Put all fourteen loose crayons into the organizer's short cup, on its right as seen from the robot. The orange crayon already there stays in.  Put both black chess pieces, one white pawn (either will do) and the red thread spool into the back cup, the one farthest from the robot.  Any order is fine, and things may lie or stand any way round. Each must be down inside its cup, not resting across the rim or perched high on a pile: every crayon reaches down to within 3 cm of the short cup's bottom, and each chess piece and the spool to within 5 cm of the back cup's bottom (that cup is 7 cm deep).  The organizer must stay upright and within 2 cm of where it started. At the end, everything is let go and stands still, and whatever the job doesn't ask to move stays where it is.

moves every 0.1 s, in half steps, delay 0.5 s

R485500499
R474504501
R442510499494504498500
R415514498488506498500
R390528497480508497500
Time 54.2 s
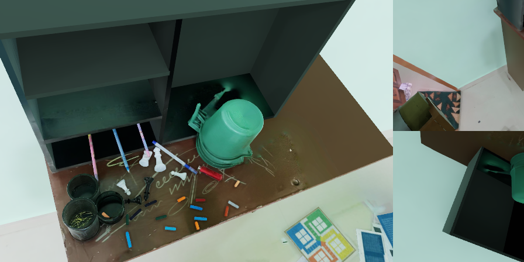C556 R649586313470563572428534440084e738588269 L419584254474561575592540499084e385594233

R373536496473510498500
R367544496470514495500
R367550496466516493500
R368554497464516495500
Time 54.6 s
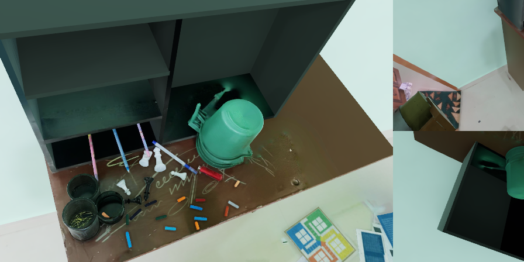C556 R639586312470564570427532440084e734578265 L419584254474561575592540499084e385594233

R367558496462516492500
R368562497463518490500
R367564494463518490500
R369566495463518490500
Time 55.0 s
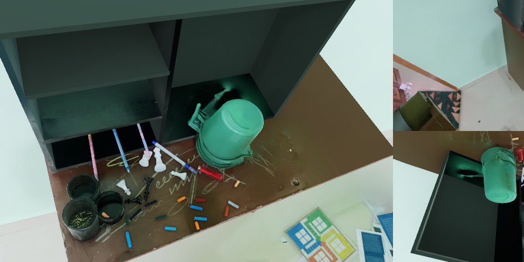C556 R608594311476580556422518440084e707547262 L419584254474561575592540499084e385594233

R374566495466518489500
R371566496470518489500
R370572493470518489500
R376570493474514490500
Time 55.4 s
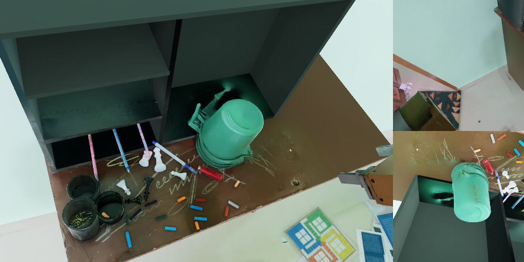C556 R582604310483591537416507446084e677532269 L419584254474561575592540499084e385594233

R376570493478512490500e349572558
R400558494486508491500e382570545
R422550496491504495500
R452536497495502496500
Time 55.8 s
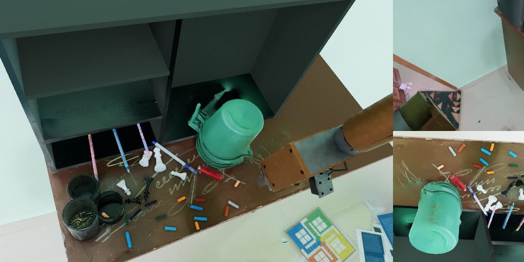C556 R553616309492599515410499457084e641533282 L419584254474561575592540499084e385594233

R469524497
R488512498
R499508497e495508507
R503506499
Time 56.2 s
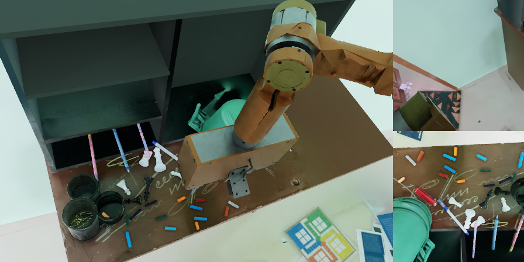C556 R529628308498600501407498463084e614545292 L419584254474561575592540499084e385594233

R503506499
R503504499
R503504499
R503504499
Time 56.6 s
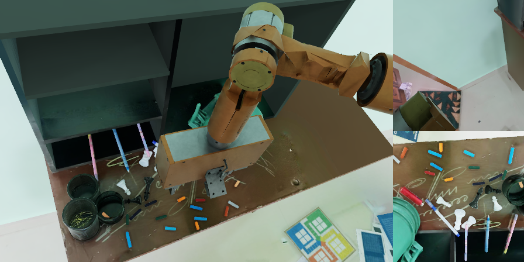C556 R523630307498600500407498464084e607549293 L419584254474561575592540499084e385594233

hold
hold
hold
hold
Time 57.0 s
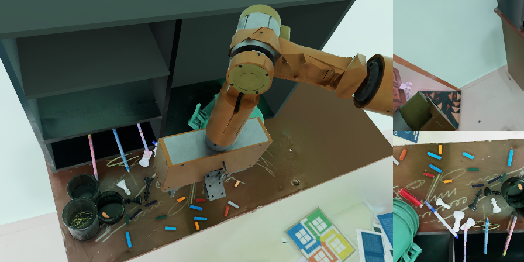C556 R523631307498600500407498464084e607550293 L419584254474561575592540499084e385594233

R509510499500504500460
R519520496500510500460
R526558493500518500460
R531592492500524500475
R531622492501524498490
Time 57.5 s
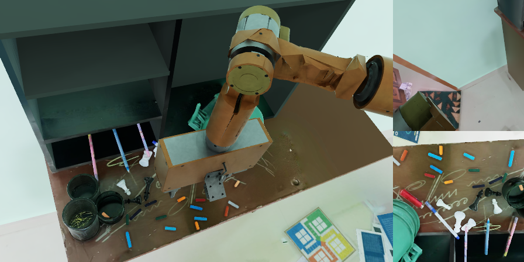C556 R523631307499600500407499464084e607550293 L419584254474561575592540499084e385594233

R529638492501522498500e492532533
R521630495500514500500e485538535
R516616498500506500500
R510582497
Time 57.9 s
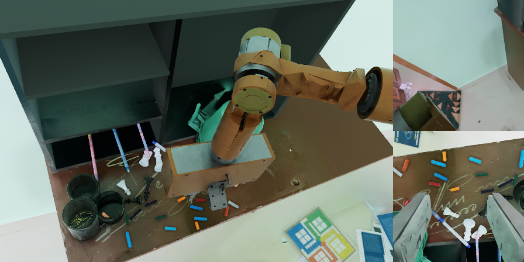C556 R528643306499600500403499476027e609551296 L419584254474561575592540499084e385594233

R508552497
R503524497
R500506500
hold
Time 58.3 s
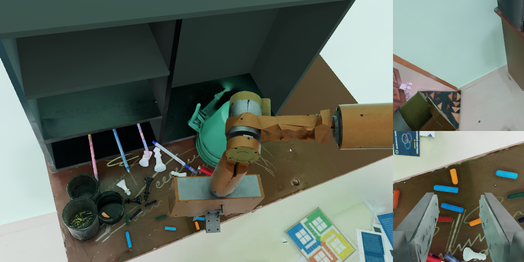C556 R533668305499600500401499488024e608555301 L419584254474561575592540499084e385594233

hold
R501514496
R501528492498498499500
R500534494
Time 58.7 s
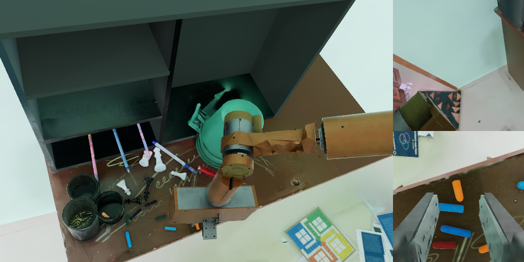C556 R534676305499600500401499489024e605559303 L419584254474561575592540499084e385594233

R501532498
R501524498
R501514498
R500506500500500500476
R500502500500500500476
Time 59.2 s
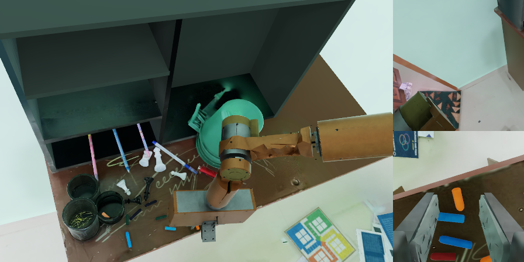C556 R534680304499600500401499488024e604560303 L419584254474561575592540499084e385594233

R500500500499500502495
R500500500499500502495
R500500500500498500495
R497502501
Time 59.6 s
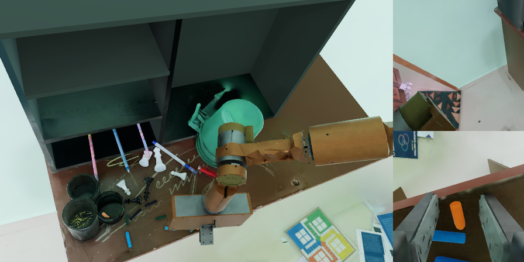C556 R534684304500600500401500488014e602562304 L419584254474561575592540499084e385594233

hold
hold
hold
R500488500
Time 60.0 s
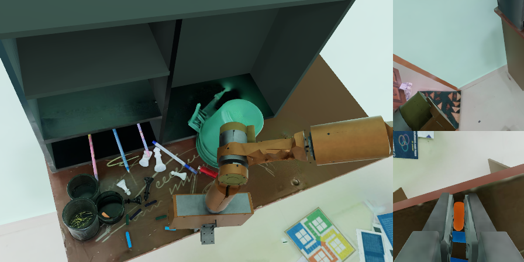C556 R534684304499600500401499488005e603562305 L419584254474561575592540499084e385594233

R500474500
R478452502499496504495
R455436504495490507495
R421440511492480514495
R396452516490472520495
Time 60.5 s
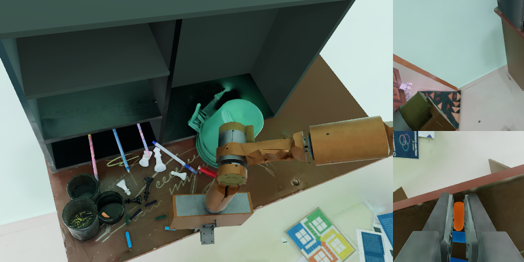C556 R534684304500600500401500488005e603562304 L419584254474561575592540499084e385594233

R380468518490468522495
R375478519491468524495
R377496515491468522495
R381506514493470523495
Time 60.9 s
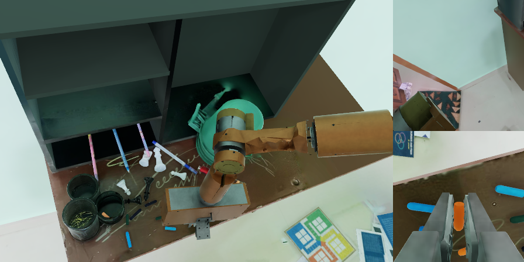C556 R527675305495600497402495481005e603563304 L419584254474561575592540499084e385594233

R409520514495480519495
R435536507498486512495
R467542502498492506495
R494544498
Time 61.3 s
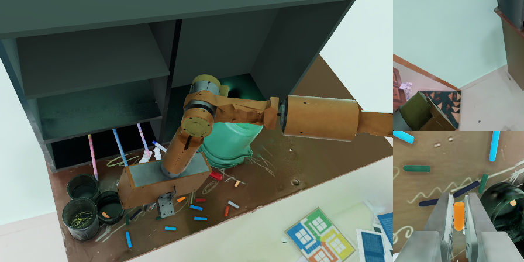C556 R501667309480597488412477459005e596574308 L419584254474561575592540499084e385594233

R500530500
R500516500
R500508500500500500514
R500502500502500501507
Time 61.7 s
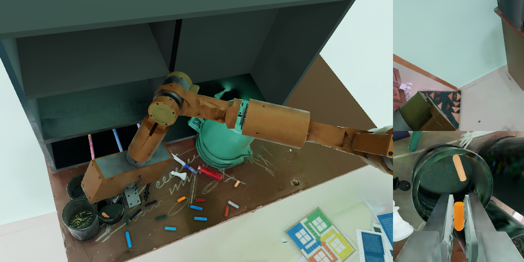C556 R483673311471594482423466447005e586588309 L419584254474561575592540499084e385594233

hold
hold
hold
hold
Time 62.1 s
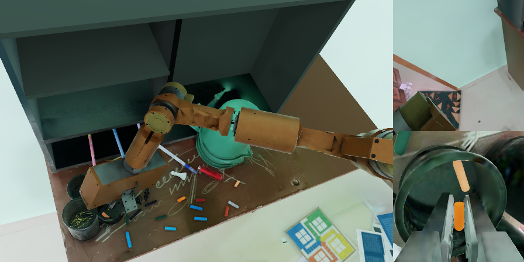C556 R483677311471594481423465447009e585592310 L419584254474561575592540499084e385594233

hold
hold
R500488500
R500474500
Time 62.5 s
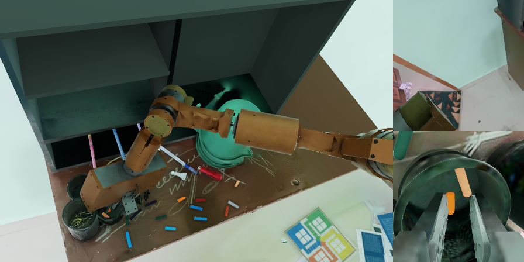C556 R483678310471594481423465447012e585591309 L419584254474561575592540499084e385594233

R505464491501500496500
R513456483504502491500
R531476458512504479513
R545500438520504471513
R547516434520502469500
R542524445520502471500
R530528471512502481500
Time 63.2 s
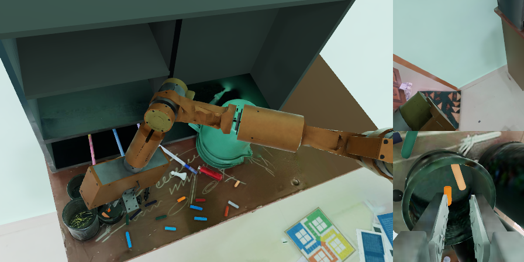C556 R484672310473595483422468447012e584588307 L419584254474561575592540499084e385594233

R514524492505500491500e490514498
R506514502
R501506498
hold
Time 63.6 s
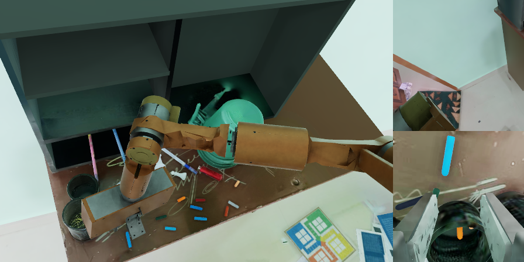C556 R493672299492600495415491447025e580579298 L419584254474561575592540499084e385594233

hold
R500512500
R498526499
R499532497
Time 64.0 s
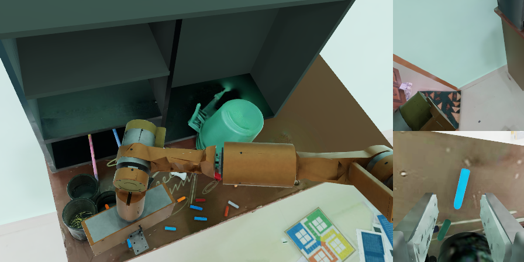C556 R496677296499600500415499447025e577580294 L419584254474561575592540499084e385594233

R499532497
R499522497
R498512499
R500506500499502502475e506512513
R500502500500502500475e507512515
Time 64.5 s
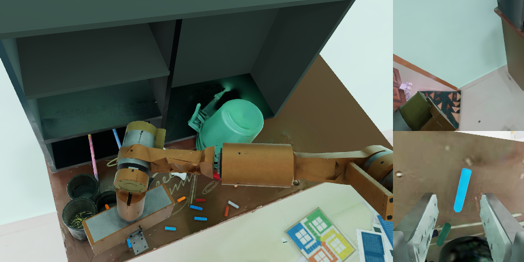C556 R496681296499600500415499448025e576582295 L419584254474561575592540499084e385594233

R500502500500500500494
R500502500500500500495
R500500500500500500495
R500500500500500500495
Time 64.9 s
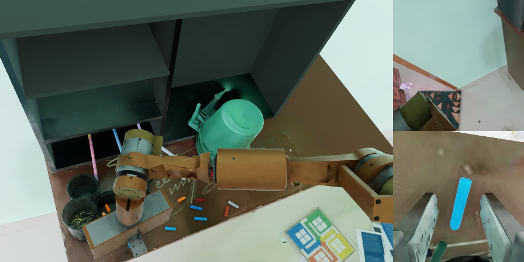C556 R496684296499600500415499447015e575584296 L419584254474561575592540499084e385594233

hold
R501488498
R501476498
R497458497498510506495
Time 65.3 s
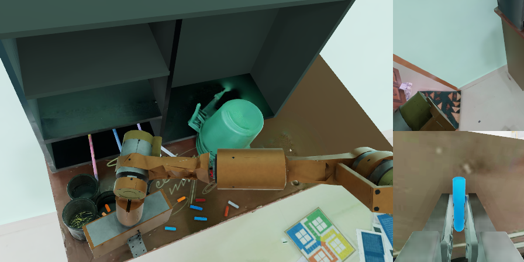C556 R495684296499600500415499448005e576585297 L419584254474561575592540499084e385594233

R493442495494522510495
R479444522487542518495
R463452546480560524495
R459470557476562523495
R459486562472560522495
R467504552476546517495
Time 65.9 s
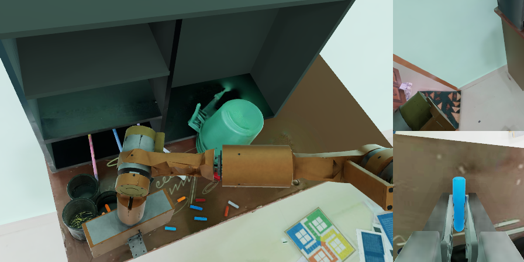C556 R495679295497600498412497453005e578582298 L419584254474561575592540499084e385594233

R475518542482534513495
R488532521492516505495
R498540506
R500530500
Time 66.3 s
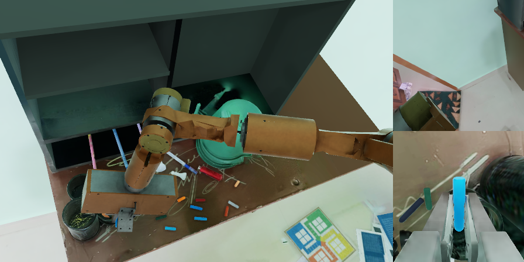C556 R488669304478597488403477495005e585581304 L419584254474561575592540499084e385594233

R500516500
R501506498500500500514
R500502500500500500507
hold
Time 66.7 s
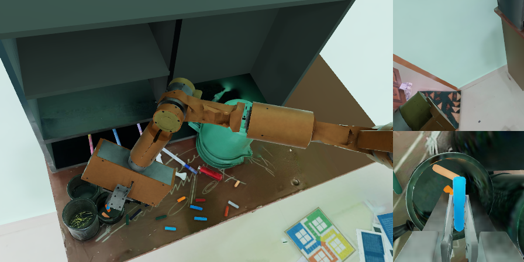C556 R483673311467593484406470518005e588587310 L419584254474561575592540499084e385594233

hold
hold
hold
R500484500
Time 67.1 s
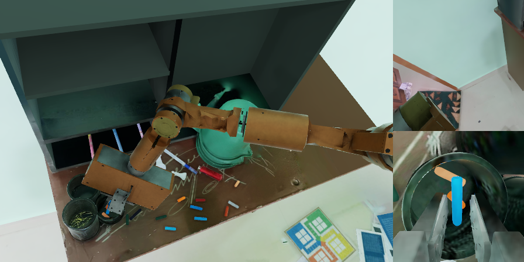C556 R483676311467593484406470518014e588589311 L419584254474561575592540499084e385594233

R500468500
R513460499497516492500
R524456499495532485500
R546474498495554474507
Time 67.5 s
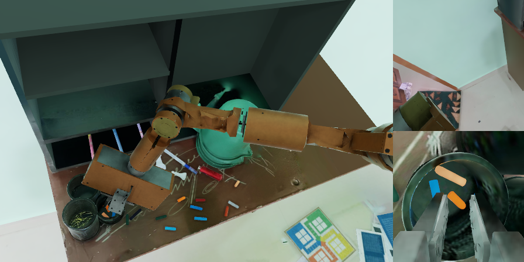C556 R483677311467593484406470518012e588588311 L419584254474561575592540499084e385594233

R563494496493576467507
R572510496498584465500
R577518495502586467500
R572524496506574474500
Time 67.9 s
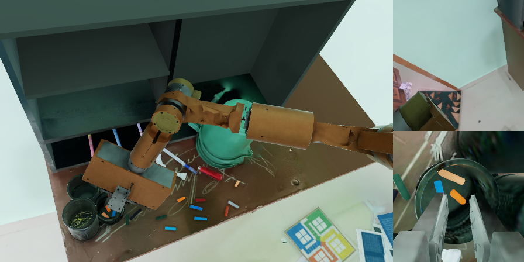C556 R485671311470594485407475526012e588585309 L419584254474561575592540499084e385594233

R568528496508558479500
R548526497504534489500
R531520497502514494500e513498511
R515510499e508504512
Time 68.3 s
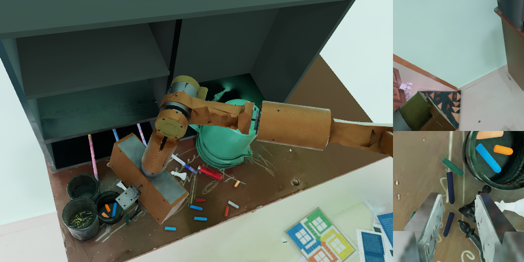C556 R499671311487599494435496576018e588575303 L419584254474561575592540499084e385594233

hold
hold
hold
hold
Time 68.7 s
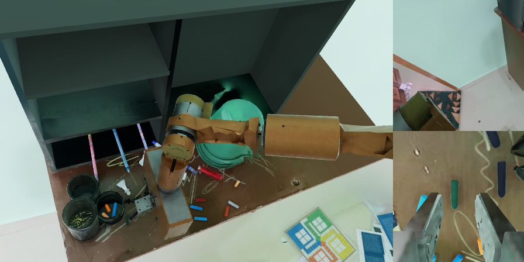C556 R512677309499600500466500594018e588569299 L419584254474561575592540499084e385594233

R498514499
R498526499499498502500
R501532498
R501532498
R501522498
R501514498
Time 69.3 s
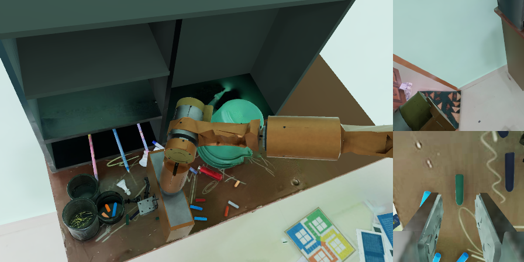C556 R512677309499600500467500594018e589570300 L419584254474561575592540499084e385594233

R501508498500498500481
R500502500500498500481
R500500500500500500495
R500500500500500500495
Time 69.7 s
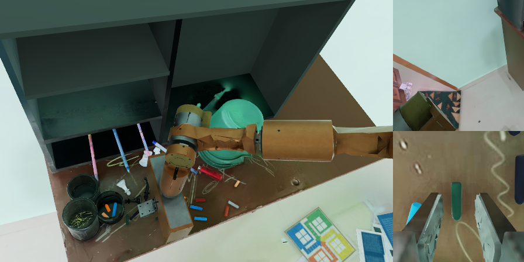C556 R512683309498600499466500594018e588572301 L419584254474561575592540499084e385594233

R500500500500500500495
hold
R500486500
R500470500
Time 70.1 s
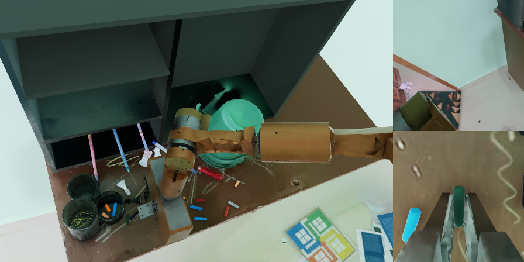C556 R513684309498600499466500594005e588573301 L419584254474561575592540499084e385594233

R476446501496510505495
R451426505491522512495
R415436508483538521495
R389456509475548527495
R395486507474544524495e482570531
R413510510476536519495e482576531
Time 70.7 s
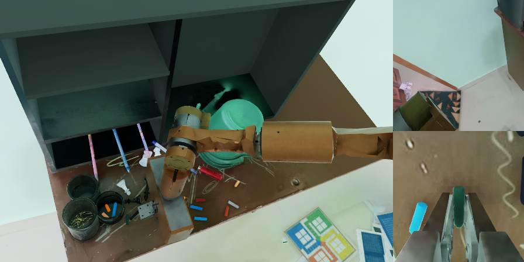C556 R511679309498600498468501595005e588573301 L419584254474561575592540499084e385594233

R450530502485520511495
R483546500495506502495
R496534499
R500522500e503522514
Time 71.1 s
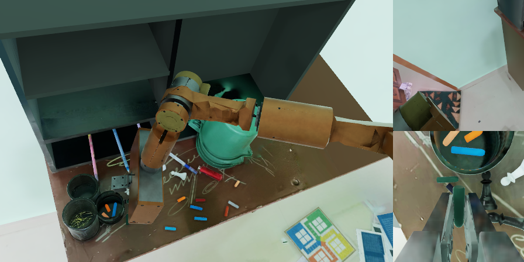C556 R493668311480597488494511599005e587576302 L419584254474561575592540499084e385594233

R500512500500500500514e506516513
R501504503500502500507
hold
hold
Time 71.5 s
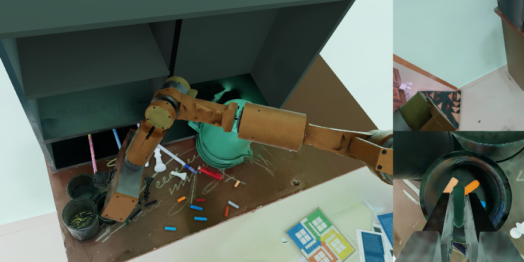C556 R484674311472594482506521598005e584586307 L419584254474561575592540499084e385594233

hold
hold
hold
R500488500
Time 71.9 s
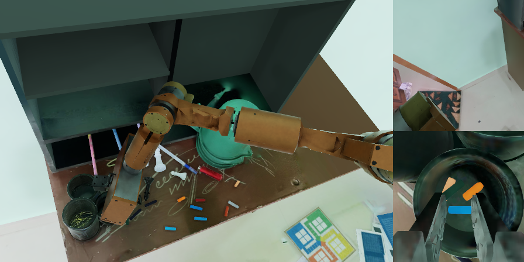C556 R484676311472594482506521598013e584589308 L419584254474561575592540499084e385594233

R500476500
R510462497503498497500
R521452495504498495500
R554468488511496487507
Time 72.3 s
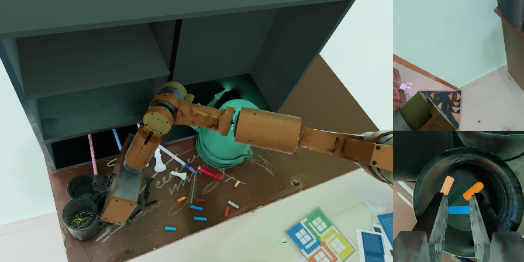C556 R484676311472594482506521598012e584588307 L419584254474561575592540499084e385594233

R584490483517496479507
R602510479519494473500
R609524473519494473500
R593528480514496480500
R575532482509496486500
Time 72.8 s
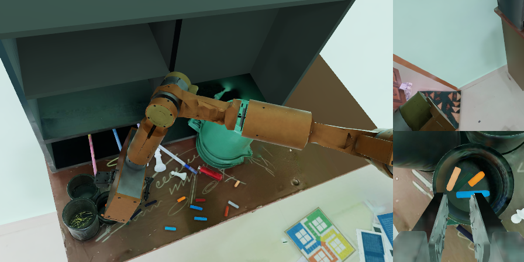C556 R488669310476596484506518598014e586583306 L419584254474561575592540499084e385594233

R549524491507498494500
R527514495
R513508499
R503502499
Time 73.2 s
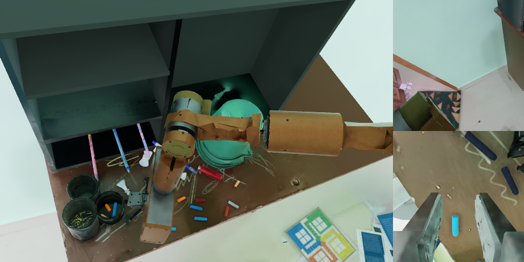C556 R509672305494600496504504600018e591571302 L419584254474561575592540499084e385594233

hold
hold
hold
hold
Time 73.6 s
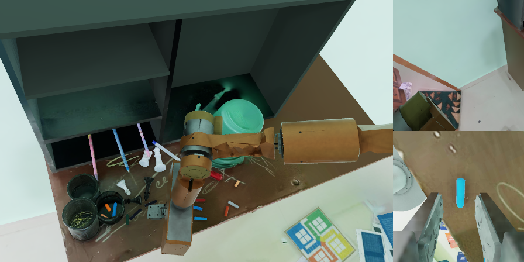C556 R518677302499600500503500600018e594567302 L419584254474561575592540499084e385594233

R500514500
R500528500
R500532500499500497500
R503532499
R501524498
R500514500
R500506500500502500481
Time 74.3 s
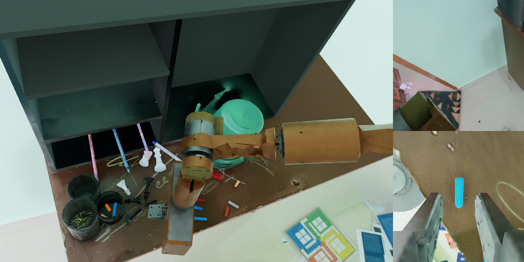C556 R518678303498600500504500600018e594567302 L419584254474561575592540499084e385594233

R500502500500502500481
R500500500500500500495
R500500500500500500495
R500500500500500500495
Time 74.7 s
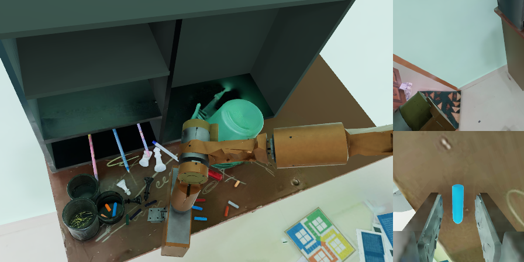C556 R518684303499600499504501600018e592570303 L419584254474561575592540499084e385594233

hold
R500488500
R500476500
R481452504499500504495
R465432508495500509495
R430436516489502517495
R399444523484502524495
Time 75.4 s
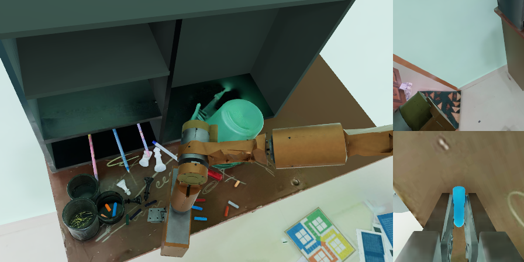C556 R518684303499600499505501600005e592570303 L419584254474561575592540499084e385594233

R389468526481502527495
R387488526481502527495
R410512521486502520495
R433532513488500515495
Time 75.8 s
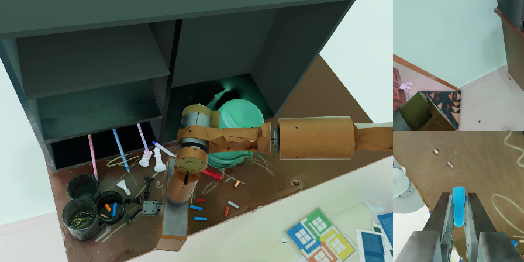C556 R510671305492600496504505600005e592571303 L419584254474561575592540499084e385594233

R464542505493500508495
R491544501
R500530500
R501518498
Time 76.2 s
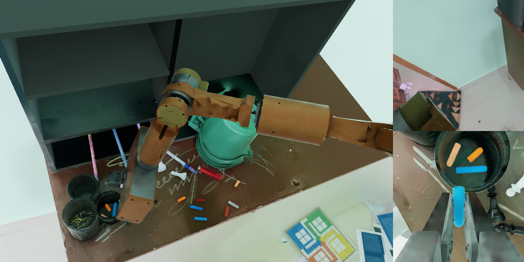C556 R487667311473595484504518598005e588581307 L419584254474561575592540499084e385594233

R500506500500500500514
R500502500500500500507
hold
hold
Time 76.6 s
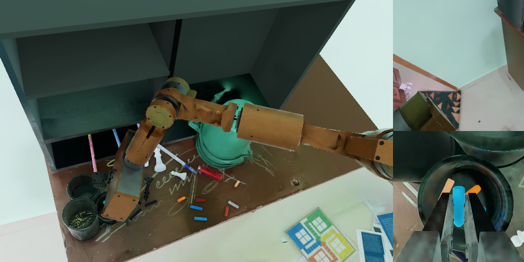C556 R483675312470593480503521598005e585589309 L419584254474561575592540499084e385594233

hold
hold
hold
R500488500
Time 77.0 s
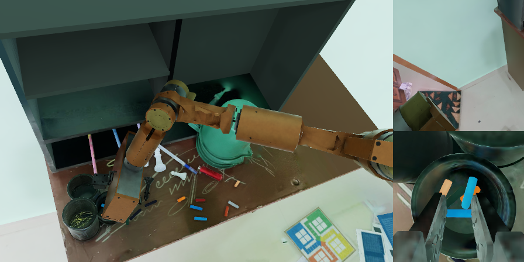C556 R483676312470593481503521598013e585590309 L419584254474561575592540499084e385594233

R500476500
R513462499501500496500
R526452499504500495500
R563466498509498488507
R594484500513496483507
R615498501516496480500
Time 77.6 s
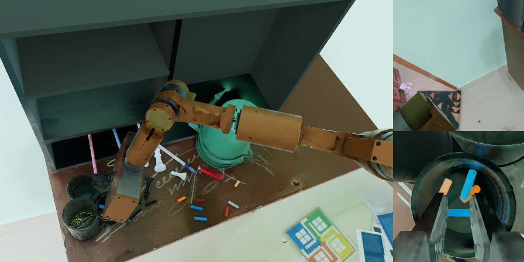C556 R483675312471594481503521598012e586588309 L419584254474561575592540499084e385594233

R620508499517498479500
R623518498514498480500
R625524498513496482500
R604528501510498485500
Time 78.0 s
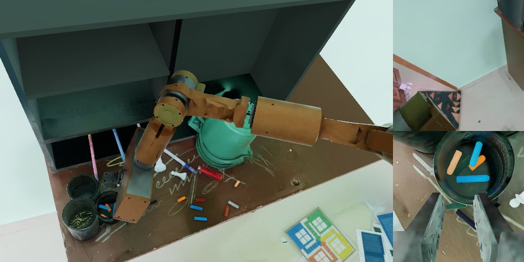C556 R493668310477596484503517599018e590580308 L419584254474561575592540499084e385594233

R585526501508498490500
R558520501504498495500
R534514500
R513508499
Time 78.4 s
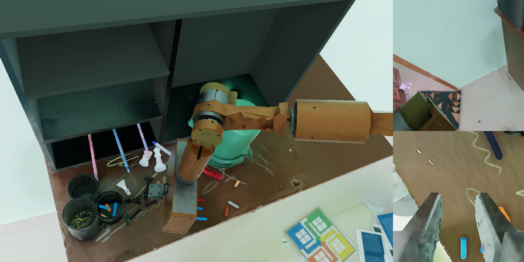C556 R519672309493600495502505600018e601567307 L419584254474561575592540499084e385594233

R504502500
hold
hold
hold
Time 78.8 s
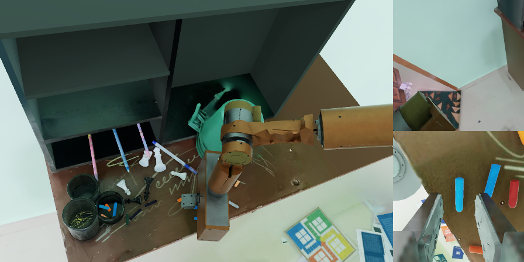C556 R535677310500600499501501600018e608562307 L419584254474561575592540499084e385594233

R500512500
R498526499
R499530497
R499532497
R501520498
R501512498
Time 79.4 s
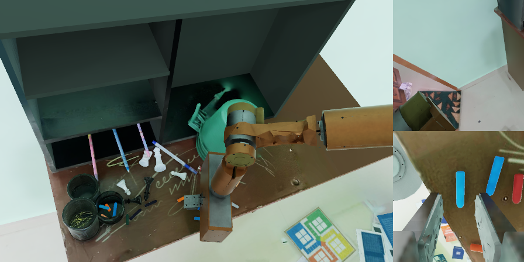C556 R536678310499600500501500600018e608563308 L419584254474561575592540499084e385594233

R500506500500500500481
R500504500500500500481
R500502500500500500495
R500500500502500501495
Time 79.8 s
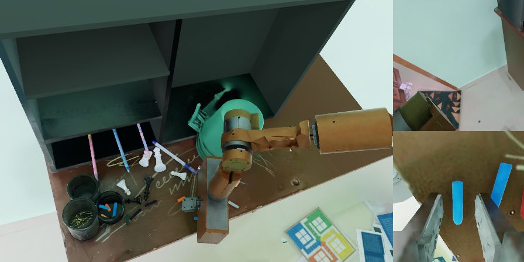C556 R535683310499600500501500600018e607564309 L419584254474561575592540499084e385594233

R500500500500500500495
hold
hold
hold
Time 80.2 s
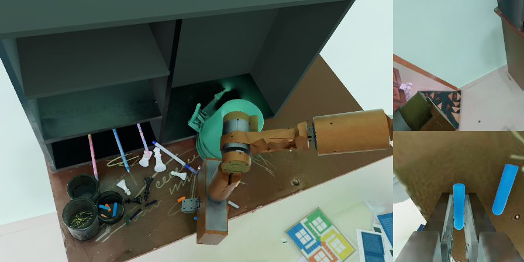C556 R535684310499600500502500600005e606565309 L419584254474561575592540499084e385594233

hold
R500488500
R500474500
R478456500499502504495
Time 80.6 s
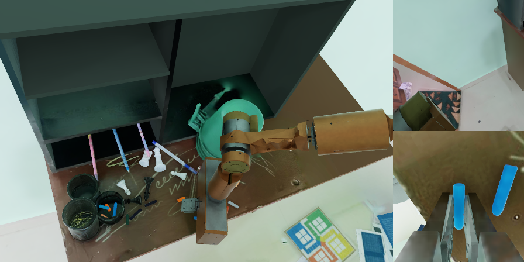C556 R535684310499600500502500600005e606565309 L419584254474561575592540499084e385594233

R455438500499504508495
R420440502494506515495
R392448502492508521495
R379466503491508524495
R375476503491508524495
R378492500489508524495
R376504500489508524495
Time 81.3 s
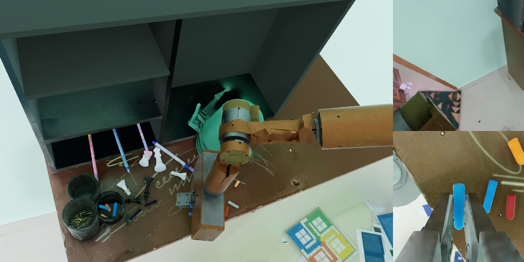C556 R529674310495600499504501600005e606563307 L419584254474561575592540499084e385594233

R404520500491506518495
R430532499493506512495
R464540499496502505495
R494542500
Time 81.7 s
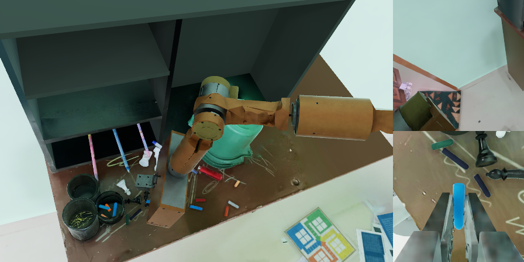C556 R503666311477597494509509599005e599570308 L419584254474561575592540499084e385594233

R500530500
R500518500
R500508500500500500514
R500502500500500500507
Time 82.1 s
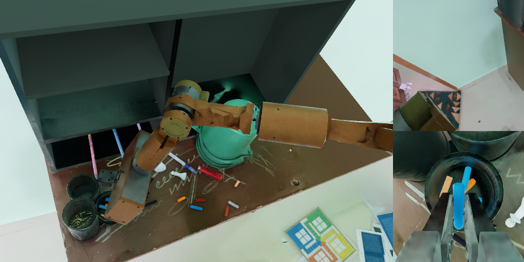C556 R484672311464593489512516598005e590581309 L419584254474561575592540499084e385594233

hold
hold
hold
hold
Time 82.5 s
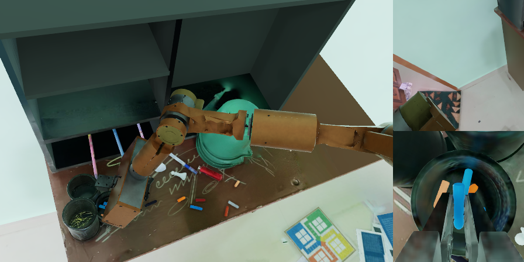C556 R484676311465593489512516598009e589584309 L419584254474561575592540499084e385594233

hold
R500484500
R500470500
R518460505503492497500
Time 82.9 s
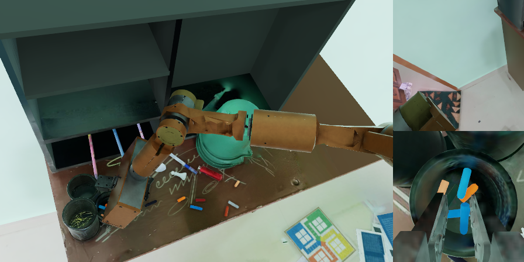C556 R484676311465593489512516598012e589584309 L419584254474561575592540499084e385594233

R531450508509482493500
R564468518516462485507
R591490524524446477507
R613510530523440473500
R620522533520436471500
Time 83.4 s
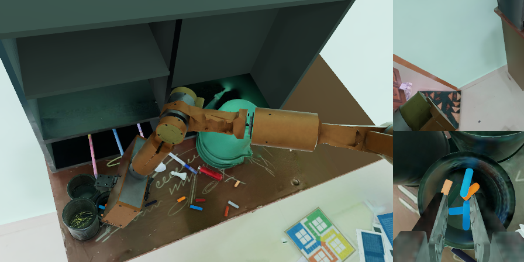C556 R485672311467594489509515598012e590581309 L419584254474561575592540499084e385594233

R608530531513450477500
R586532522508466484500
R560526517504482491500
R535520509501494496500
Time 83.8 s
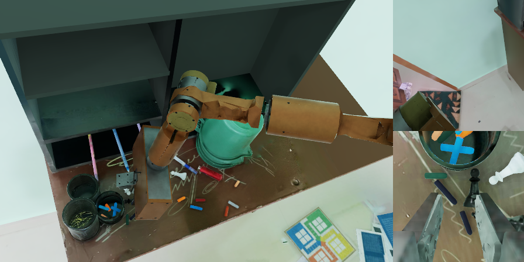C556 R503669315484599494473501596019e594576309 L419584254474561575592540499084e385594233

R516510504
R504502501
hold
hold
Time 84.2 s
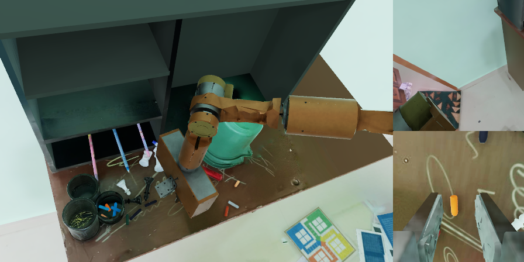C556 R521675320498600499448500585019e600573311 L419584254474561575592540499084e385594233

hold
R500514500
R498528499
R498532499
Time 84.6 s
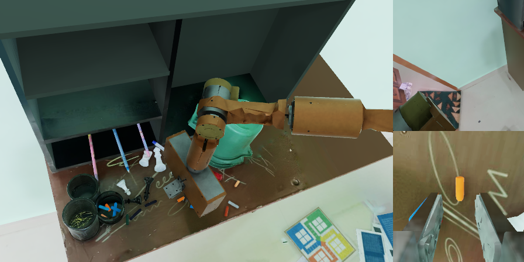C556 R524677321500600500446500584019e602573312 L419584254474561575592540499084e385594233

R500532500500498500500
R501522498
R501512498
R500506500500500500481
R500502500500500500481
R500500500500500500495
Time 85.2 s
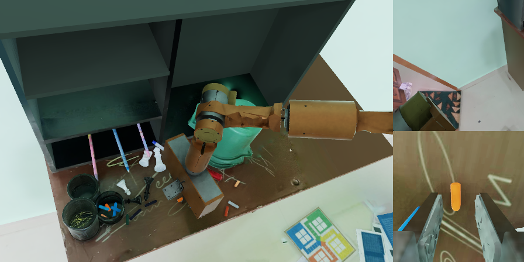C556 R524682321499600500446499584019e601575313 L419584254474561575592540499084e385594233

R500500500500500500495
R500500500500500500495
hold
R500486500
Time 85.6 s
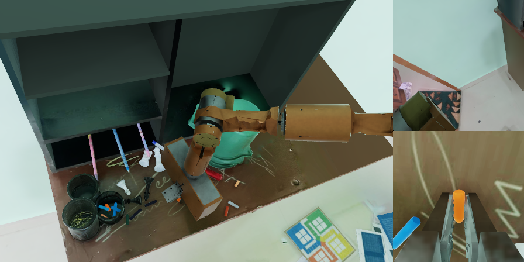C556 R524684321499600500446499584005e601577314 L419584254474561575592540499084e385594233

R498470499
R476448495498486506495
R454430491496474511495
R419438482494454521495
R389446472496434528495
R378470471499430532495
R375488469502428535495
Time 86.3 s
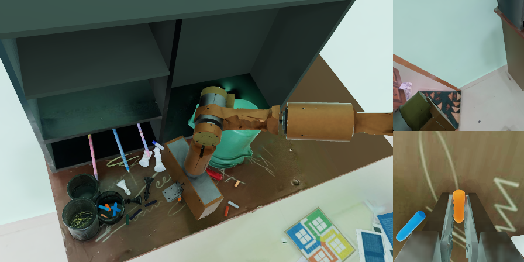C556 R523681320499600500443500582005e601576313 L419584254474561575592540499084e385594233

R397510473503442531495
R422526481504456523495
R456540487502476511495
R483548494500494504495
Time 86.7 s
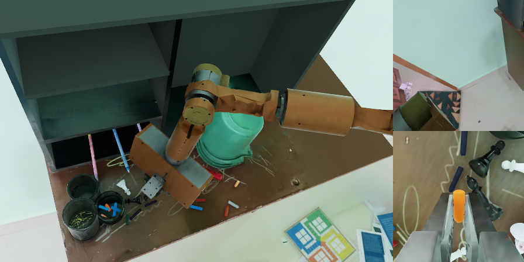C556 R504667317482598494417489554005e598578313 L419584254474561575592540499084e385594233

R496536499
R500520500
R500510500500500500514
R500504500500500500507
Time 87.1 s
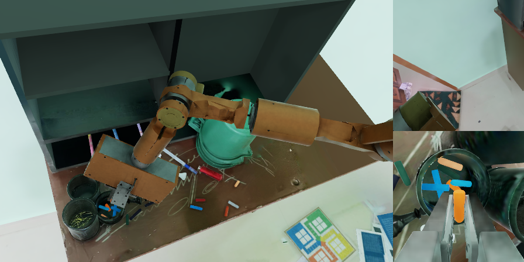C556 R484669312467593486406470517005e591589313 L419584254474561575592540499084e385594233

hold
hold
hold
hold
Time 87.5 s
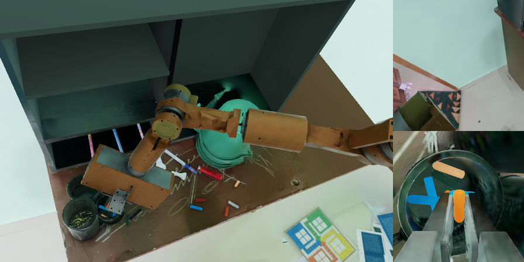C556 R483676312466593486406469516009e590593314 L419584254474561575592540499084e385594233

hold
hold
hold
R500486500
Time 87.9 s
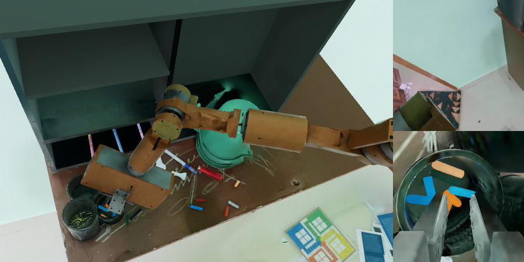C556 R483676312466593486406468516012e590593314 L419584254474561575592540499084e385594233

R500474500
R516464502501500496500
R529454503501502496500
R565466503504504489507
R598482507506504483507
R618494511508504479500
R629502511508506479500
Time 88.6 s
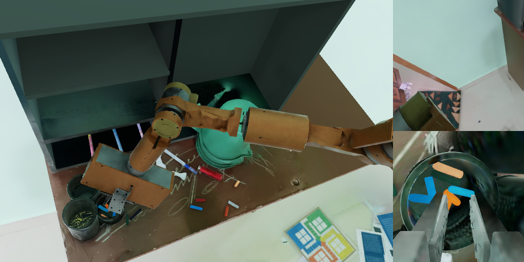C556 R484674311467593486406469515012e591591314 L419584254474561575592540499084e385594233

R628510508508506479500
R631512511508504479500
R626518512506504483500
R622522510506504485500
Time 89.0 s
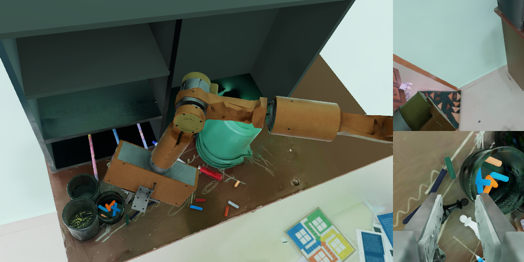C556 R503668312478597490404480517019e601580315 L419584254474561575592540499084e385594233

R608524509505504487500e556468500
R590524506505502491500e546474498
R562518505
R535510503
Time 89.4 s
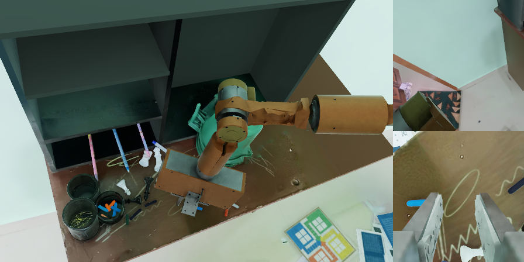C556 R531672313493600496402494520019e614571317 L419584254474561575592540499084e385594233

R515506501
hold
hold
hold
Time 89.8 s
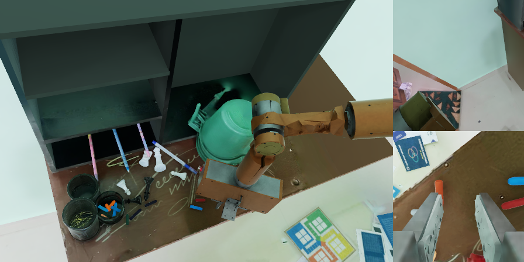C556 R549676315500600500402500521019e624566317 L419584254474561575592540499084e385594233

R499512502
R497526501498502499500
R498532499
R498534499
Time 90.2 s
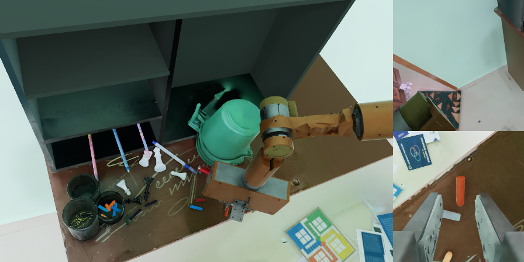C556 R552677315500600500402500521019e626566318 L419584254474561575592540499084e385594233

R498522499
R498514499500502500500
R500506500500502500481
R502502501500500500481
R500500500500500500495
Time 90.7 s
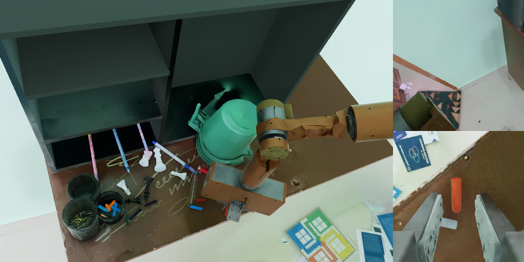C556 R551682316499600499403499522019e626568319 L419584254474561575592540499084e385594233

R500500500500500500495
R500502500500500500495
hold
R500486500
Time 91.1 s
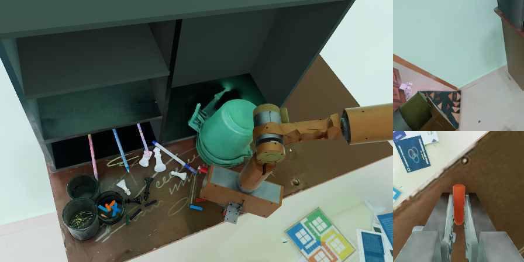C556 R551684316499600499403499523005e624569320 L419584254474561575592540499084e385594233

R498472499
R475456499499514504495
R449444498497528507495
R417446494494548510495
R391454493489564513495
R376466493484572513495
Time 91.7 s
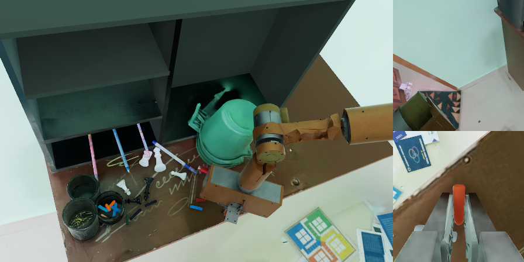C556 R551683315500600499403500523005e624569319 L419584254474561575592540499084e385594233

R369476491482576514495
R366486487478578513495
R364492487475578510495
R373500490476572508495e418540475
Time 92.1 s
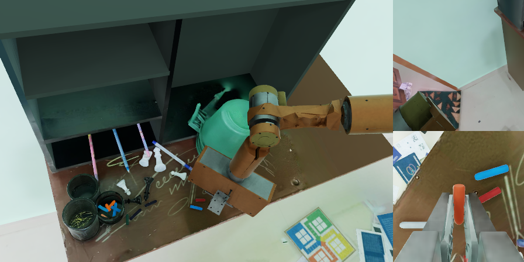C556 R538672315493600496414496550005e620567316 L419584254474561575592540499084e385594233

R380508490476568508495
R403520491479552505495
R426530491481538504495
R461540496491520501495
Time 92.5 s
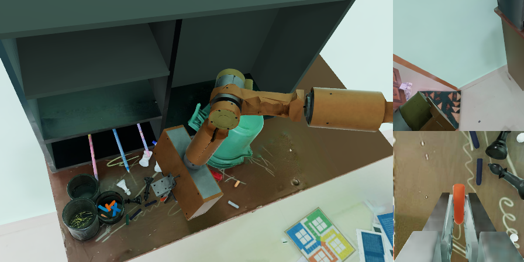C556 R510666314479597490457500590005e605571312 L419584254474561575592540499084e385594233

R490546498
R498534499e500530517
R500520500e504524517
R500510500497500501514
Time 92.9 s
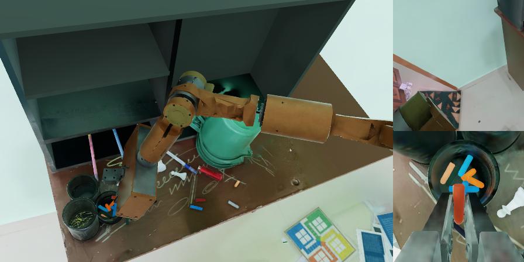C556 R487668312468593485501516599005e591579308 L419584254474561575592540499084e385594233

R500504500498500499507
hold
hold
hold
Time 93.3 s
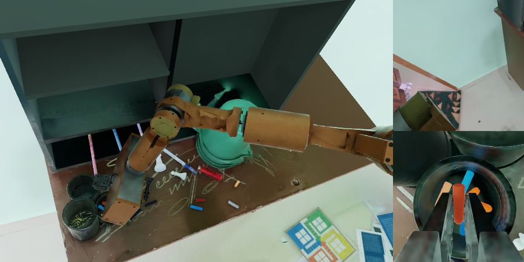C556 R483676311467593485506518598005e587586309 L419584254474561575592540499084e385594233

hold
hold
R500486500
R500472500
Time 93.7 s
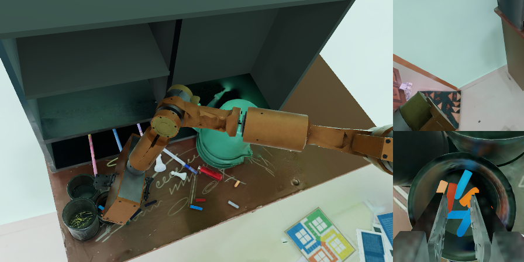C556 R483677312467593484506519598012e587588310 L419584254474561575592540499084e385594233

R516460502501504498500
R533452504501506496500
R571466510502512488507
R604482514503518480507
R625494520504522478500
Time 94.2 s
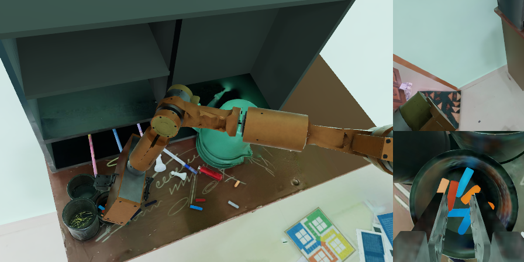C556 R483676311468593484506519598012e588586310 L419584254474561575592540499084e385594233

R631502520506524479500
R633510516508522479500
R634512519508522479500
R634518519507520481500
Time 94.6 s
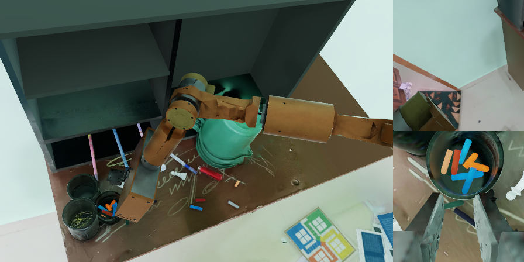C556 R494668312473595486514518597018e594577309 L419584254474561575592540499084e385594233

R632522518506518483500
R615524514504514489500
R598524514505510493500
R567518509504506495500
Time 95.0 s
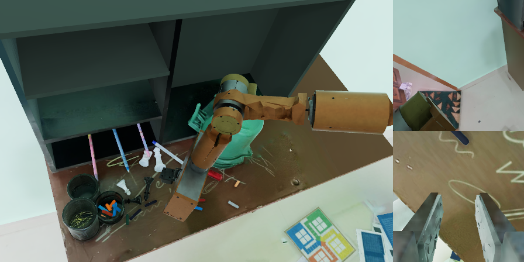C556 R523670315487599494533510594019e608565309 L419584254474561575592540499084e385594233

R541512505
R516504502
hold
hold
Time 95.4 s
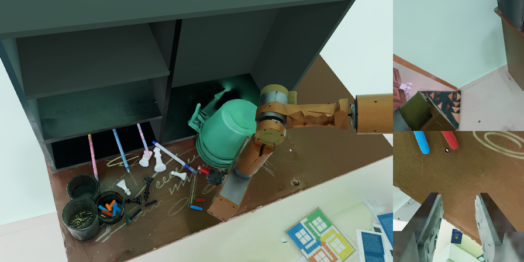C556 R551676319498600499546501589019e620557309 L419584254474561575592540499084e385594233

hold
hold
R498514499
R498528499
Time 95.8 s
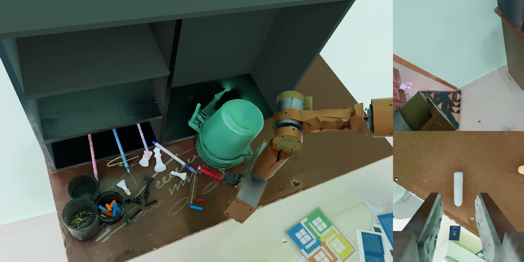C556 R557677320500600500547500588019e624556309 L419584254474561575592540499084e385594233

R499532497
R499532497
R499524497498500499500
R501514498
R501506498500500500481
R500502500500500500481
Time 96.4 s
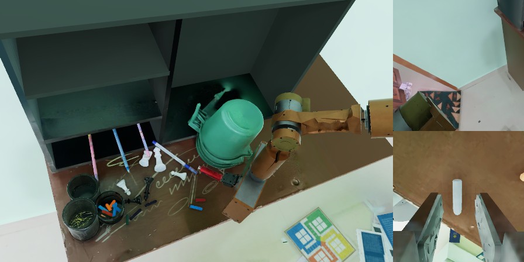C556 R556680320499600501547500588019e623557310 L419584254474561575592540499084e385594233

R500502500500500500495
R500500500500500500495
R500500500500500500495
hold
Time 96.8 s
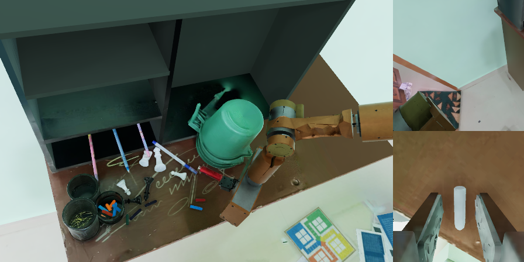C556 R556684320499600500547501588012e622559311 L419584254474561575592540499084e385594233

R498486499
R498472499
R472454496499496504495
R445442494497492507495
R410446489497488514495
R384456485497486518495
R373468484497484518495
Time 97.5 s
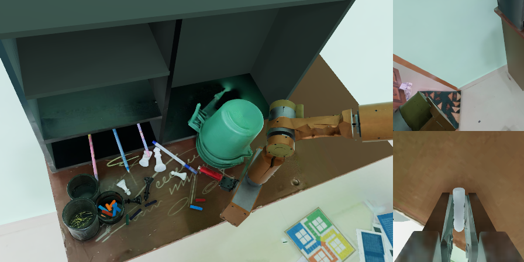C556 R556682319499600500547500588005e621559311 L419584254474561575592540499084e385594233

R369478484497484518495
R368486482497484518495
R370492482499484519495
R369502480498482521495
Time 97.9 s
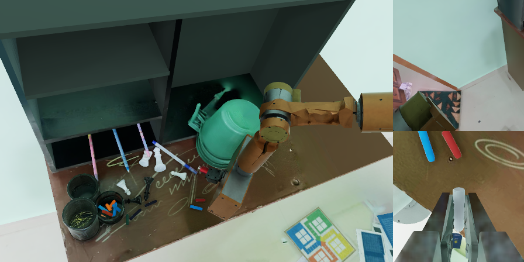C556 R541671318491600498541505591005e619558309 L419584254474561575592540499084e385594233

R370508482498482521495
R394518485501488515495
R415526487500490511495e443548487
R452536490500494506495
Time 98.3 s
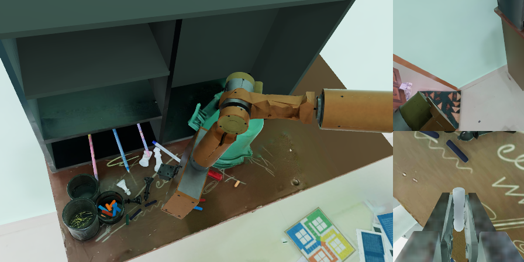C556 R513666315478597495528511595005e607565309 L419584254474561575592540499084e385594233

R484544496
R498532499
R498518499
R500510500500500500514
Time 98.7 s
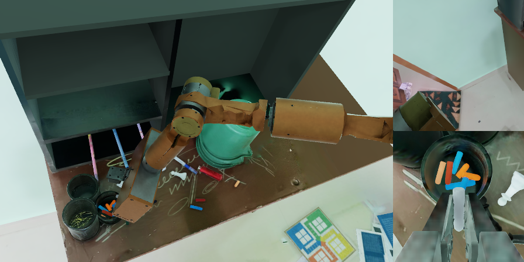C556 R486669312465593492514514598005e593577308 L419584254474561575592540499084e385594233

R500504500500500500507
hold
hold
hold
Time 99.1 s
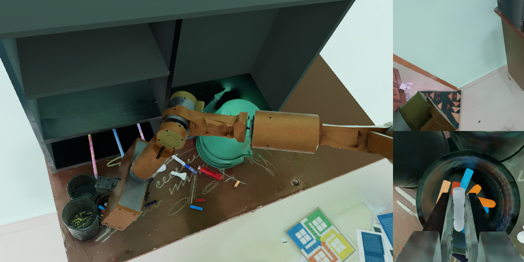C556 R484676311464593491513515598005e589582308 L419584254474561575592540499084e385594233

hold
R500488500
R500476500
R513464501501498498500
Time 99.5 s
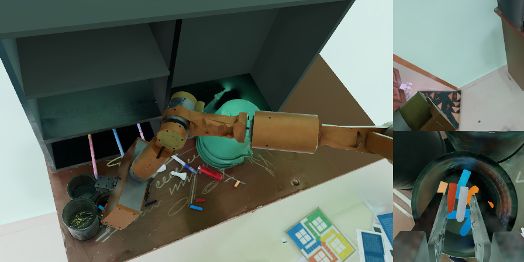C556 R483676311464593491513514598012e589582308 L419584254474561575592540499084e385594233

R525452503502498494500
R560464510506496485531
R591482513509494478531
R612500519508492473512
R623512521508492473500
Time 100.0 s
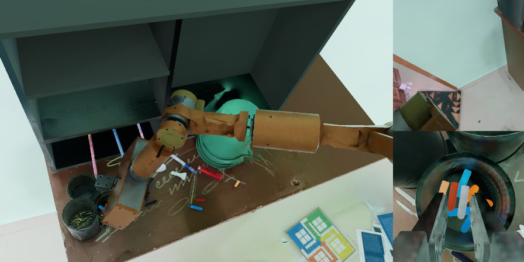C556 R484674311465593491513514598012e589580308 L419584254474561575592540499084e385594233

R619518520507492475500
R619524520507492477500
R601528517506494483500
R582528514504496489500
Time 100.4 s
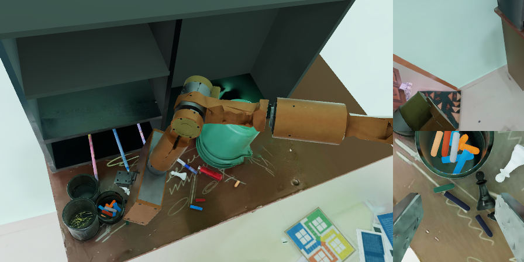C556 R499668313477597494511509599043e595572307 L419584254474561575592540499084e385594233

R554520510502500494500
R534514507
R515506501
hold
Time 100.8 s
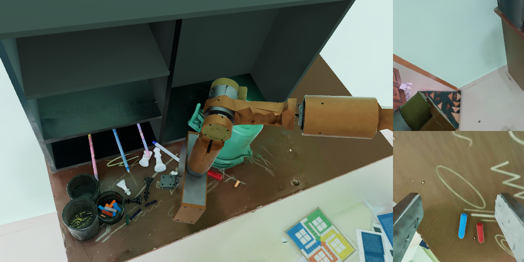C556 R527674317497600499505501600043e604566308 L419584254474561575592540499084e385594233

hold
hold
R499514502
R497528501498498499500
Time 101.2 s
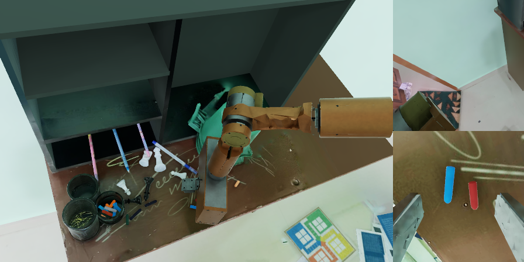C556 R535677318499600500505500600043e608564309 L419584254474561575592540499084e385594233

R496532499
R498532499
R500522500
R500514500
R500506500501498498464
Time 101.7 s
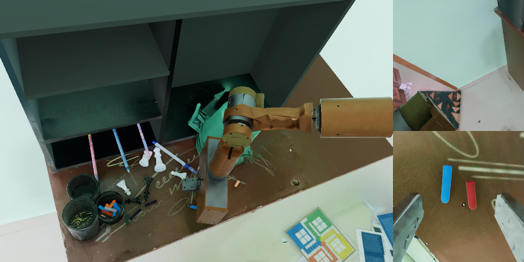C556 R535678319499600500505500600043e608565310 L419584254474561575592540499084e385594233

R501502498501498498464
R500500500500500500484
hold
hold
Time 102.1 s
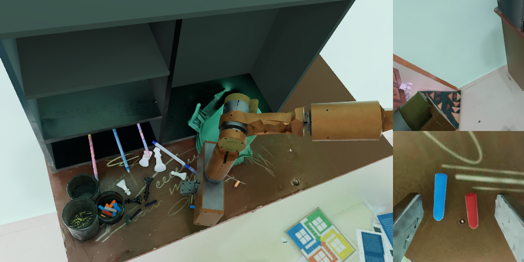C556 R534684319499600499505501600043e607568311 L419584254474561575592540499084e385594233

hold
R498486499500500500504
R498470499
R469448497500498506500
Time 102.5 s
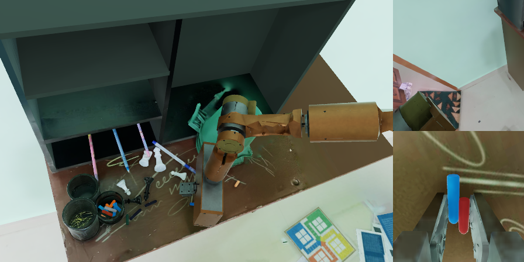C556 R534684319499600499504501600011e606568311 L419584254474561575592540499084e385594233

R441432492499498513500
R402438486498498521500
R374450482496496526500
R364468480497496529500
R365486478497496529500
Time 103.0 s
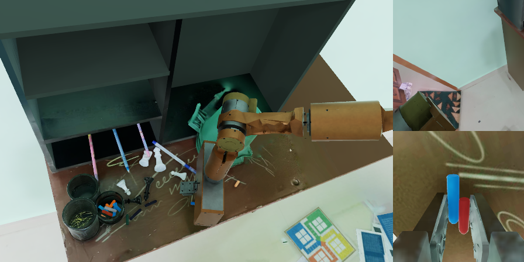C556 R533681318499600499503501600011e606567310 L419584254474561575592540499084e385594233

R377502481496496526500
R389516483498496523500
R429530490499498515500
R464540493498500506500
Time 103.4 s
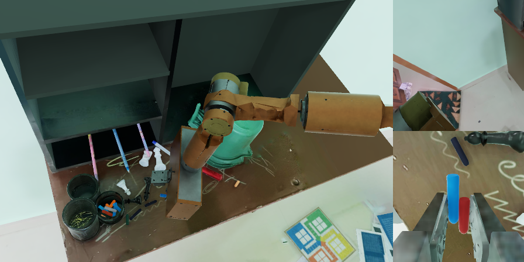C556 R511668316483598498501502600011e602568308 L419584254474561575592540499084e385594233

R488532498
R498520499
R500510500500500500514
R500502500500500500507
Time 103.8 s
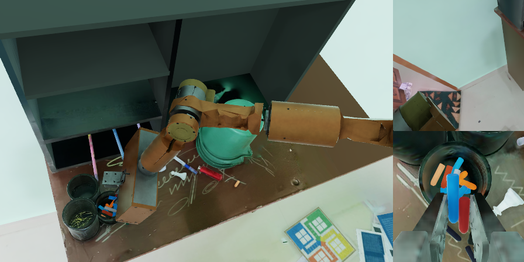C556 R486668312465594496498504600011e592576307 L419584254474561575592540499084e385594233

hold
hold
hold
hold
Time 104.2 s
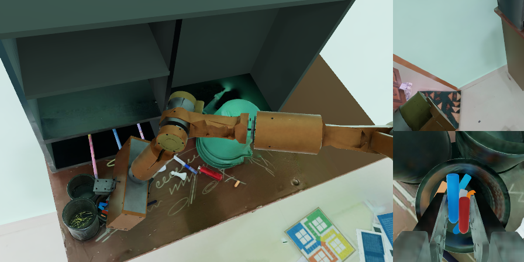C556 R483674311464593495498505600015e589580307 L419584254474561575592540499084e385594233

hold
hold
R500486500
R500472500
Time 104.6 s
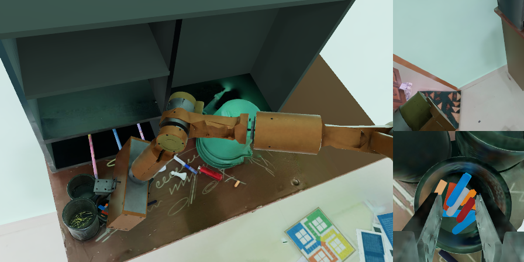C556 R483674311464593495498505600019e589580307 L419584254474561575592540499084e385594233

R521472506506492485504
R543474512511484470505
R566492517513476454500
R586512522515472439500
R580524520512476447500
R566530519509480460500
R548528510502488477500
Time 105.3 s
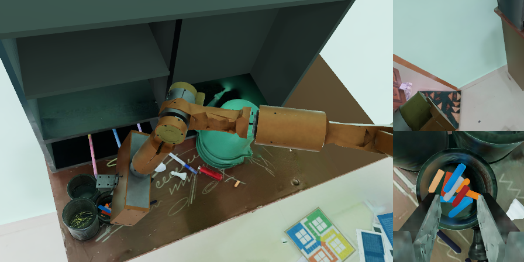C556 R487670313471596496494502600022e587579305 L419584254474561575592540499084e385594233

R528522504501496492500
R514512503
R504502501
hold
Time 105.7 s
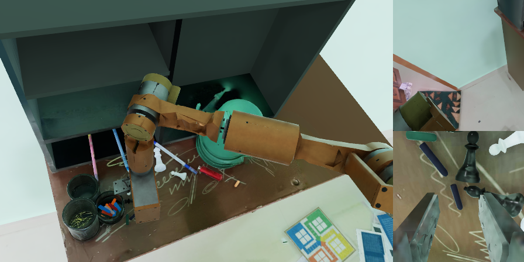C556 R503672316509600504475499597023e577582297 L419584254474561575592540499084e385594233

hold
hold
R502514501
R504528501
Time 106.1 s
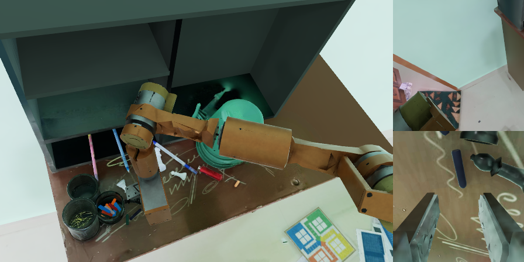C556 R509676318517598505471500596023e576584297 L419584254474561575592540499084e385594233

R504534500499500497500
R504534500
R504522501
R502514501
R500506500500500500476
R501502498501500498476e503512510
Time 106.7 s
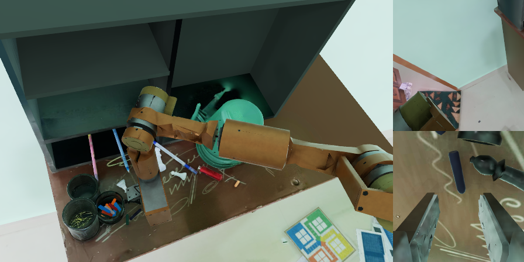C556 R509680318517598505471500596023e576585297 L419584254474561575592540499084e385594233

R500500500500500500495e503510510
R501502503500500500495
R500500500500500500495
hold
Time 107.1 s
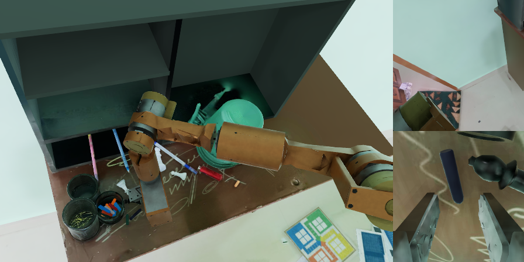C556 R510684319517598505471500596014e576588299 L419584254474561575592540499084e385594233

hold
hold
R499488497
R496472494
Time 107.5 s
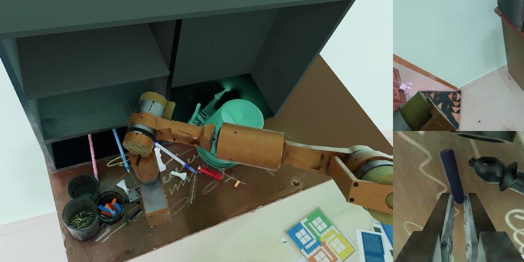C556 R510684319518598505471500596005e576589300 L419584254474561575592540499084e385594233

R479450481499492513495
R464434471501486524495
R436440476504472545495
R409448491507462565495
R417468498511466560495
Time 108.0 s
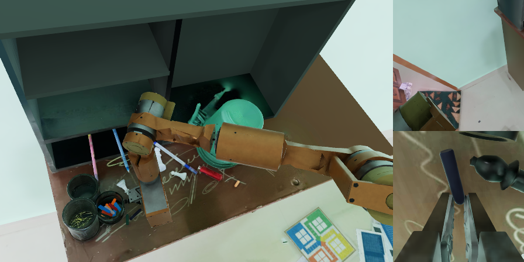C556 R510683319518598505471500596005e577587300 L419584254474561575592540499084e385594233

R428488503512470552495
R455510506509480533495
R476526506506492517495
R489524502503496508495
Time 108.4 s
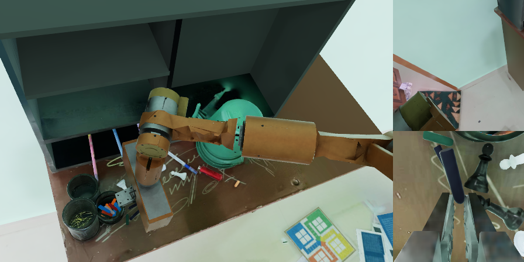C556 R498671313491599508457489590005e584577301 L419584254474561575592540499084e385594233

R498516499
R500510500498500499514
R500504500498500499507
hold
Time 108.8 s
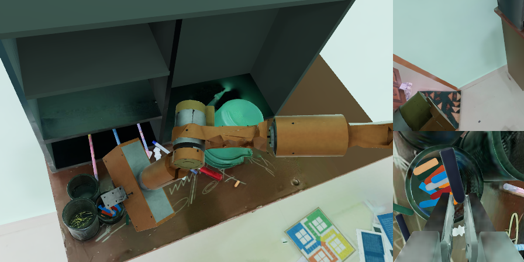C556 R485670313457590511448466579005e594574307 L419584254474561575592540499084e385594233

hold
hold
hold
hold
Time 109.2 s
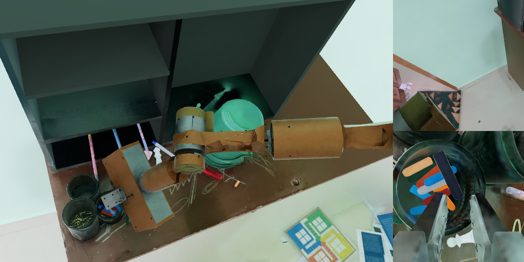C556 R484673314455589511448465578013e594575308 L419584254474561575592540499084e385594233

hold
hold
R500486500
R502474501500504500500
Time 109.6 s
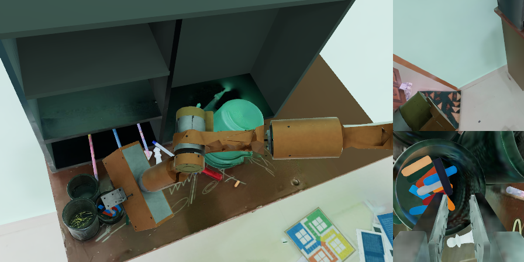C556 R484673314456589511448465578012e594575308 L419584254474561575592540499084e385594233

R507480505495528507510
R510484512490550515510
R518492515483566521500
R521496519481576527500
R521502519480574531500
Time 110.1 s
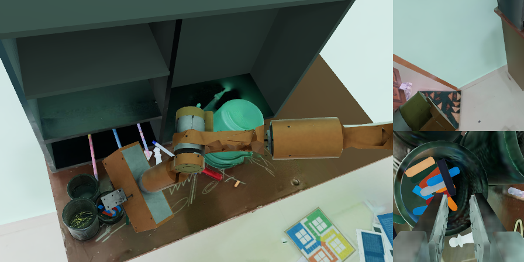C556 R485672314456589511448465578012e594574308 L419584254474561575592540499084e385594233

R524506522478574535500
R523508519480562531500
R520508516483550528500
R517510513488532519500
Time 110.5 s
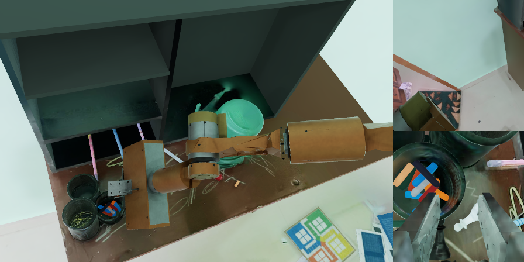C556 R488669317451585521492472596022e595565301 L419584254474561575592540499084e385594233

R512510509496516509500
R507506505499508504500
hold
hold
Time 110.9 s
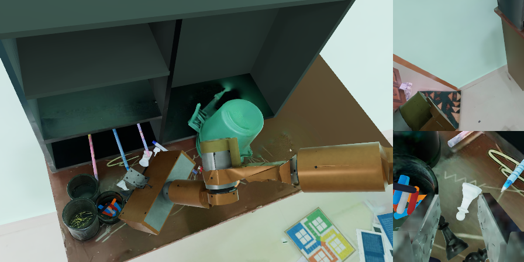C556 R492671321446577534546493589022e589555283 L419584254474561575592540499084e385594233

hold
hold
R495510502
R489520506
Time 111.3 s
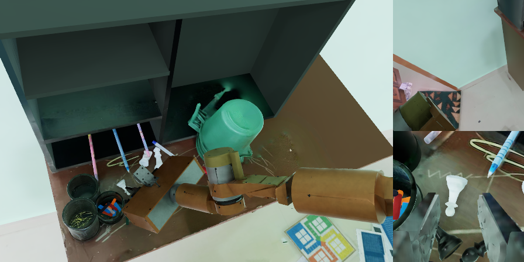C556 R495673323445574538556500583022e582553270 L419584254474561575592540499084e385594233

R484532509500498500500
R482540508
R486534508
R490526505499498502500
R493516502
R495510502
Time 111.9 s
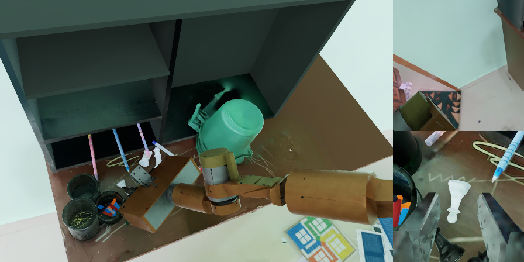C556 R492676324444574537556500583022e579556270 L419584254474561575592540499084e385594233

R497504501500500500483
R500502500500500500483
R500500500500500500495
R500500500500500500495
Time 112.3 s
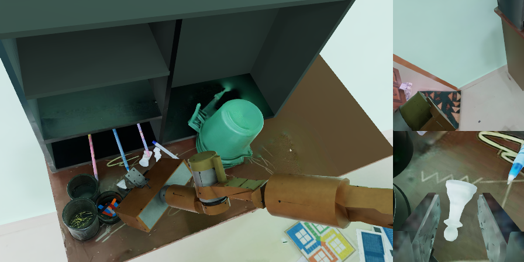C556 R490681325443574537555501584022e574561269 L419584254474561575592540499084e385594233

R500500500500500500495
hold
R506486496
R511472494
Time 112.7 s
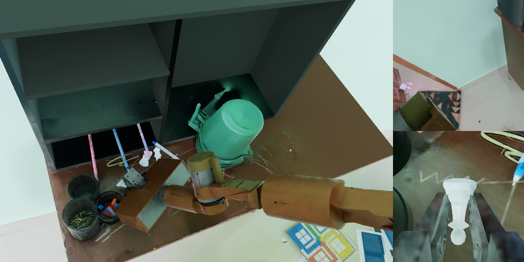C556 R489682326443574537555501584011e573562269 L419584254474561575592540499084e385594233

R513444483492508499490
R512414479482516502490
R484408481458540503490
R458418482437562502490
R444442485432572498490
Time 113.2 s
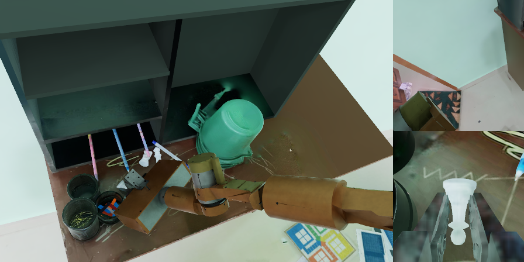C556 R490681324443574536555501584011e576560271 L419584254474561575592540499084e385594233

R434462488434576494490
R426482491443574491490
R431500491449572487490
R449532489464552488490e413628492
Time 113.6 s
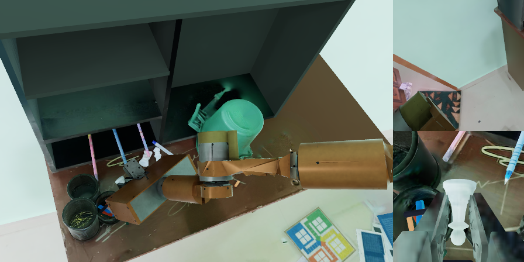C556 R489664320451581531571518568011e589556285 L419584254474561575592540499084e385594233

R468558490479530492490e438614495
R482560495491514496490
R495560496
R501540498
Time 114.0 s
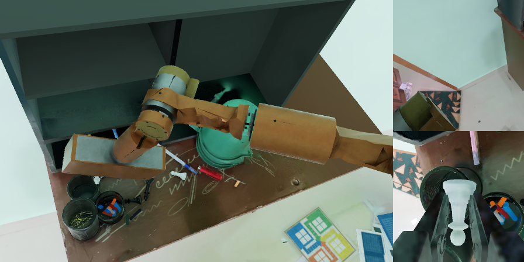C556 R475656320468594513595532505011e580571290 L419584254474561575592540499084e385594233

R500520500
R500508500500500500514
R500504500500500500505
hold
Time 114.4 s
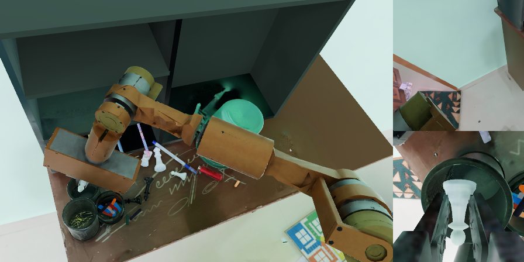C556 R469668318474597505595526482011e567591289 L419584254474561575592540499084e385594233

hold
hold
hold
hold
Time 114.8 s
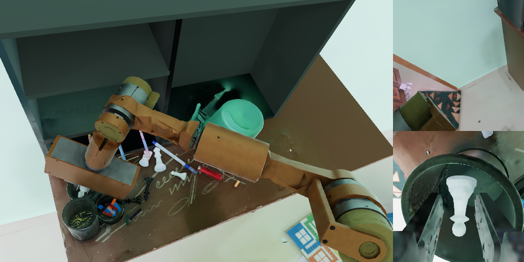C556 R469671317474597505595526482019e567592290 L419584254474561575592540499084e385594233

R500486500
R500474500
R503454499501492498500
R506434496503484497500
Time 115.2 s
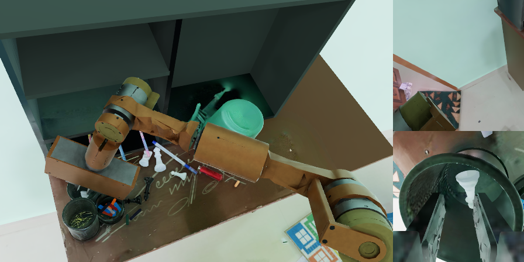C556 R469671317475597505595526482016e567592290 L419584254474561575592540499084e385594233

R516444491510456495500
R527464487514428490500
R530478490515420489500e514482508
R532488489516416487500
R533496487515414489500
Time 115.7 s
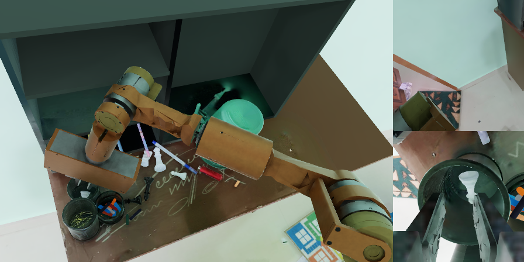C556 R470662319475597505596525487016e568589289 L419584254474561575592540499084e385594233

R533500487512414490500
R533506487511414489500
R533510487511414489500
R534514489509414488500
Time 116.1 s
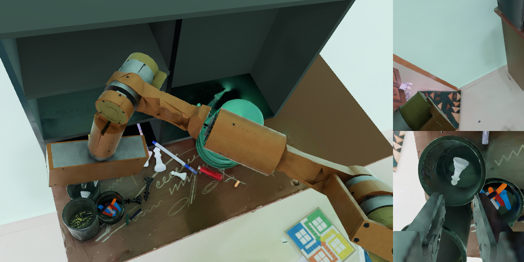C556 R475657315480598504590517540016e570585289 L419584254474561575592540499084e385594233

R533516491506414490500e517502524
R533522491505414491500e519506529
R537528493504412491500
R537536493504414491500
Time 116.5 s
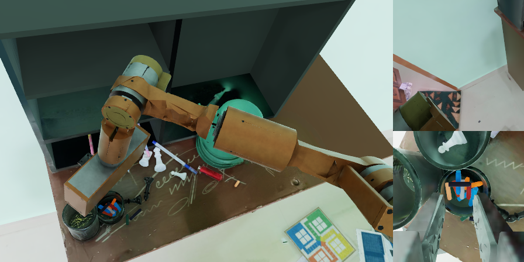C556 R482658312486599502546504589016e573582291 L419584254474561575592540499084e385594233

R538542495501416492500
R534548500500432494500
R530552505500452494500
R521542508500474496500
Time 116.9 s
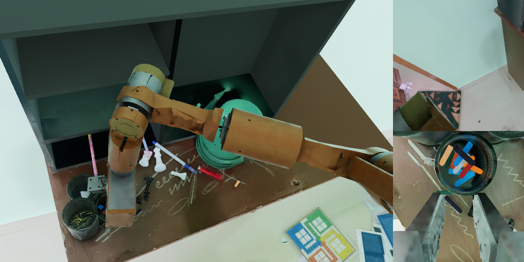C556 R489662310493600501480497598016e577581295 L419584254474561575592540499084e385594233

R512532507500490500500
R505516504
R502504501
hold
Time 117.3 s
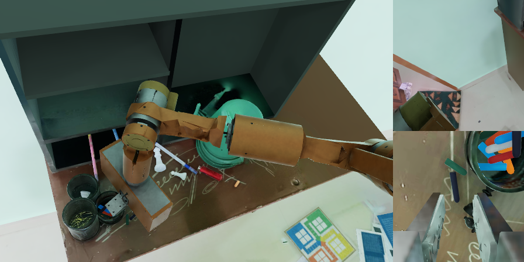C556 R497673309499600500427499568016e580583301 L419584254474561575592540499084e385594233

hold
hold
R498512499
R498524499
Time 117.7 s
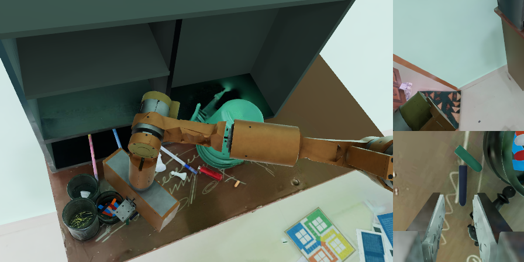C556 R499677310499600500424499565016e581585303 L419584254474561575592540499084e385594233

R500526500
R500526500498500499500
R500522500
R499518497
R499510497
R500506500
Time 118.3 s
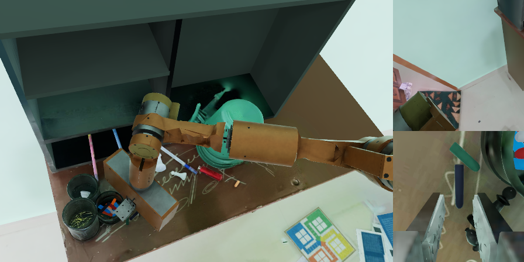C556 R499680311498600500424499565016e581587304 L419584254474561575592540499084e385594233

hold
hold
R500502500501500498484
R500502500501500498484e500512506
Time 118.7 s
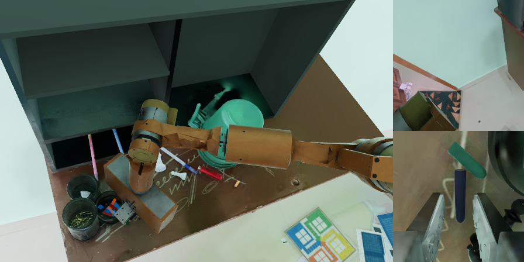C556 R499684310499600499424500565016e580589304 L419584254474561575592540499084e385594233

R500500500500500500495e503510508
R500502500498500499495
R500502500500500500495
hold
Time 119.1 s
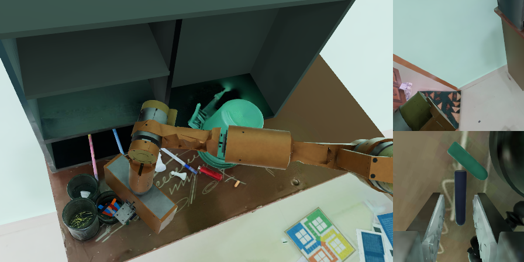C556 R499684311499600500424499565005e580590304 L419584254474561575592540499084e385594233

hold
hold
hold
hold
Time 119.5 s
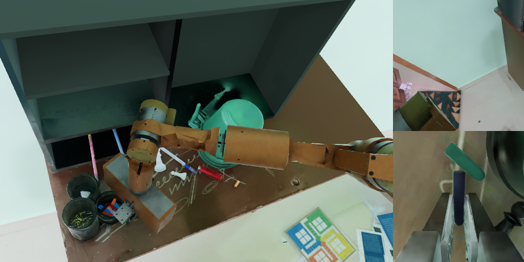C556 R498684311499600499424500565005e580591305 L419584254474561575592540499084e385594233

hold
R501488498
R501476498
R495454485495506507495
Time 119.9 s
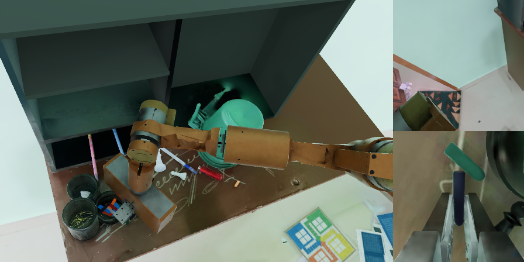C556 R498684311499600500424499565005e580590305 L419584254474561575592540499084e385594233

R488438470491514514495
R464442482480528529495
R441454497472540541495
R443476521473536532495
R449498534476526523495
R470520529487514512495
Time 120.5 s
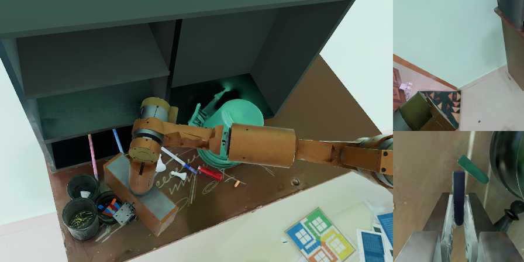C556 R498679308497600497426499568005e583588306 L419584254474561575592540499084e385594233

R489530517496506505495
R495524507
R499516502
R500506500500500500514
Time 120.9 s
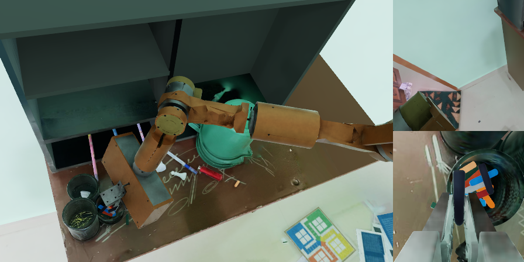C556 R487670309471594484446498584005e591588313 L419584254474561575592540499084e385594233

R501502498500498500507
hold
hold
hold
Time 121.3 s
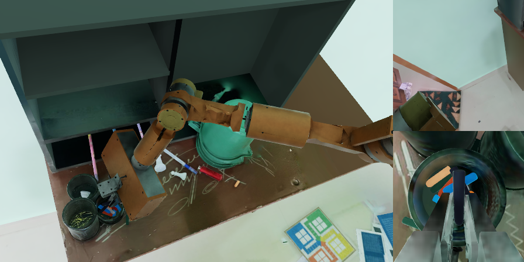C556 R484675312466592481450499587005e591594316 L419584254474561575592540499084e385594233

hold
hold
R498486499
R500474500
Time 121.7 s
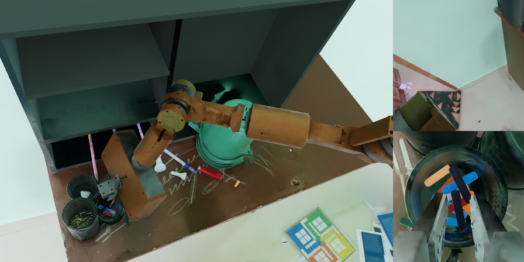C556 R484675313466592481450499586012e591594316 L419584254474561575592540499084e385594233

R513468505502512507522
R524466509502522516522
R545478522502536529506
R559494525500548539500
R562504517499540536500
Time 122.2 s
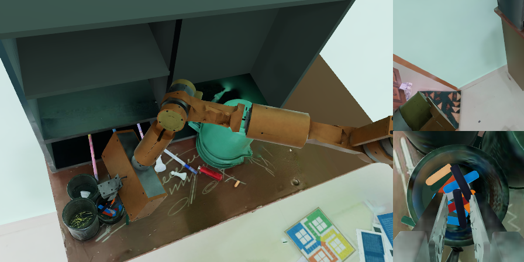C556 R484674312466592481450499586012e593593316 L419584254474561575592540499084e385594233

R561510525497532529500
R541508516497518520500
R529510509501506509500
R513506505
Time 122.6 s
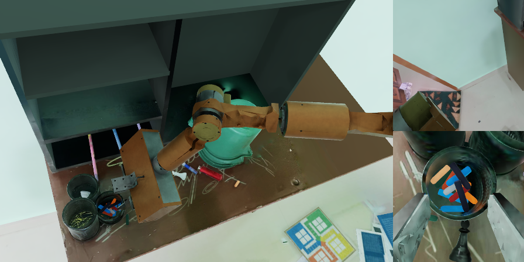C556 R490669314449585491470492595034e607583320 L419584254474561575592540499084e385594233

hold
hold
hold
hold
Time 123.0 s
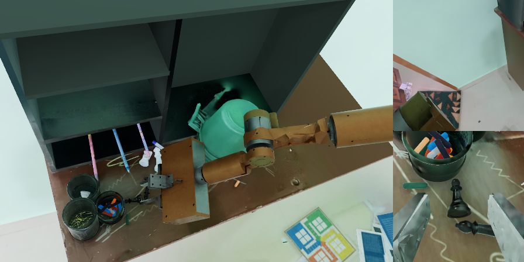C556 R501671318433574501492491599034e622575322 L419584254474561575592540499084e385594233

R496510500498498499500
R491520501498496499500
R484530502499496502500
R480540501499494502500
R484536498498494499500
R487526499498496499500
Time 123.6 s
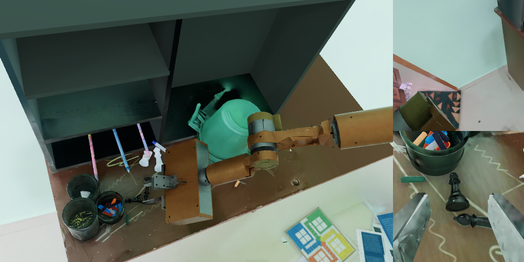C556 R502672318432573502492490599034e622574322 L419584254474561575592540499084e385594233

R491516501
R496508500
R498504499500498500478
R500502500500498500478
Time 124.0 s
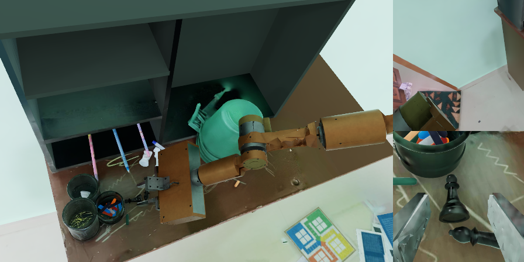C556 R499678319432573499488490599034e621581325 L419584254474561575592540499084e385594233

R500500500500500500492
R500500500500500500493
R500500500500500500493
hold
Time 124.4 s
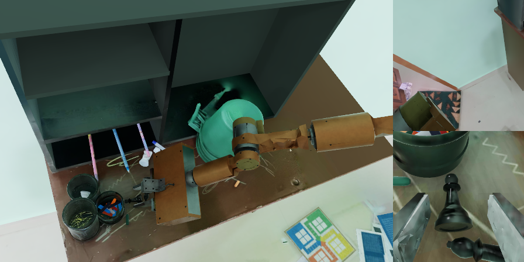C556 R497681319432573497486491599020e619585327 L419584254474561575592540499084e385594233

R506488500
R513476501
R515448501505496498490
R515424501511494494490
R480418501527482480490
R447416503542468469490
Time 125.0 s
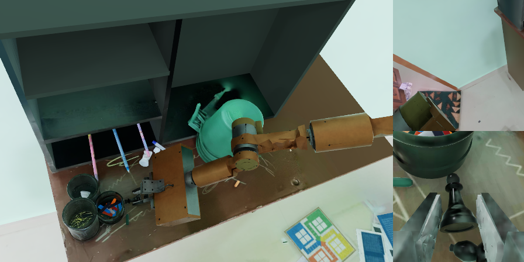C556 R497681318432573497486491599020e620585327 L419584254474561575592540499084e385594233

R415434499550458459490
R392450497553450452490
R395470494542456456490
R407492490533462459490
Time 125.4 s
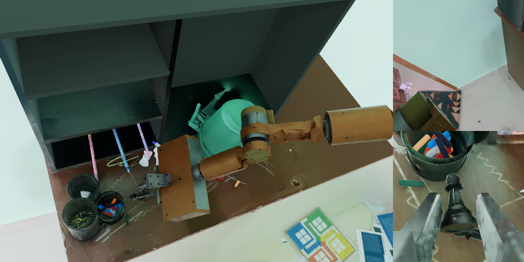C556 R499670319436577500481485597020e620579323 L419584254474561575592540499084e385594233

R436518493521474472490
R460540487510484485490
R481548493503492493490
R495548496
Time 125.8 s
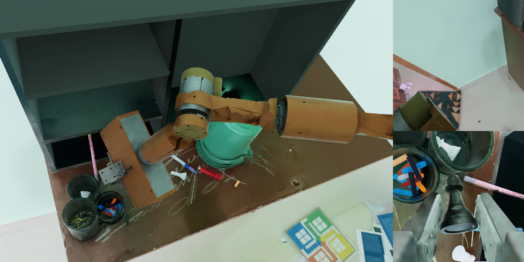C556 R481656320461591513444465575019e594575307 L419584254474561575592540499084e385594233

R499534497
R500518500
R500508500500500500514
R500504500500500500506
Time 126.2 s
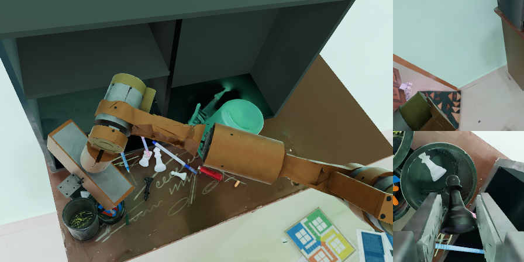C556 R469660318474594521425467558019e571586291 L419584254474561575592540499084e385594233

hold
hold
hold
hold
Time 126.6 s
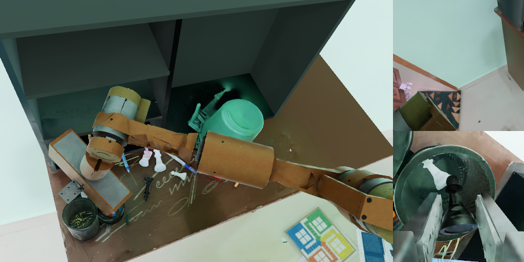C556 R469666318475595521425468558023e570589291 L419584254474561575592540499084e385594233

hold
R500486500
R502472501
R509448493502488494500
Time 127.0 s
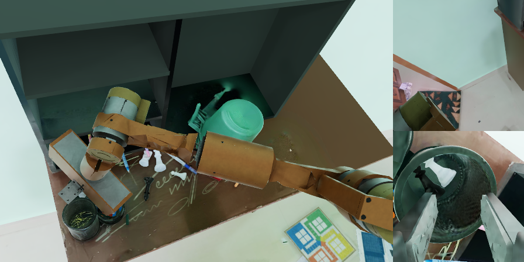C556 R469667318475595521425468558025e570589291 L419584254474561575592540499084e385594233

R516426487504476491500
R534438472505448482500
R551458462506424474500
R557482462504416474537
R563502464501414475537
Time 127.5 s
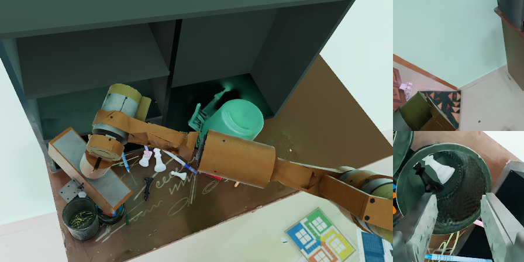C556 R469663318476595521424468556025e570588291 L419584254474561575592540499084e385594233

R566518467500412478518
R566532472497412480500
R558554483494416481500e523528545
R552574494494418483500
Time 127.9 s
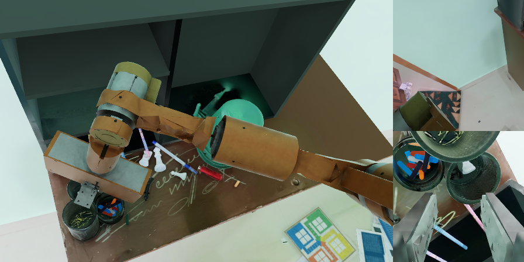C556 R478652312482597515403480515035e574581291 L419584254474561575592540499084e385594233

R531580508494444489500
R516580521494466493500
R506558519497484497500
R501540513
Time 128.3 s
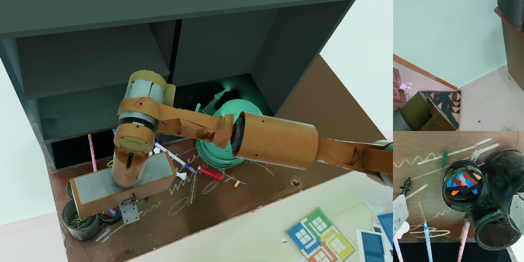C556 R491657305492599506414496450062e581579298 L419584254474561575592540499084e385594233

R502518507
R499504502
hold
hold
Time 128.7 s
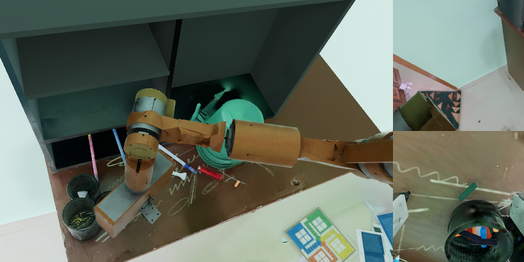C556 R498673307499600500438499421062e582589305 L419584254474561575592540499084e385594233

hold
hold
R501514498500498500500
R500528496
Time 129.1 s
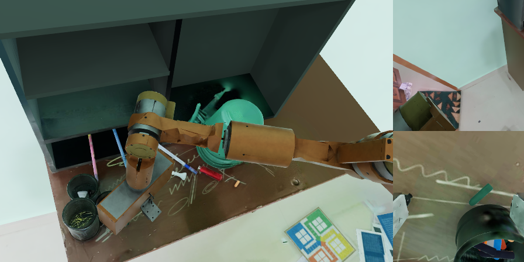C556 R498676309499600500439499421062e582591306 L419584254474561575592540499084e385594233

R500532496
R499534497501498498500
R499524497
R499514497
R498506499498500499460
R500502500498500499460e502512507
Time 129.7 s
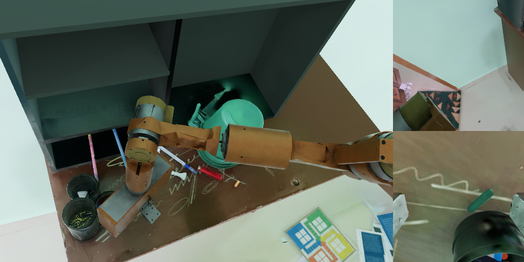C556 R497680309498600500440499420062e581593307 L419584254474561575592540499084e385594233

R500502500500500500460e503510508
R500502500500500500473
R500500500500500500491
R500500500500500500493
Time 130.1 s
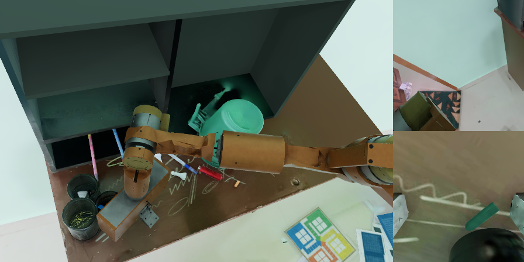C556 R497684308499600500440500420043e580596307 L419584254474561575592540499084e385594233

R500500500500500500493
R500500500500500500493
R504488495
R507476492
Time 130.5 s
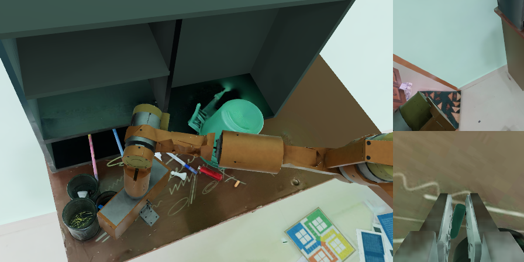C556 R497684308500600500440500420007e580597308 L419584254474561575592540499084e385594233

R509464476497520503493
R510452457495540507493
R496454471488564508493
R479464492483584511493
R468472505479592509493
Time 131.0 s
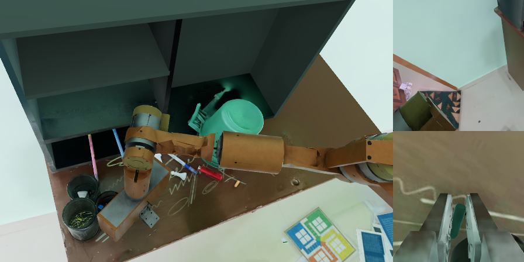C556 R498684307500600500441500419007e581596308 L419584254474561575592540499084e385594233

R465480512476590506493
R461488519475588503493
R458490525472590500493
R461496524473578498493
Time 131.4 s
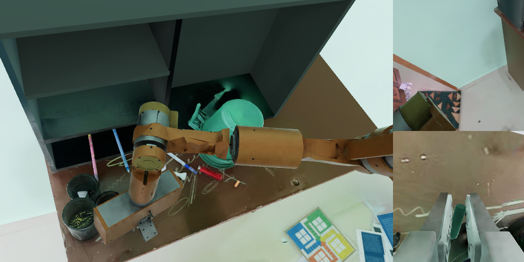C556 R497674300494600494415491449007e585590309 L419584254474561575592540499084e385594233

R465502523475566499493
R475510516482546497493
R486516510488526498493
R492516505494514500493
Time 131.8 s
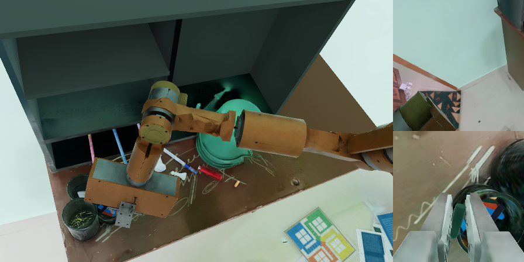C556 R490670305482597484403485519007e586591310 L419584254474561575592540499084e385594233

R497516501
R500510500500500500514
R500504500500500500507
hold
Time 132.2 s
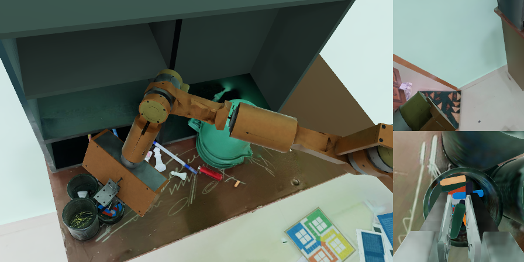C556 R483671309475594478420493560007e584596311 L419584254474561575592540499084e385594233

hold
hold
hold
hold
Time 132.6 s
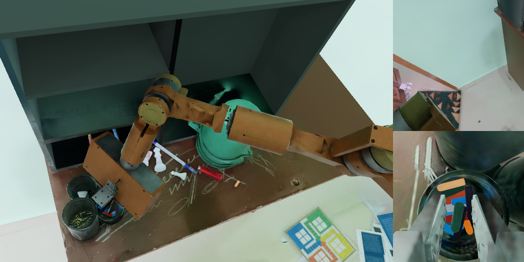C556 R483673309474594477423494563015e584598311 L419584254474561575592540499084e385594233

hold
R502486501
R504472501502498501500
R538472512510492497514
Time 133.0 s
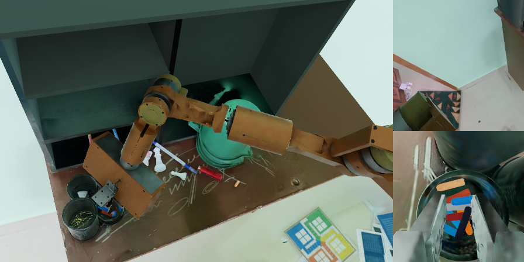C556 R483673309474594477423494563014e584598311 L419584254474561575592540499084e385594233

R567474521517486494514
R599482538525480490500
R618490543528476489500
R628498545528474487500
R628506540527472485500
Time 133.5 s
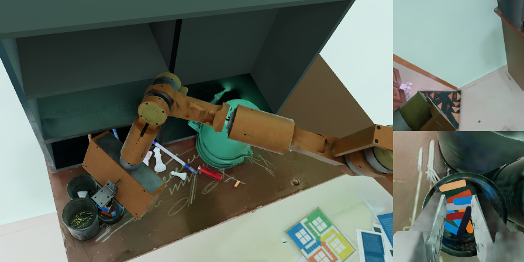C556 R486670309476595478421493560024e587594312 L419584254474561575592540499084e385594233

R627510544525474484500
R630512546525476486500
R628516545520478486500
R628518545518480486500e573458500
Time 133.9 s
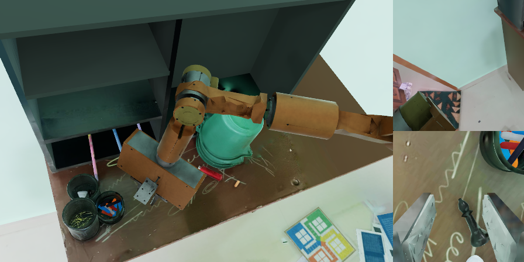C556 R506668315485599492412490546028e600583316 L419584254474561575592540499084e385594233

R612520536515486489500e565466497
R592520529509490493500
R562514524506496496500
R537510514
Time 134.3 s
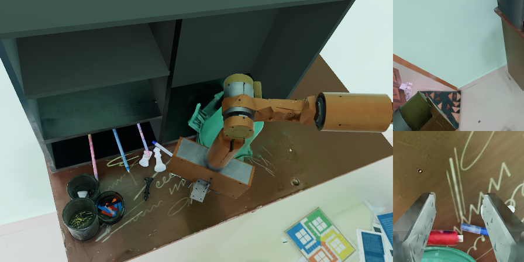C556 R534671325496600509404494527028e616573319 L419584254474561575592540499084e385594233

R517504506
R503502499
hold
hold
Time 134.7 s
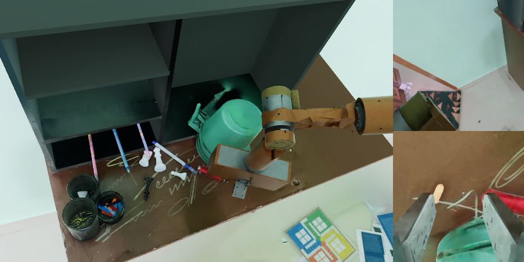C556 R556676332502598518401499517028e629568320 L419584254474561575592540499084e385594233

R500514504
R500528506
R500532506498498499500
R500532506
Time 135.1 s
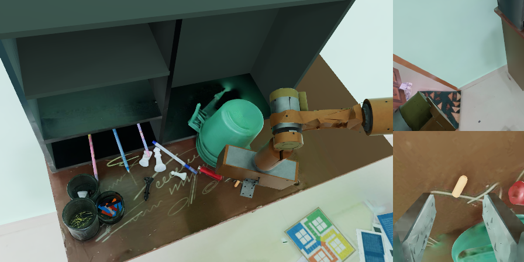C556 R559677333503598519401500516028e632568320 L419584254474561575592540499084e385594233

R500524504
R501514503
R499506502500500500472
R499502502500500500472
R500500500500500500491
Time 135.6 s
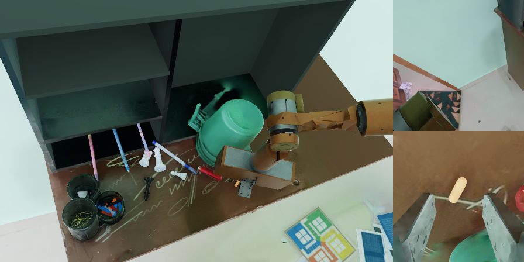C556 R559681335502598519401499516028e632570322 L419584254474561575592540499084e385594233

R500500500500500500494
R500500500500500500494
R500500500500500500494
R497486497
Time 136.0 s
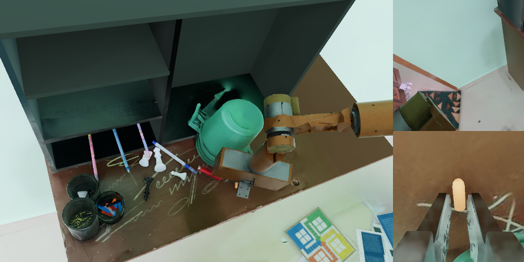C556 R559684335502598519401499516006e631571322 L419584254474561575592540499084e385594233

R496472494
R468456483496500505494
R440444473493498508494
R405446464488498510494
R381456459484498513494
R371470457482498514494
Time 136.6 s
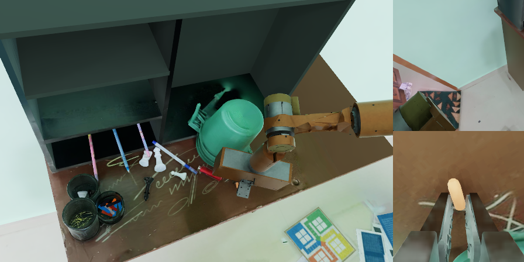C556 R559683335503598519401500516006e630571322 L419584254474561575592540499084e385594233

R370480459482498514494
R369488456482498514494
R368492458481496516494
R369498461481496516494
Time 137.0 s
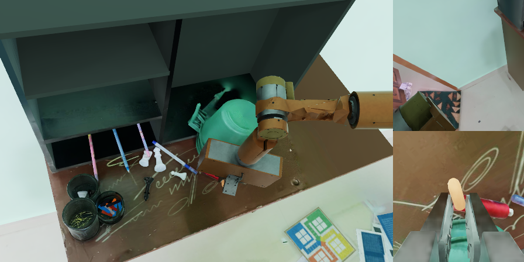C556 R543671329496599512401494515006e625570320 L419584254474561575592540499084e385594233

R369504461482498514494e408552471
R385516465485498511494e414552467
R398524465485498511494
R440536477491498507494
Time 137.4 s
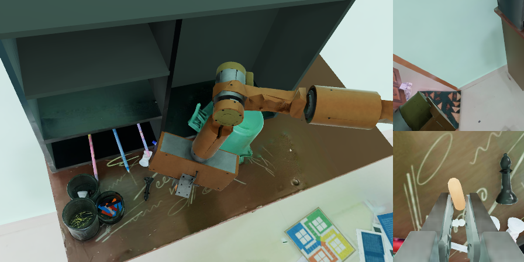C556 R515667321484599498402485515006e609578318 L419584254474561575592540499084e385594233

R477542493
R493532497
R498520499
R500510500500500500514
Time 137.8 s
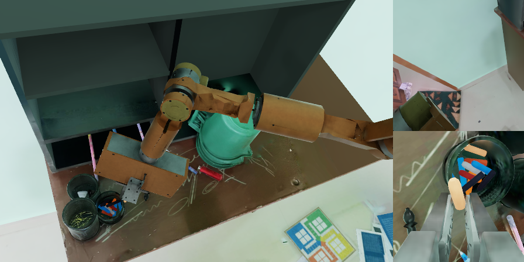C556 R489668314474595486404476515006e592589314 L419584254474561575592540499084e385594233

R500504500498500499507
hold
hold
hold
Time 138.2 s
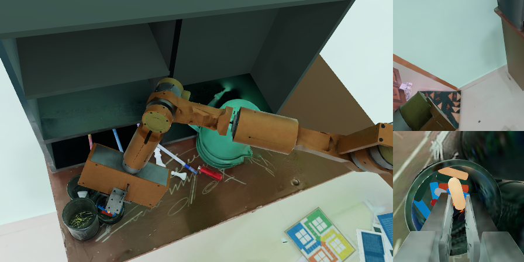C556 R483675311472595483404475515006e586596312 L419584254474561575592540499084e385594233

hold
R500484500
R500468500
R515466510520500493510
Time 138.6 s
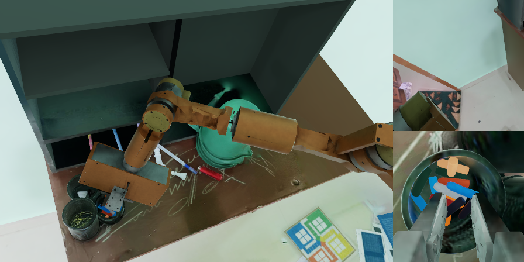C556 R483676312472595483404475516014e586596312 L419584254474561575592540499084e385594233

R530466518537500486510
R547480529559500475500
R563498537577500467500
R561506532572496470500
R554512527557496475500
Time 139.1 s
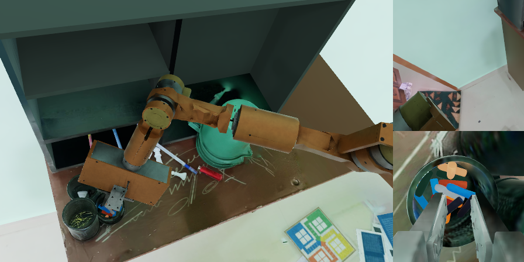C556 R484672312474595485404476515017e585593310 L419584254474561575592540499084e385594233

R542514525536498484500
R528514515518500492500
R514506508505500498500
Re503506510
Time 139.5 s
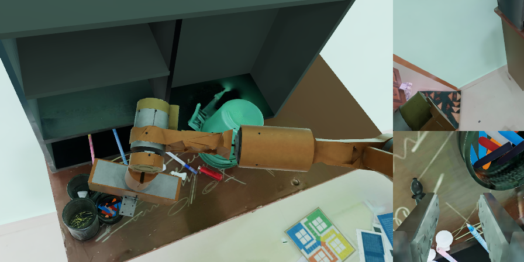C556 R495670318492596528401490508023e582578299 L419584254474561575592540499084e385594233

Re501508509
hold
hold
hold
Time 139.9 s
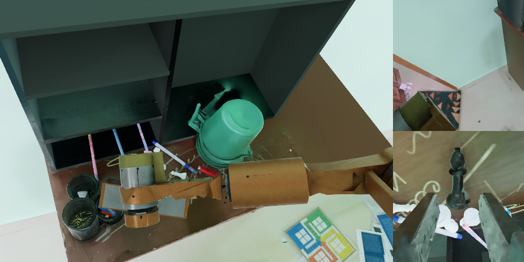C556 R503674322502587550400499505023e577574290 L419584254474561575592540499084e385594233

hold
R499512504
R500522506
R499532508
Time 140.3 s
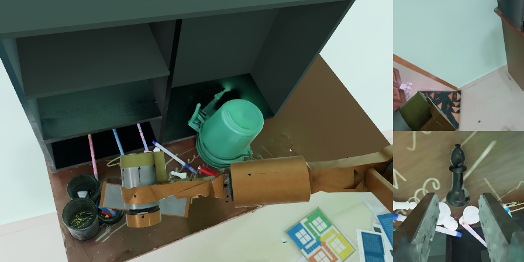C556 R503673322501587550400499505023e578575291 L419584254474561575592540499084e385594233

R498540512
R500534511
R502524507e497528518
R499514504e499526519
R499510502
R501506503501500498482
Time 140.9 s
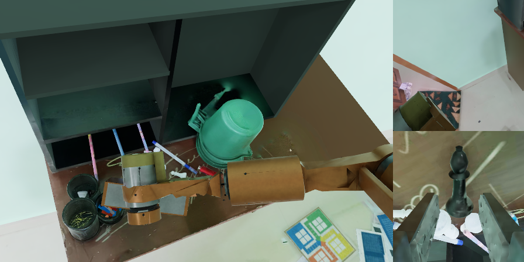C556 R503679324502587550400499505023e577578293 L419584254474561575592540499084e385594233

R500502500501500498482
R500502500500500500493
R500500500500500500493e503506508
R500500500500500500493
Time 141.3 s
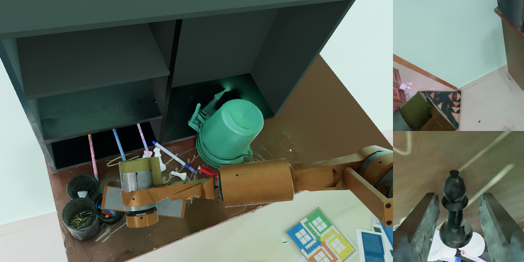C556 R503683324501587550400499505023e576582295 L419584254474561575592540499084e385594233

hold
hold
hold
hold
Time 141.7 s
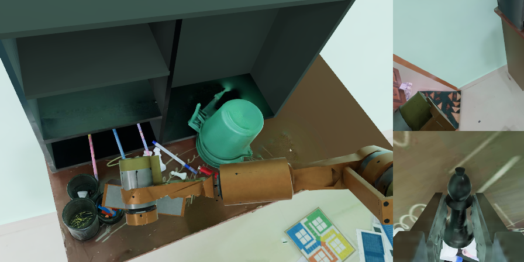C556 R503683325502586550400500505013e576582296 L419584254474561575592540499084e385594233

R500486496
R499472491
R492444482497506507490
R482420474492512514490
R458414475479532537490
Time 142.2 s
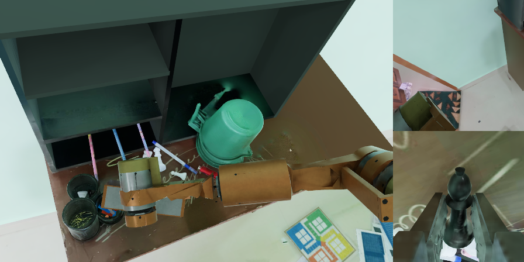C556 R503683325502586550400500505013e576583296 L419584254474561575592540499084e385594233

R439420479466550556490
R431436484456558558490
R430454493451562556490
R429466496444564551490
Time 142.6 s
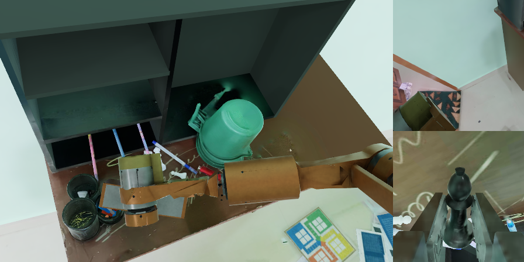C556 R501673321500588547401495509013e579578296 L419584254474561575592540499084e385594233

R429476494439564547490
R434488498437558540490
R438498500438554534490
R456524503454538521490
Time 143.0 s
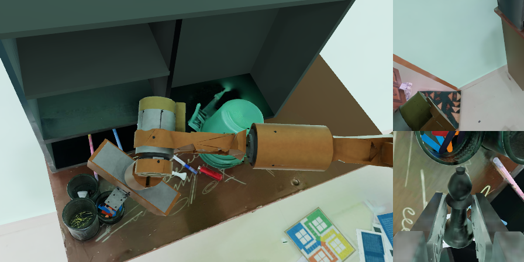C556 R488659317479594527419468549013e586575301 L419584254474561575592540499084e385594233

R473544503472520511490
R487550501487510506490
R498552499
R502536501
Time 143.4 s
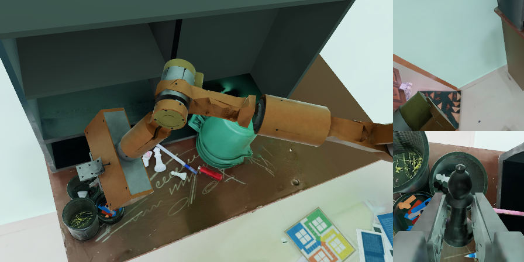C556 R473655316454589500463481591013e591584311 L419584254474561575592540499084e385594233

R500520500
R500510500500500500514
R500502500500500500506
hold
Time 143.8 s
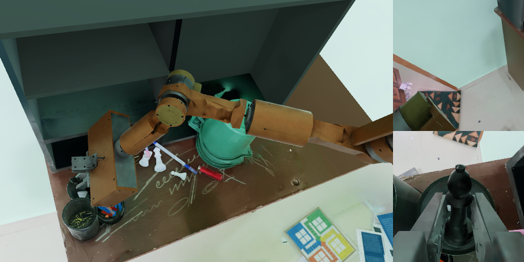C556 R468663317445583491478496598013e591594316 L419584254474561575592540499084e385594233

hold
hold
hold
hold
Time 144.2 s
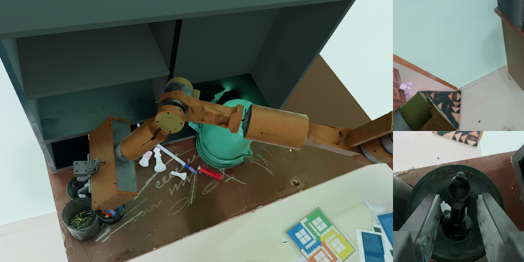C556 R468667317445583491479497598021e591596316 L419584254474561575592540499084e385594233

R500486500
R500472500
R519468505504510501508
R535464509507522505508
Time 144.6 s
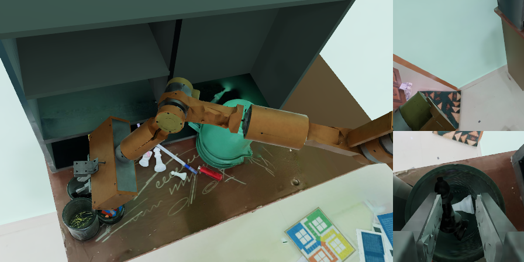C556 R468667318445583491479496598019e591596316 L419584254474561575592540499084e385594233

R565474514510538512500
R587482525513550518500
R598492524514548518500
R569492516511530517500
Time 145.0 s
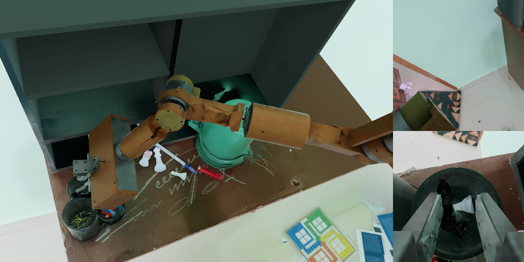C556 R469664317445583492480496598022e593593316 L419584254474561575592540499084e385594233

R554498510510522512500
R560498510507526515500
R574504513508522512500
R570502512508516514500e533478498
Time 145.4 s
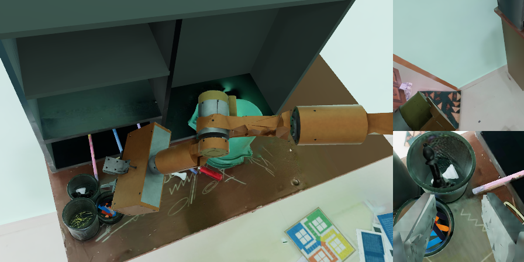C556 R486660322438576519518490598027e605570311 L419584254474561575592540499084e385594233

R588502516507524522500e578528575
R619514520506522519500
R631520527503514514500
R629524526502508507500
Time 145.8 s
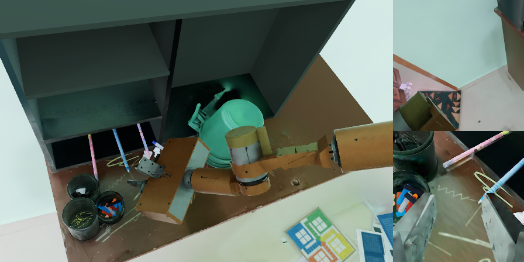C556 R497660323435569532535489593027e608555300 L419584254474561575592540499084e385594233

R628526530e628542557
R612530521e620544550
R599532521
R565522516
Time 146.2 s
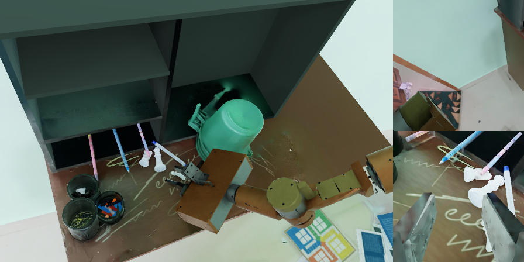C556 R523663328433559546551491586027e626558310 L419584254474561575592540499084e385594233

R540514509
R518508503
R504502500
hold
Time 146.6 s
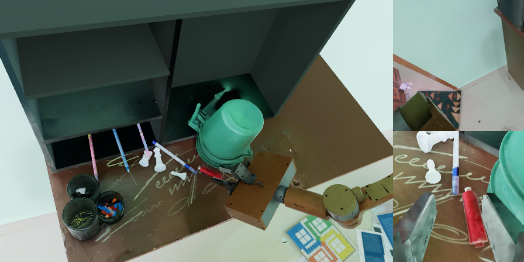C556 R545669332434558547552490585027e645564320 L419584254474561575592540499084e385594233

hold
R491506501500502500500
R484516502497506501500
R479532505
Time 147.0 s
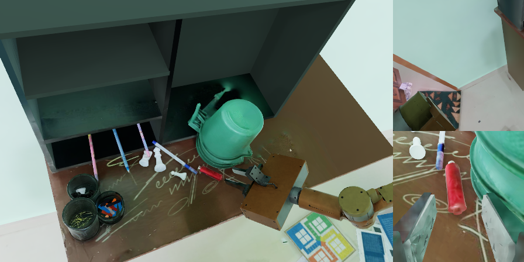C556 R552672333433558547552490585027e653567322 L419584254474561575592540499084e385594233

R477542510500504500500
R480536512
R486528508
R492516505
R495508502
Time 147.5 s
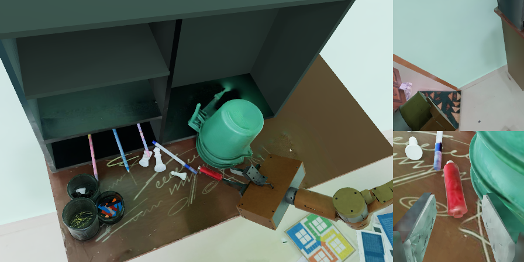C556 R549675335434558548555492583027e649570323 L419584254474561575592540499084e385594233

R497504501500500500482
R499502502500500500482
R500500500500500500491
R500500500500500500491
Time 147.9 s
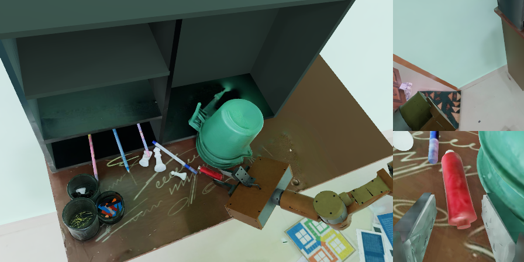C556 R546681337435558550556491583027e644576327 L419584254474561575592540499084e385594233

R500500500500500500492
hold
R506490496
R512478490
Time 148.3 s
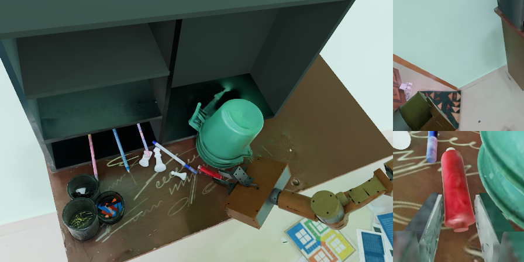C556 R546681337435558550556491583018e644576327 L419584254474561575592540499084e385594233

R510450478493502502490
R507428471486506503490
R468418466466520506490
R431424463447530510490
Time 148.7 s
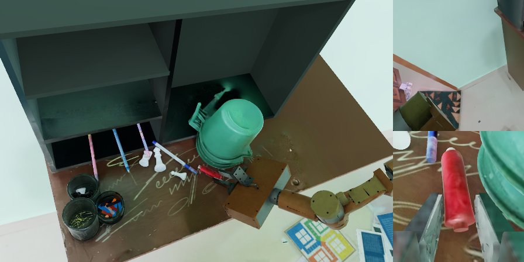C556 R546681337435558550556491583018e644575326 L419584254474561575592540499084e385594233

R397430463438538511490e452452458
R382442468431546508490e436486482
R373454469430550505490
R372462477435552503490
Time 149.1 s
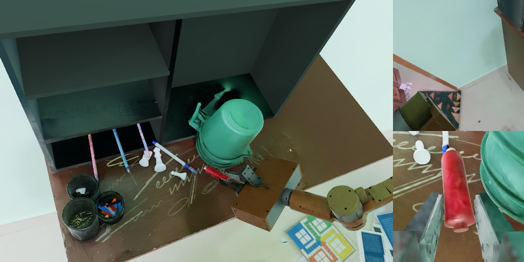C556 R546669331438564546563505578018e646565320 L419584254474561575592540499084e385594233

R370472476437554497490
R369478478438556494490
R368488475438558489490
R372494477443556487490
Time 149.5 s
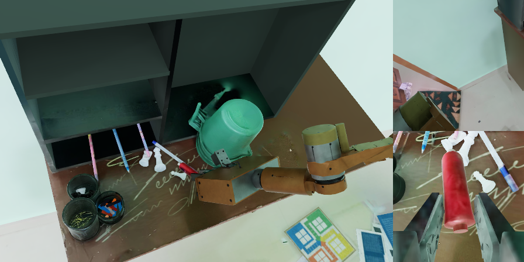C556 R525656325444577531579537549017e637558313 L419584254474561575592540499084e385594233

R386502478452548486490
R399508479461542485490
R433528485474528490490e395566439
R457546484485516494490
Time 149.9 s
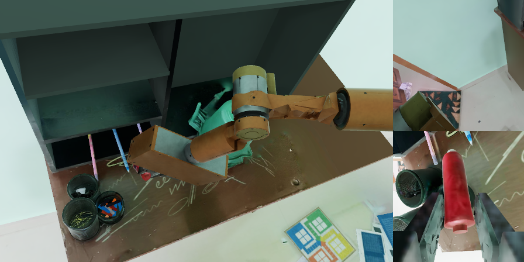C556 R498650321456589512589545491017e612568313 L419584254474561575592540499084e385594233

R478552490495506496490
R495548496
R500532500
R500520500
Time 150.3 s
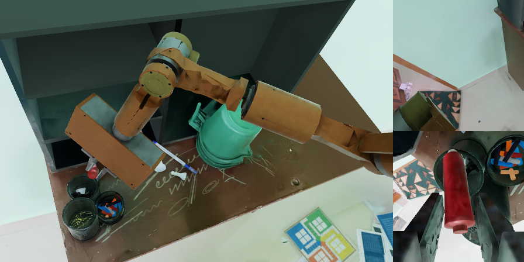C556 R475651317466594494581526448017e583584303 L419584254474561575592540499084e385594233

R500510500500500500514
R500502500500500500506
hold
hold
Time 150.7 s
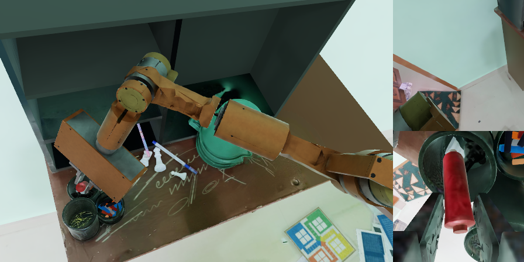C556 R471661315468594491580522444017e575591299 L419584254474561575592540499084e385594233

hold
hold
R500488500
R500474500
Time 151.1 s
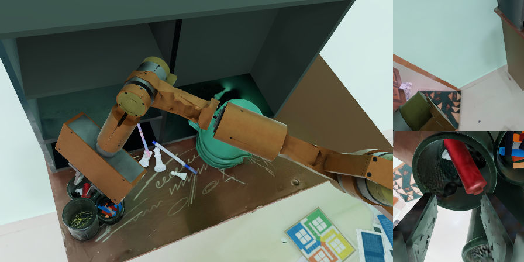C556 R471662315468594491580522443024e575592300 L419584254474561575592540499084e385594233

R504444500500500500540
R509414499503500499540
R538408495514502497540
R565406493526504495520
R570432490526502495505
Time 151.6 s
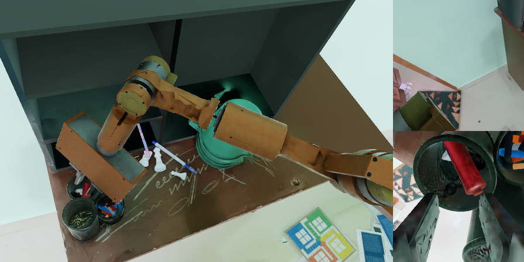C556 R471661315468594491579522443023e575591299 L419584254474561575592540499084e385594233

R564450501522504498500
R548476499512502496500
R530490499505500498500
R513496499
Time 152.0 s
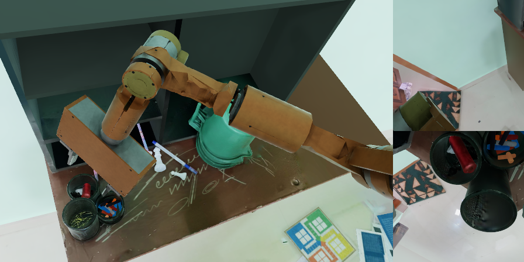C556 R477645314470595498579524444080e580580297 L419584254474561575592540499084e385594233

R504498500
hold
hold
hold
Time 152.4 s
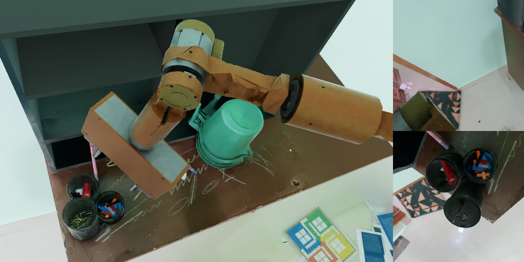C556 R488636313473596511579529446083e591565297 L419584254474561575592540499084e385594233

hold
hold
hold
hold
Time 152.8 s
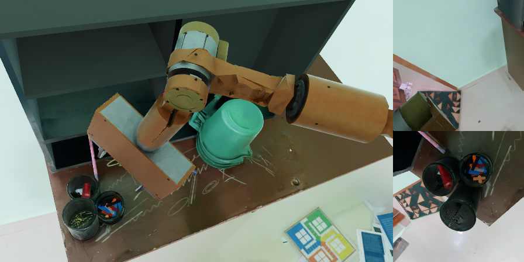C556 R490636313473596511579528446083e593564297 L419584254474561575592540499084e385594233

hold
hold
hold
hold
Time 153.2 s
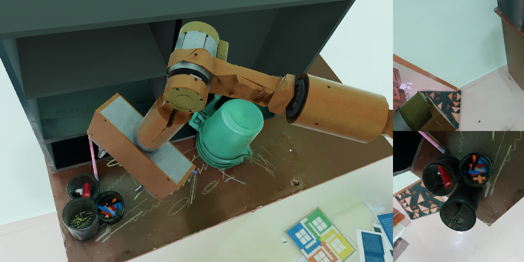C556 R490636313473596511579528446083e593564297 L419584254474561575592540499084e385594233

hold
hold
hold
hold
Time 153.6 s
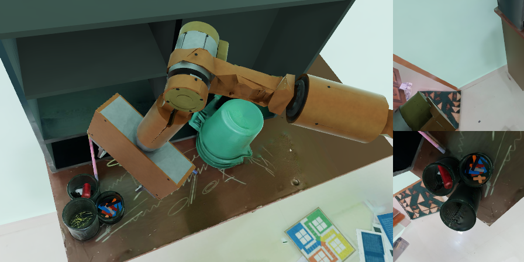C556 R490636313473596511579528446083e593564297 L419584254474561575592540499084e385594233

done
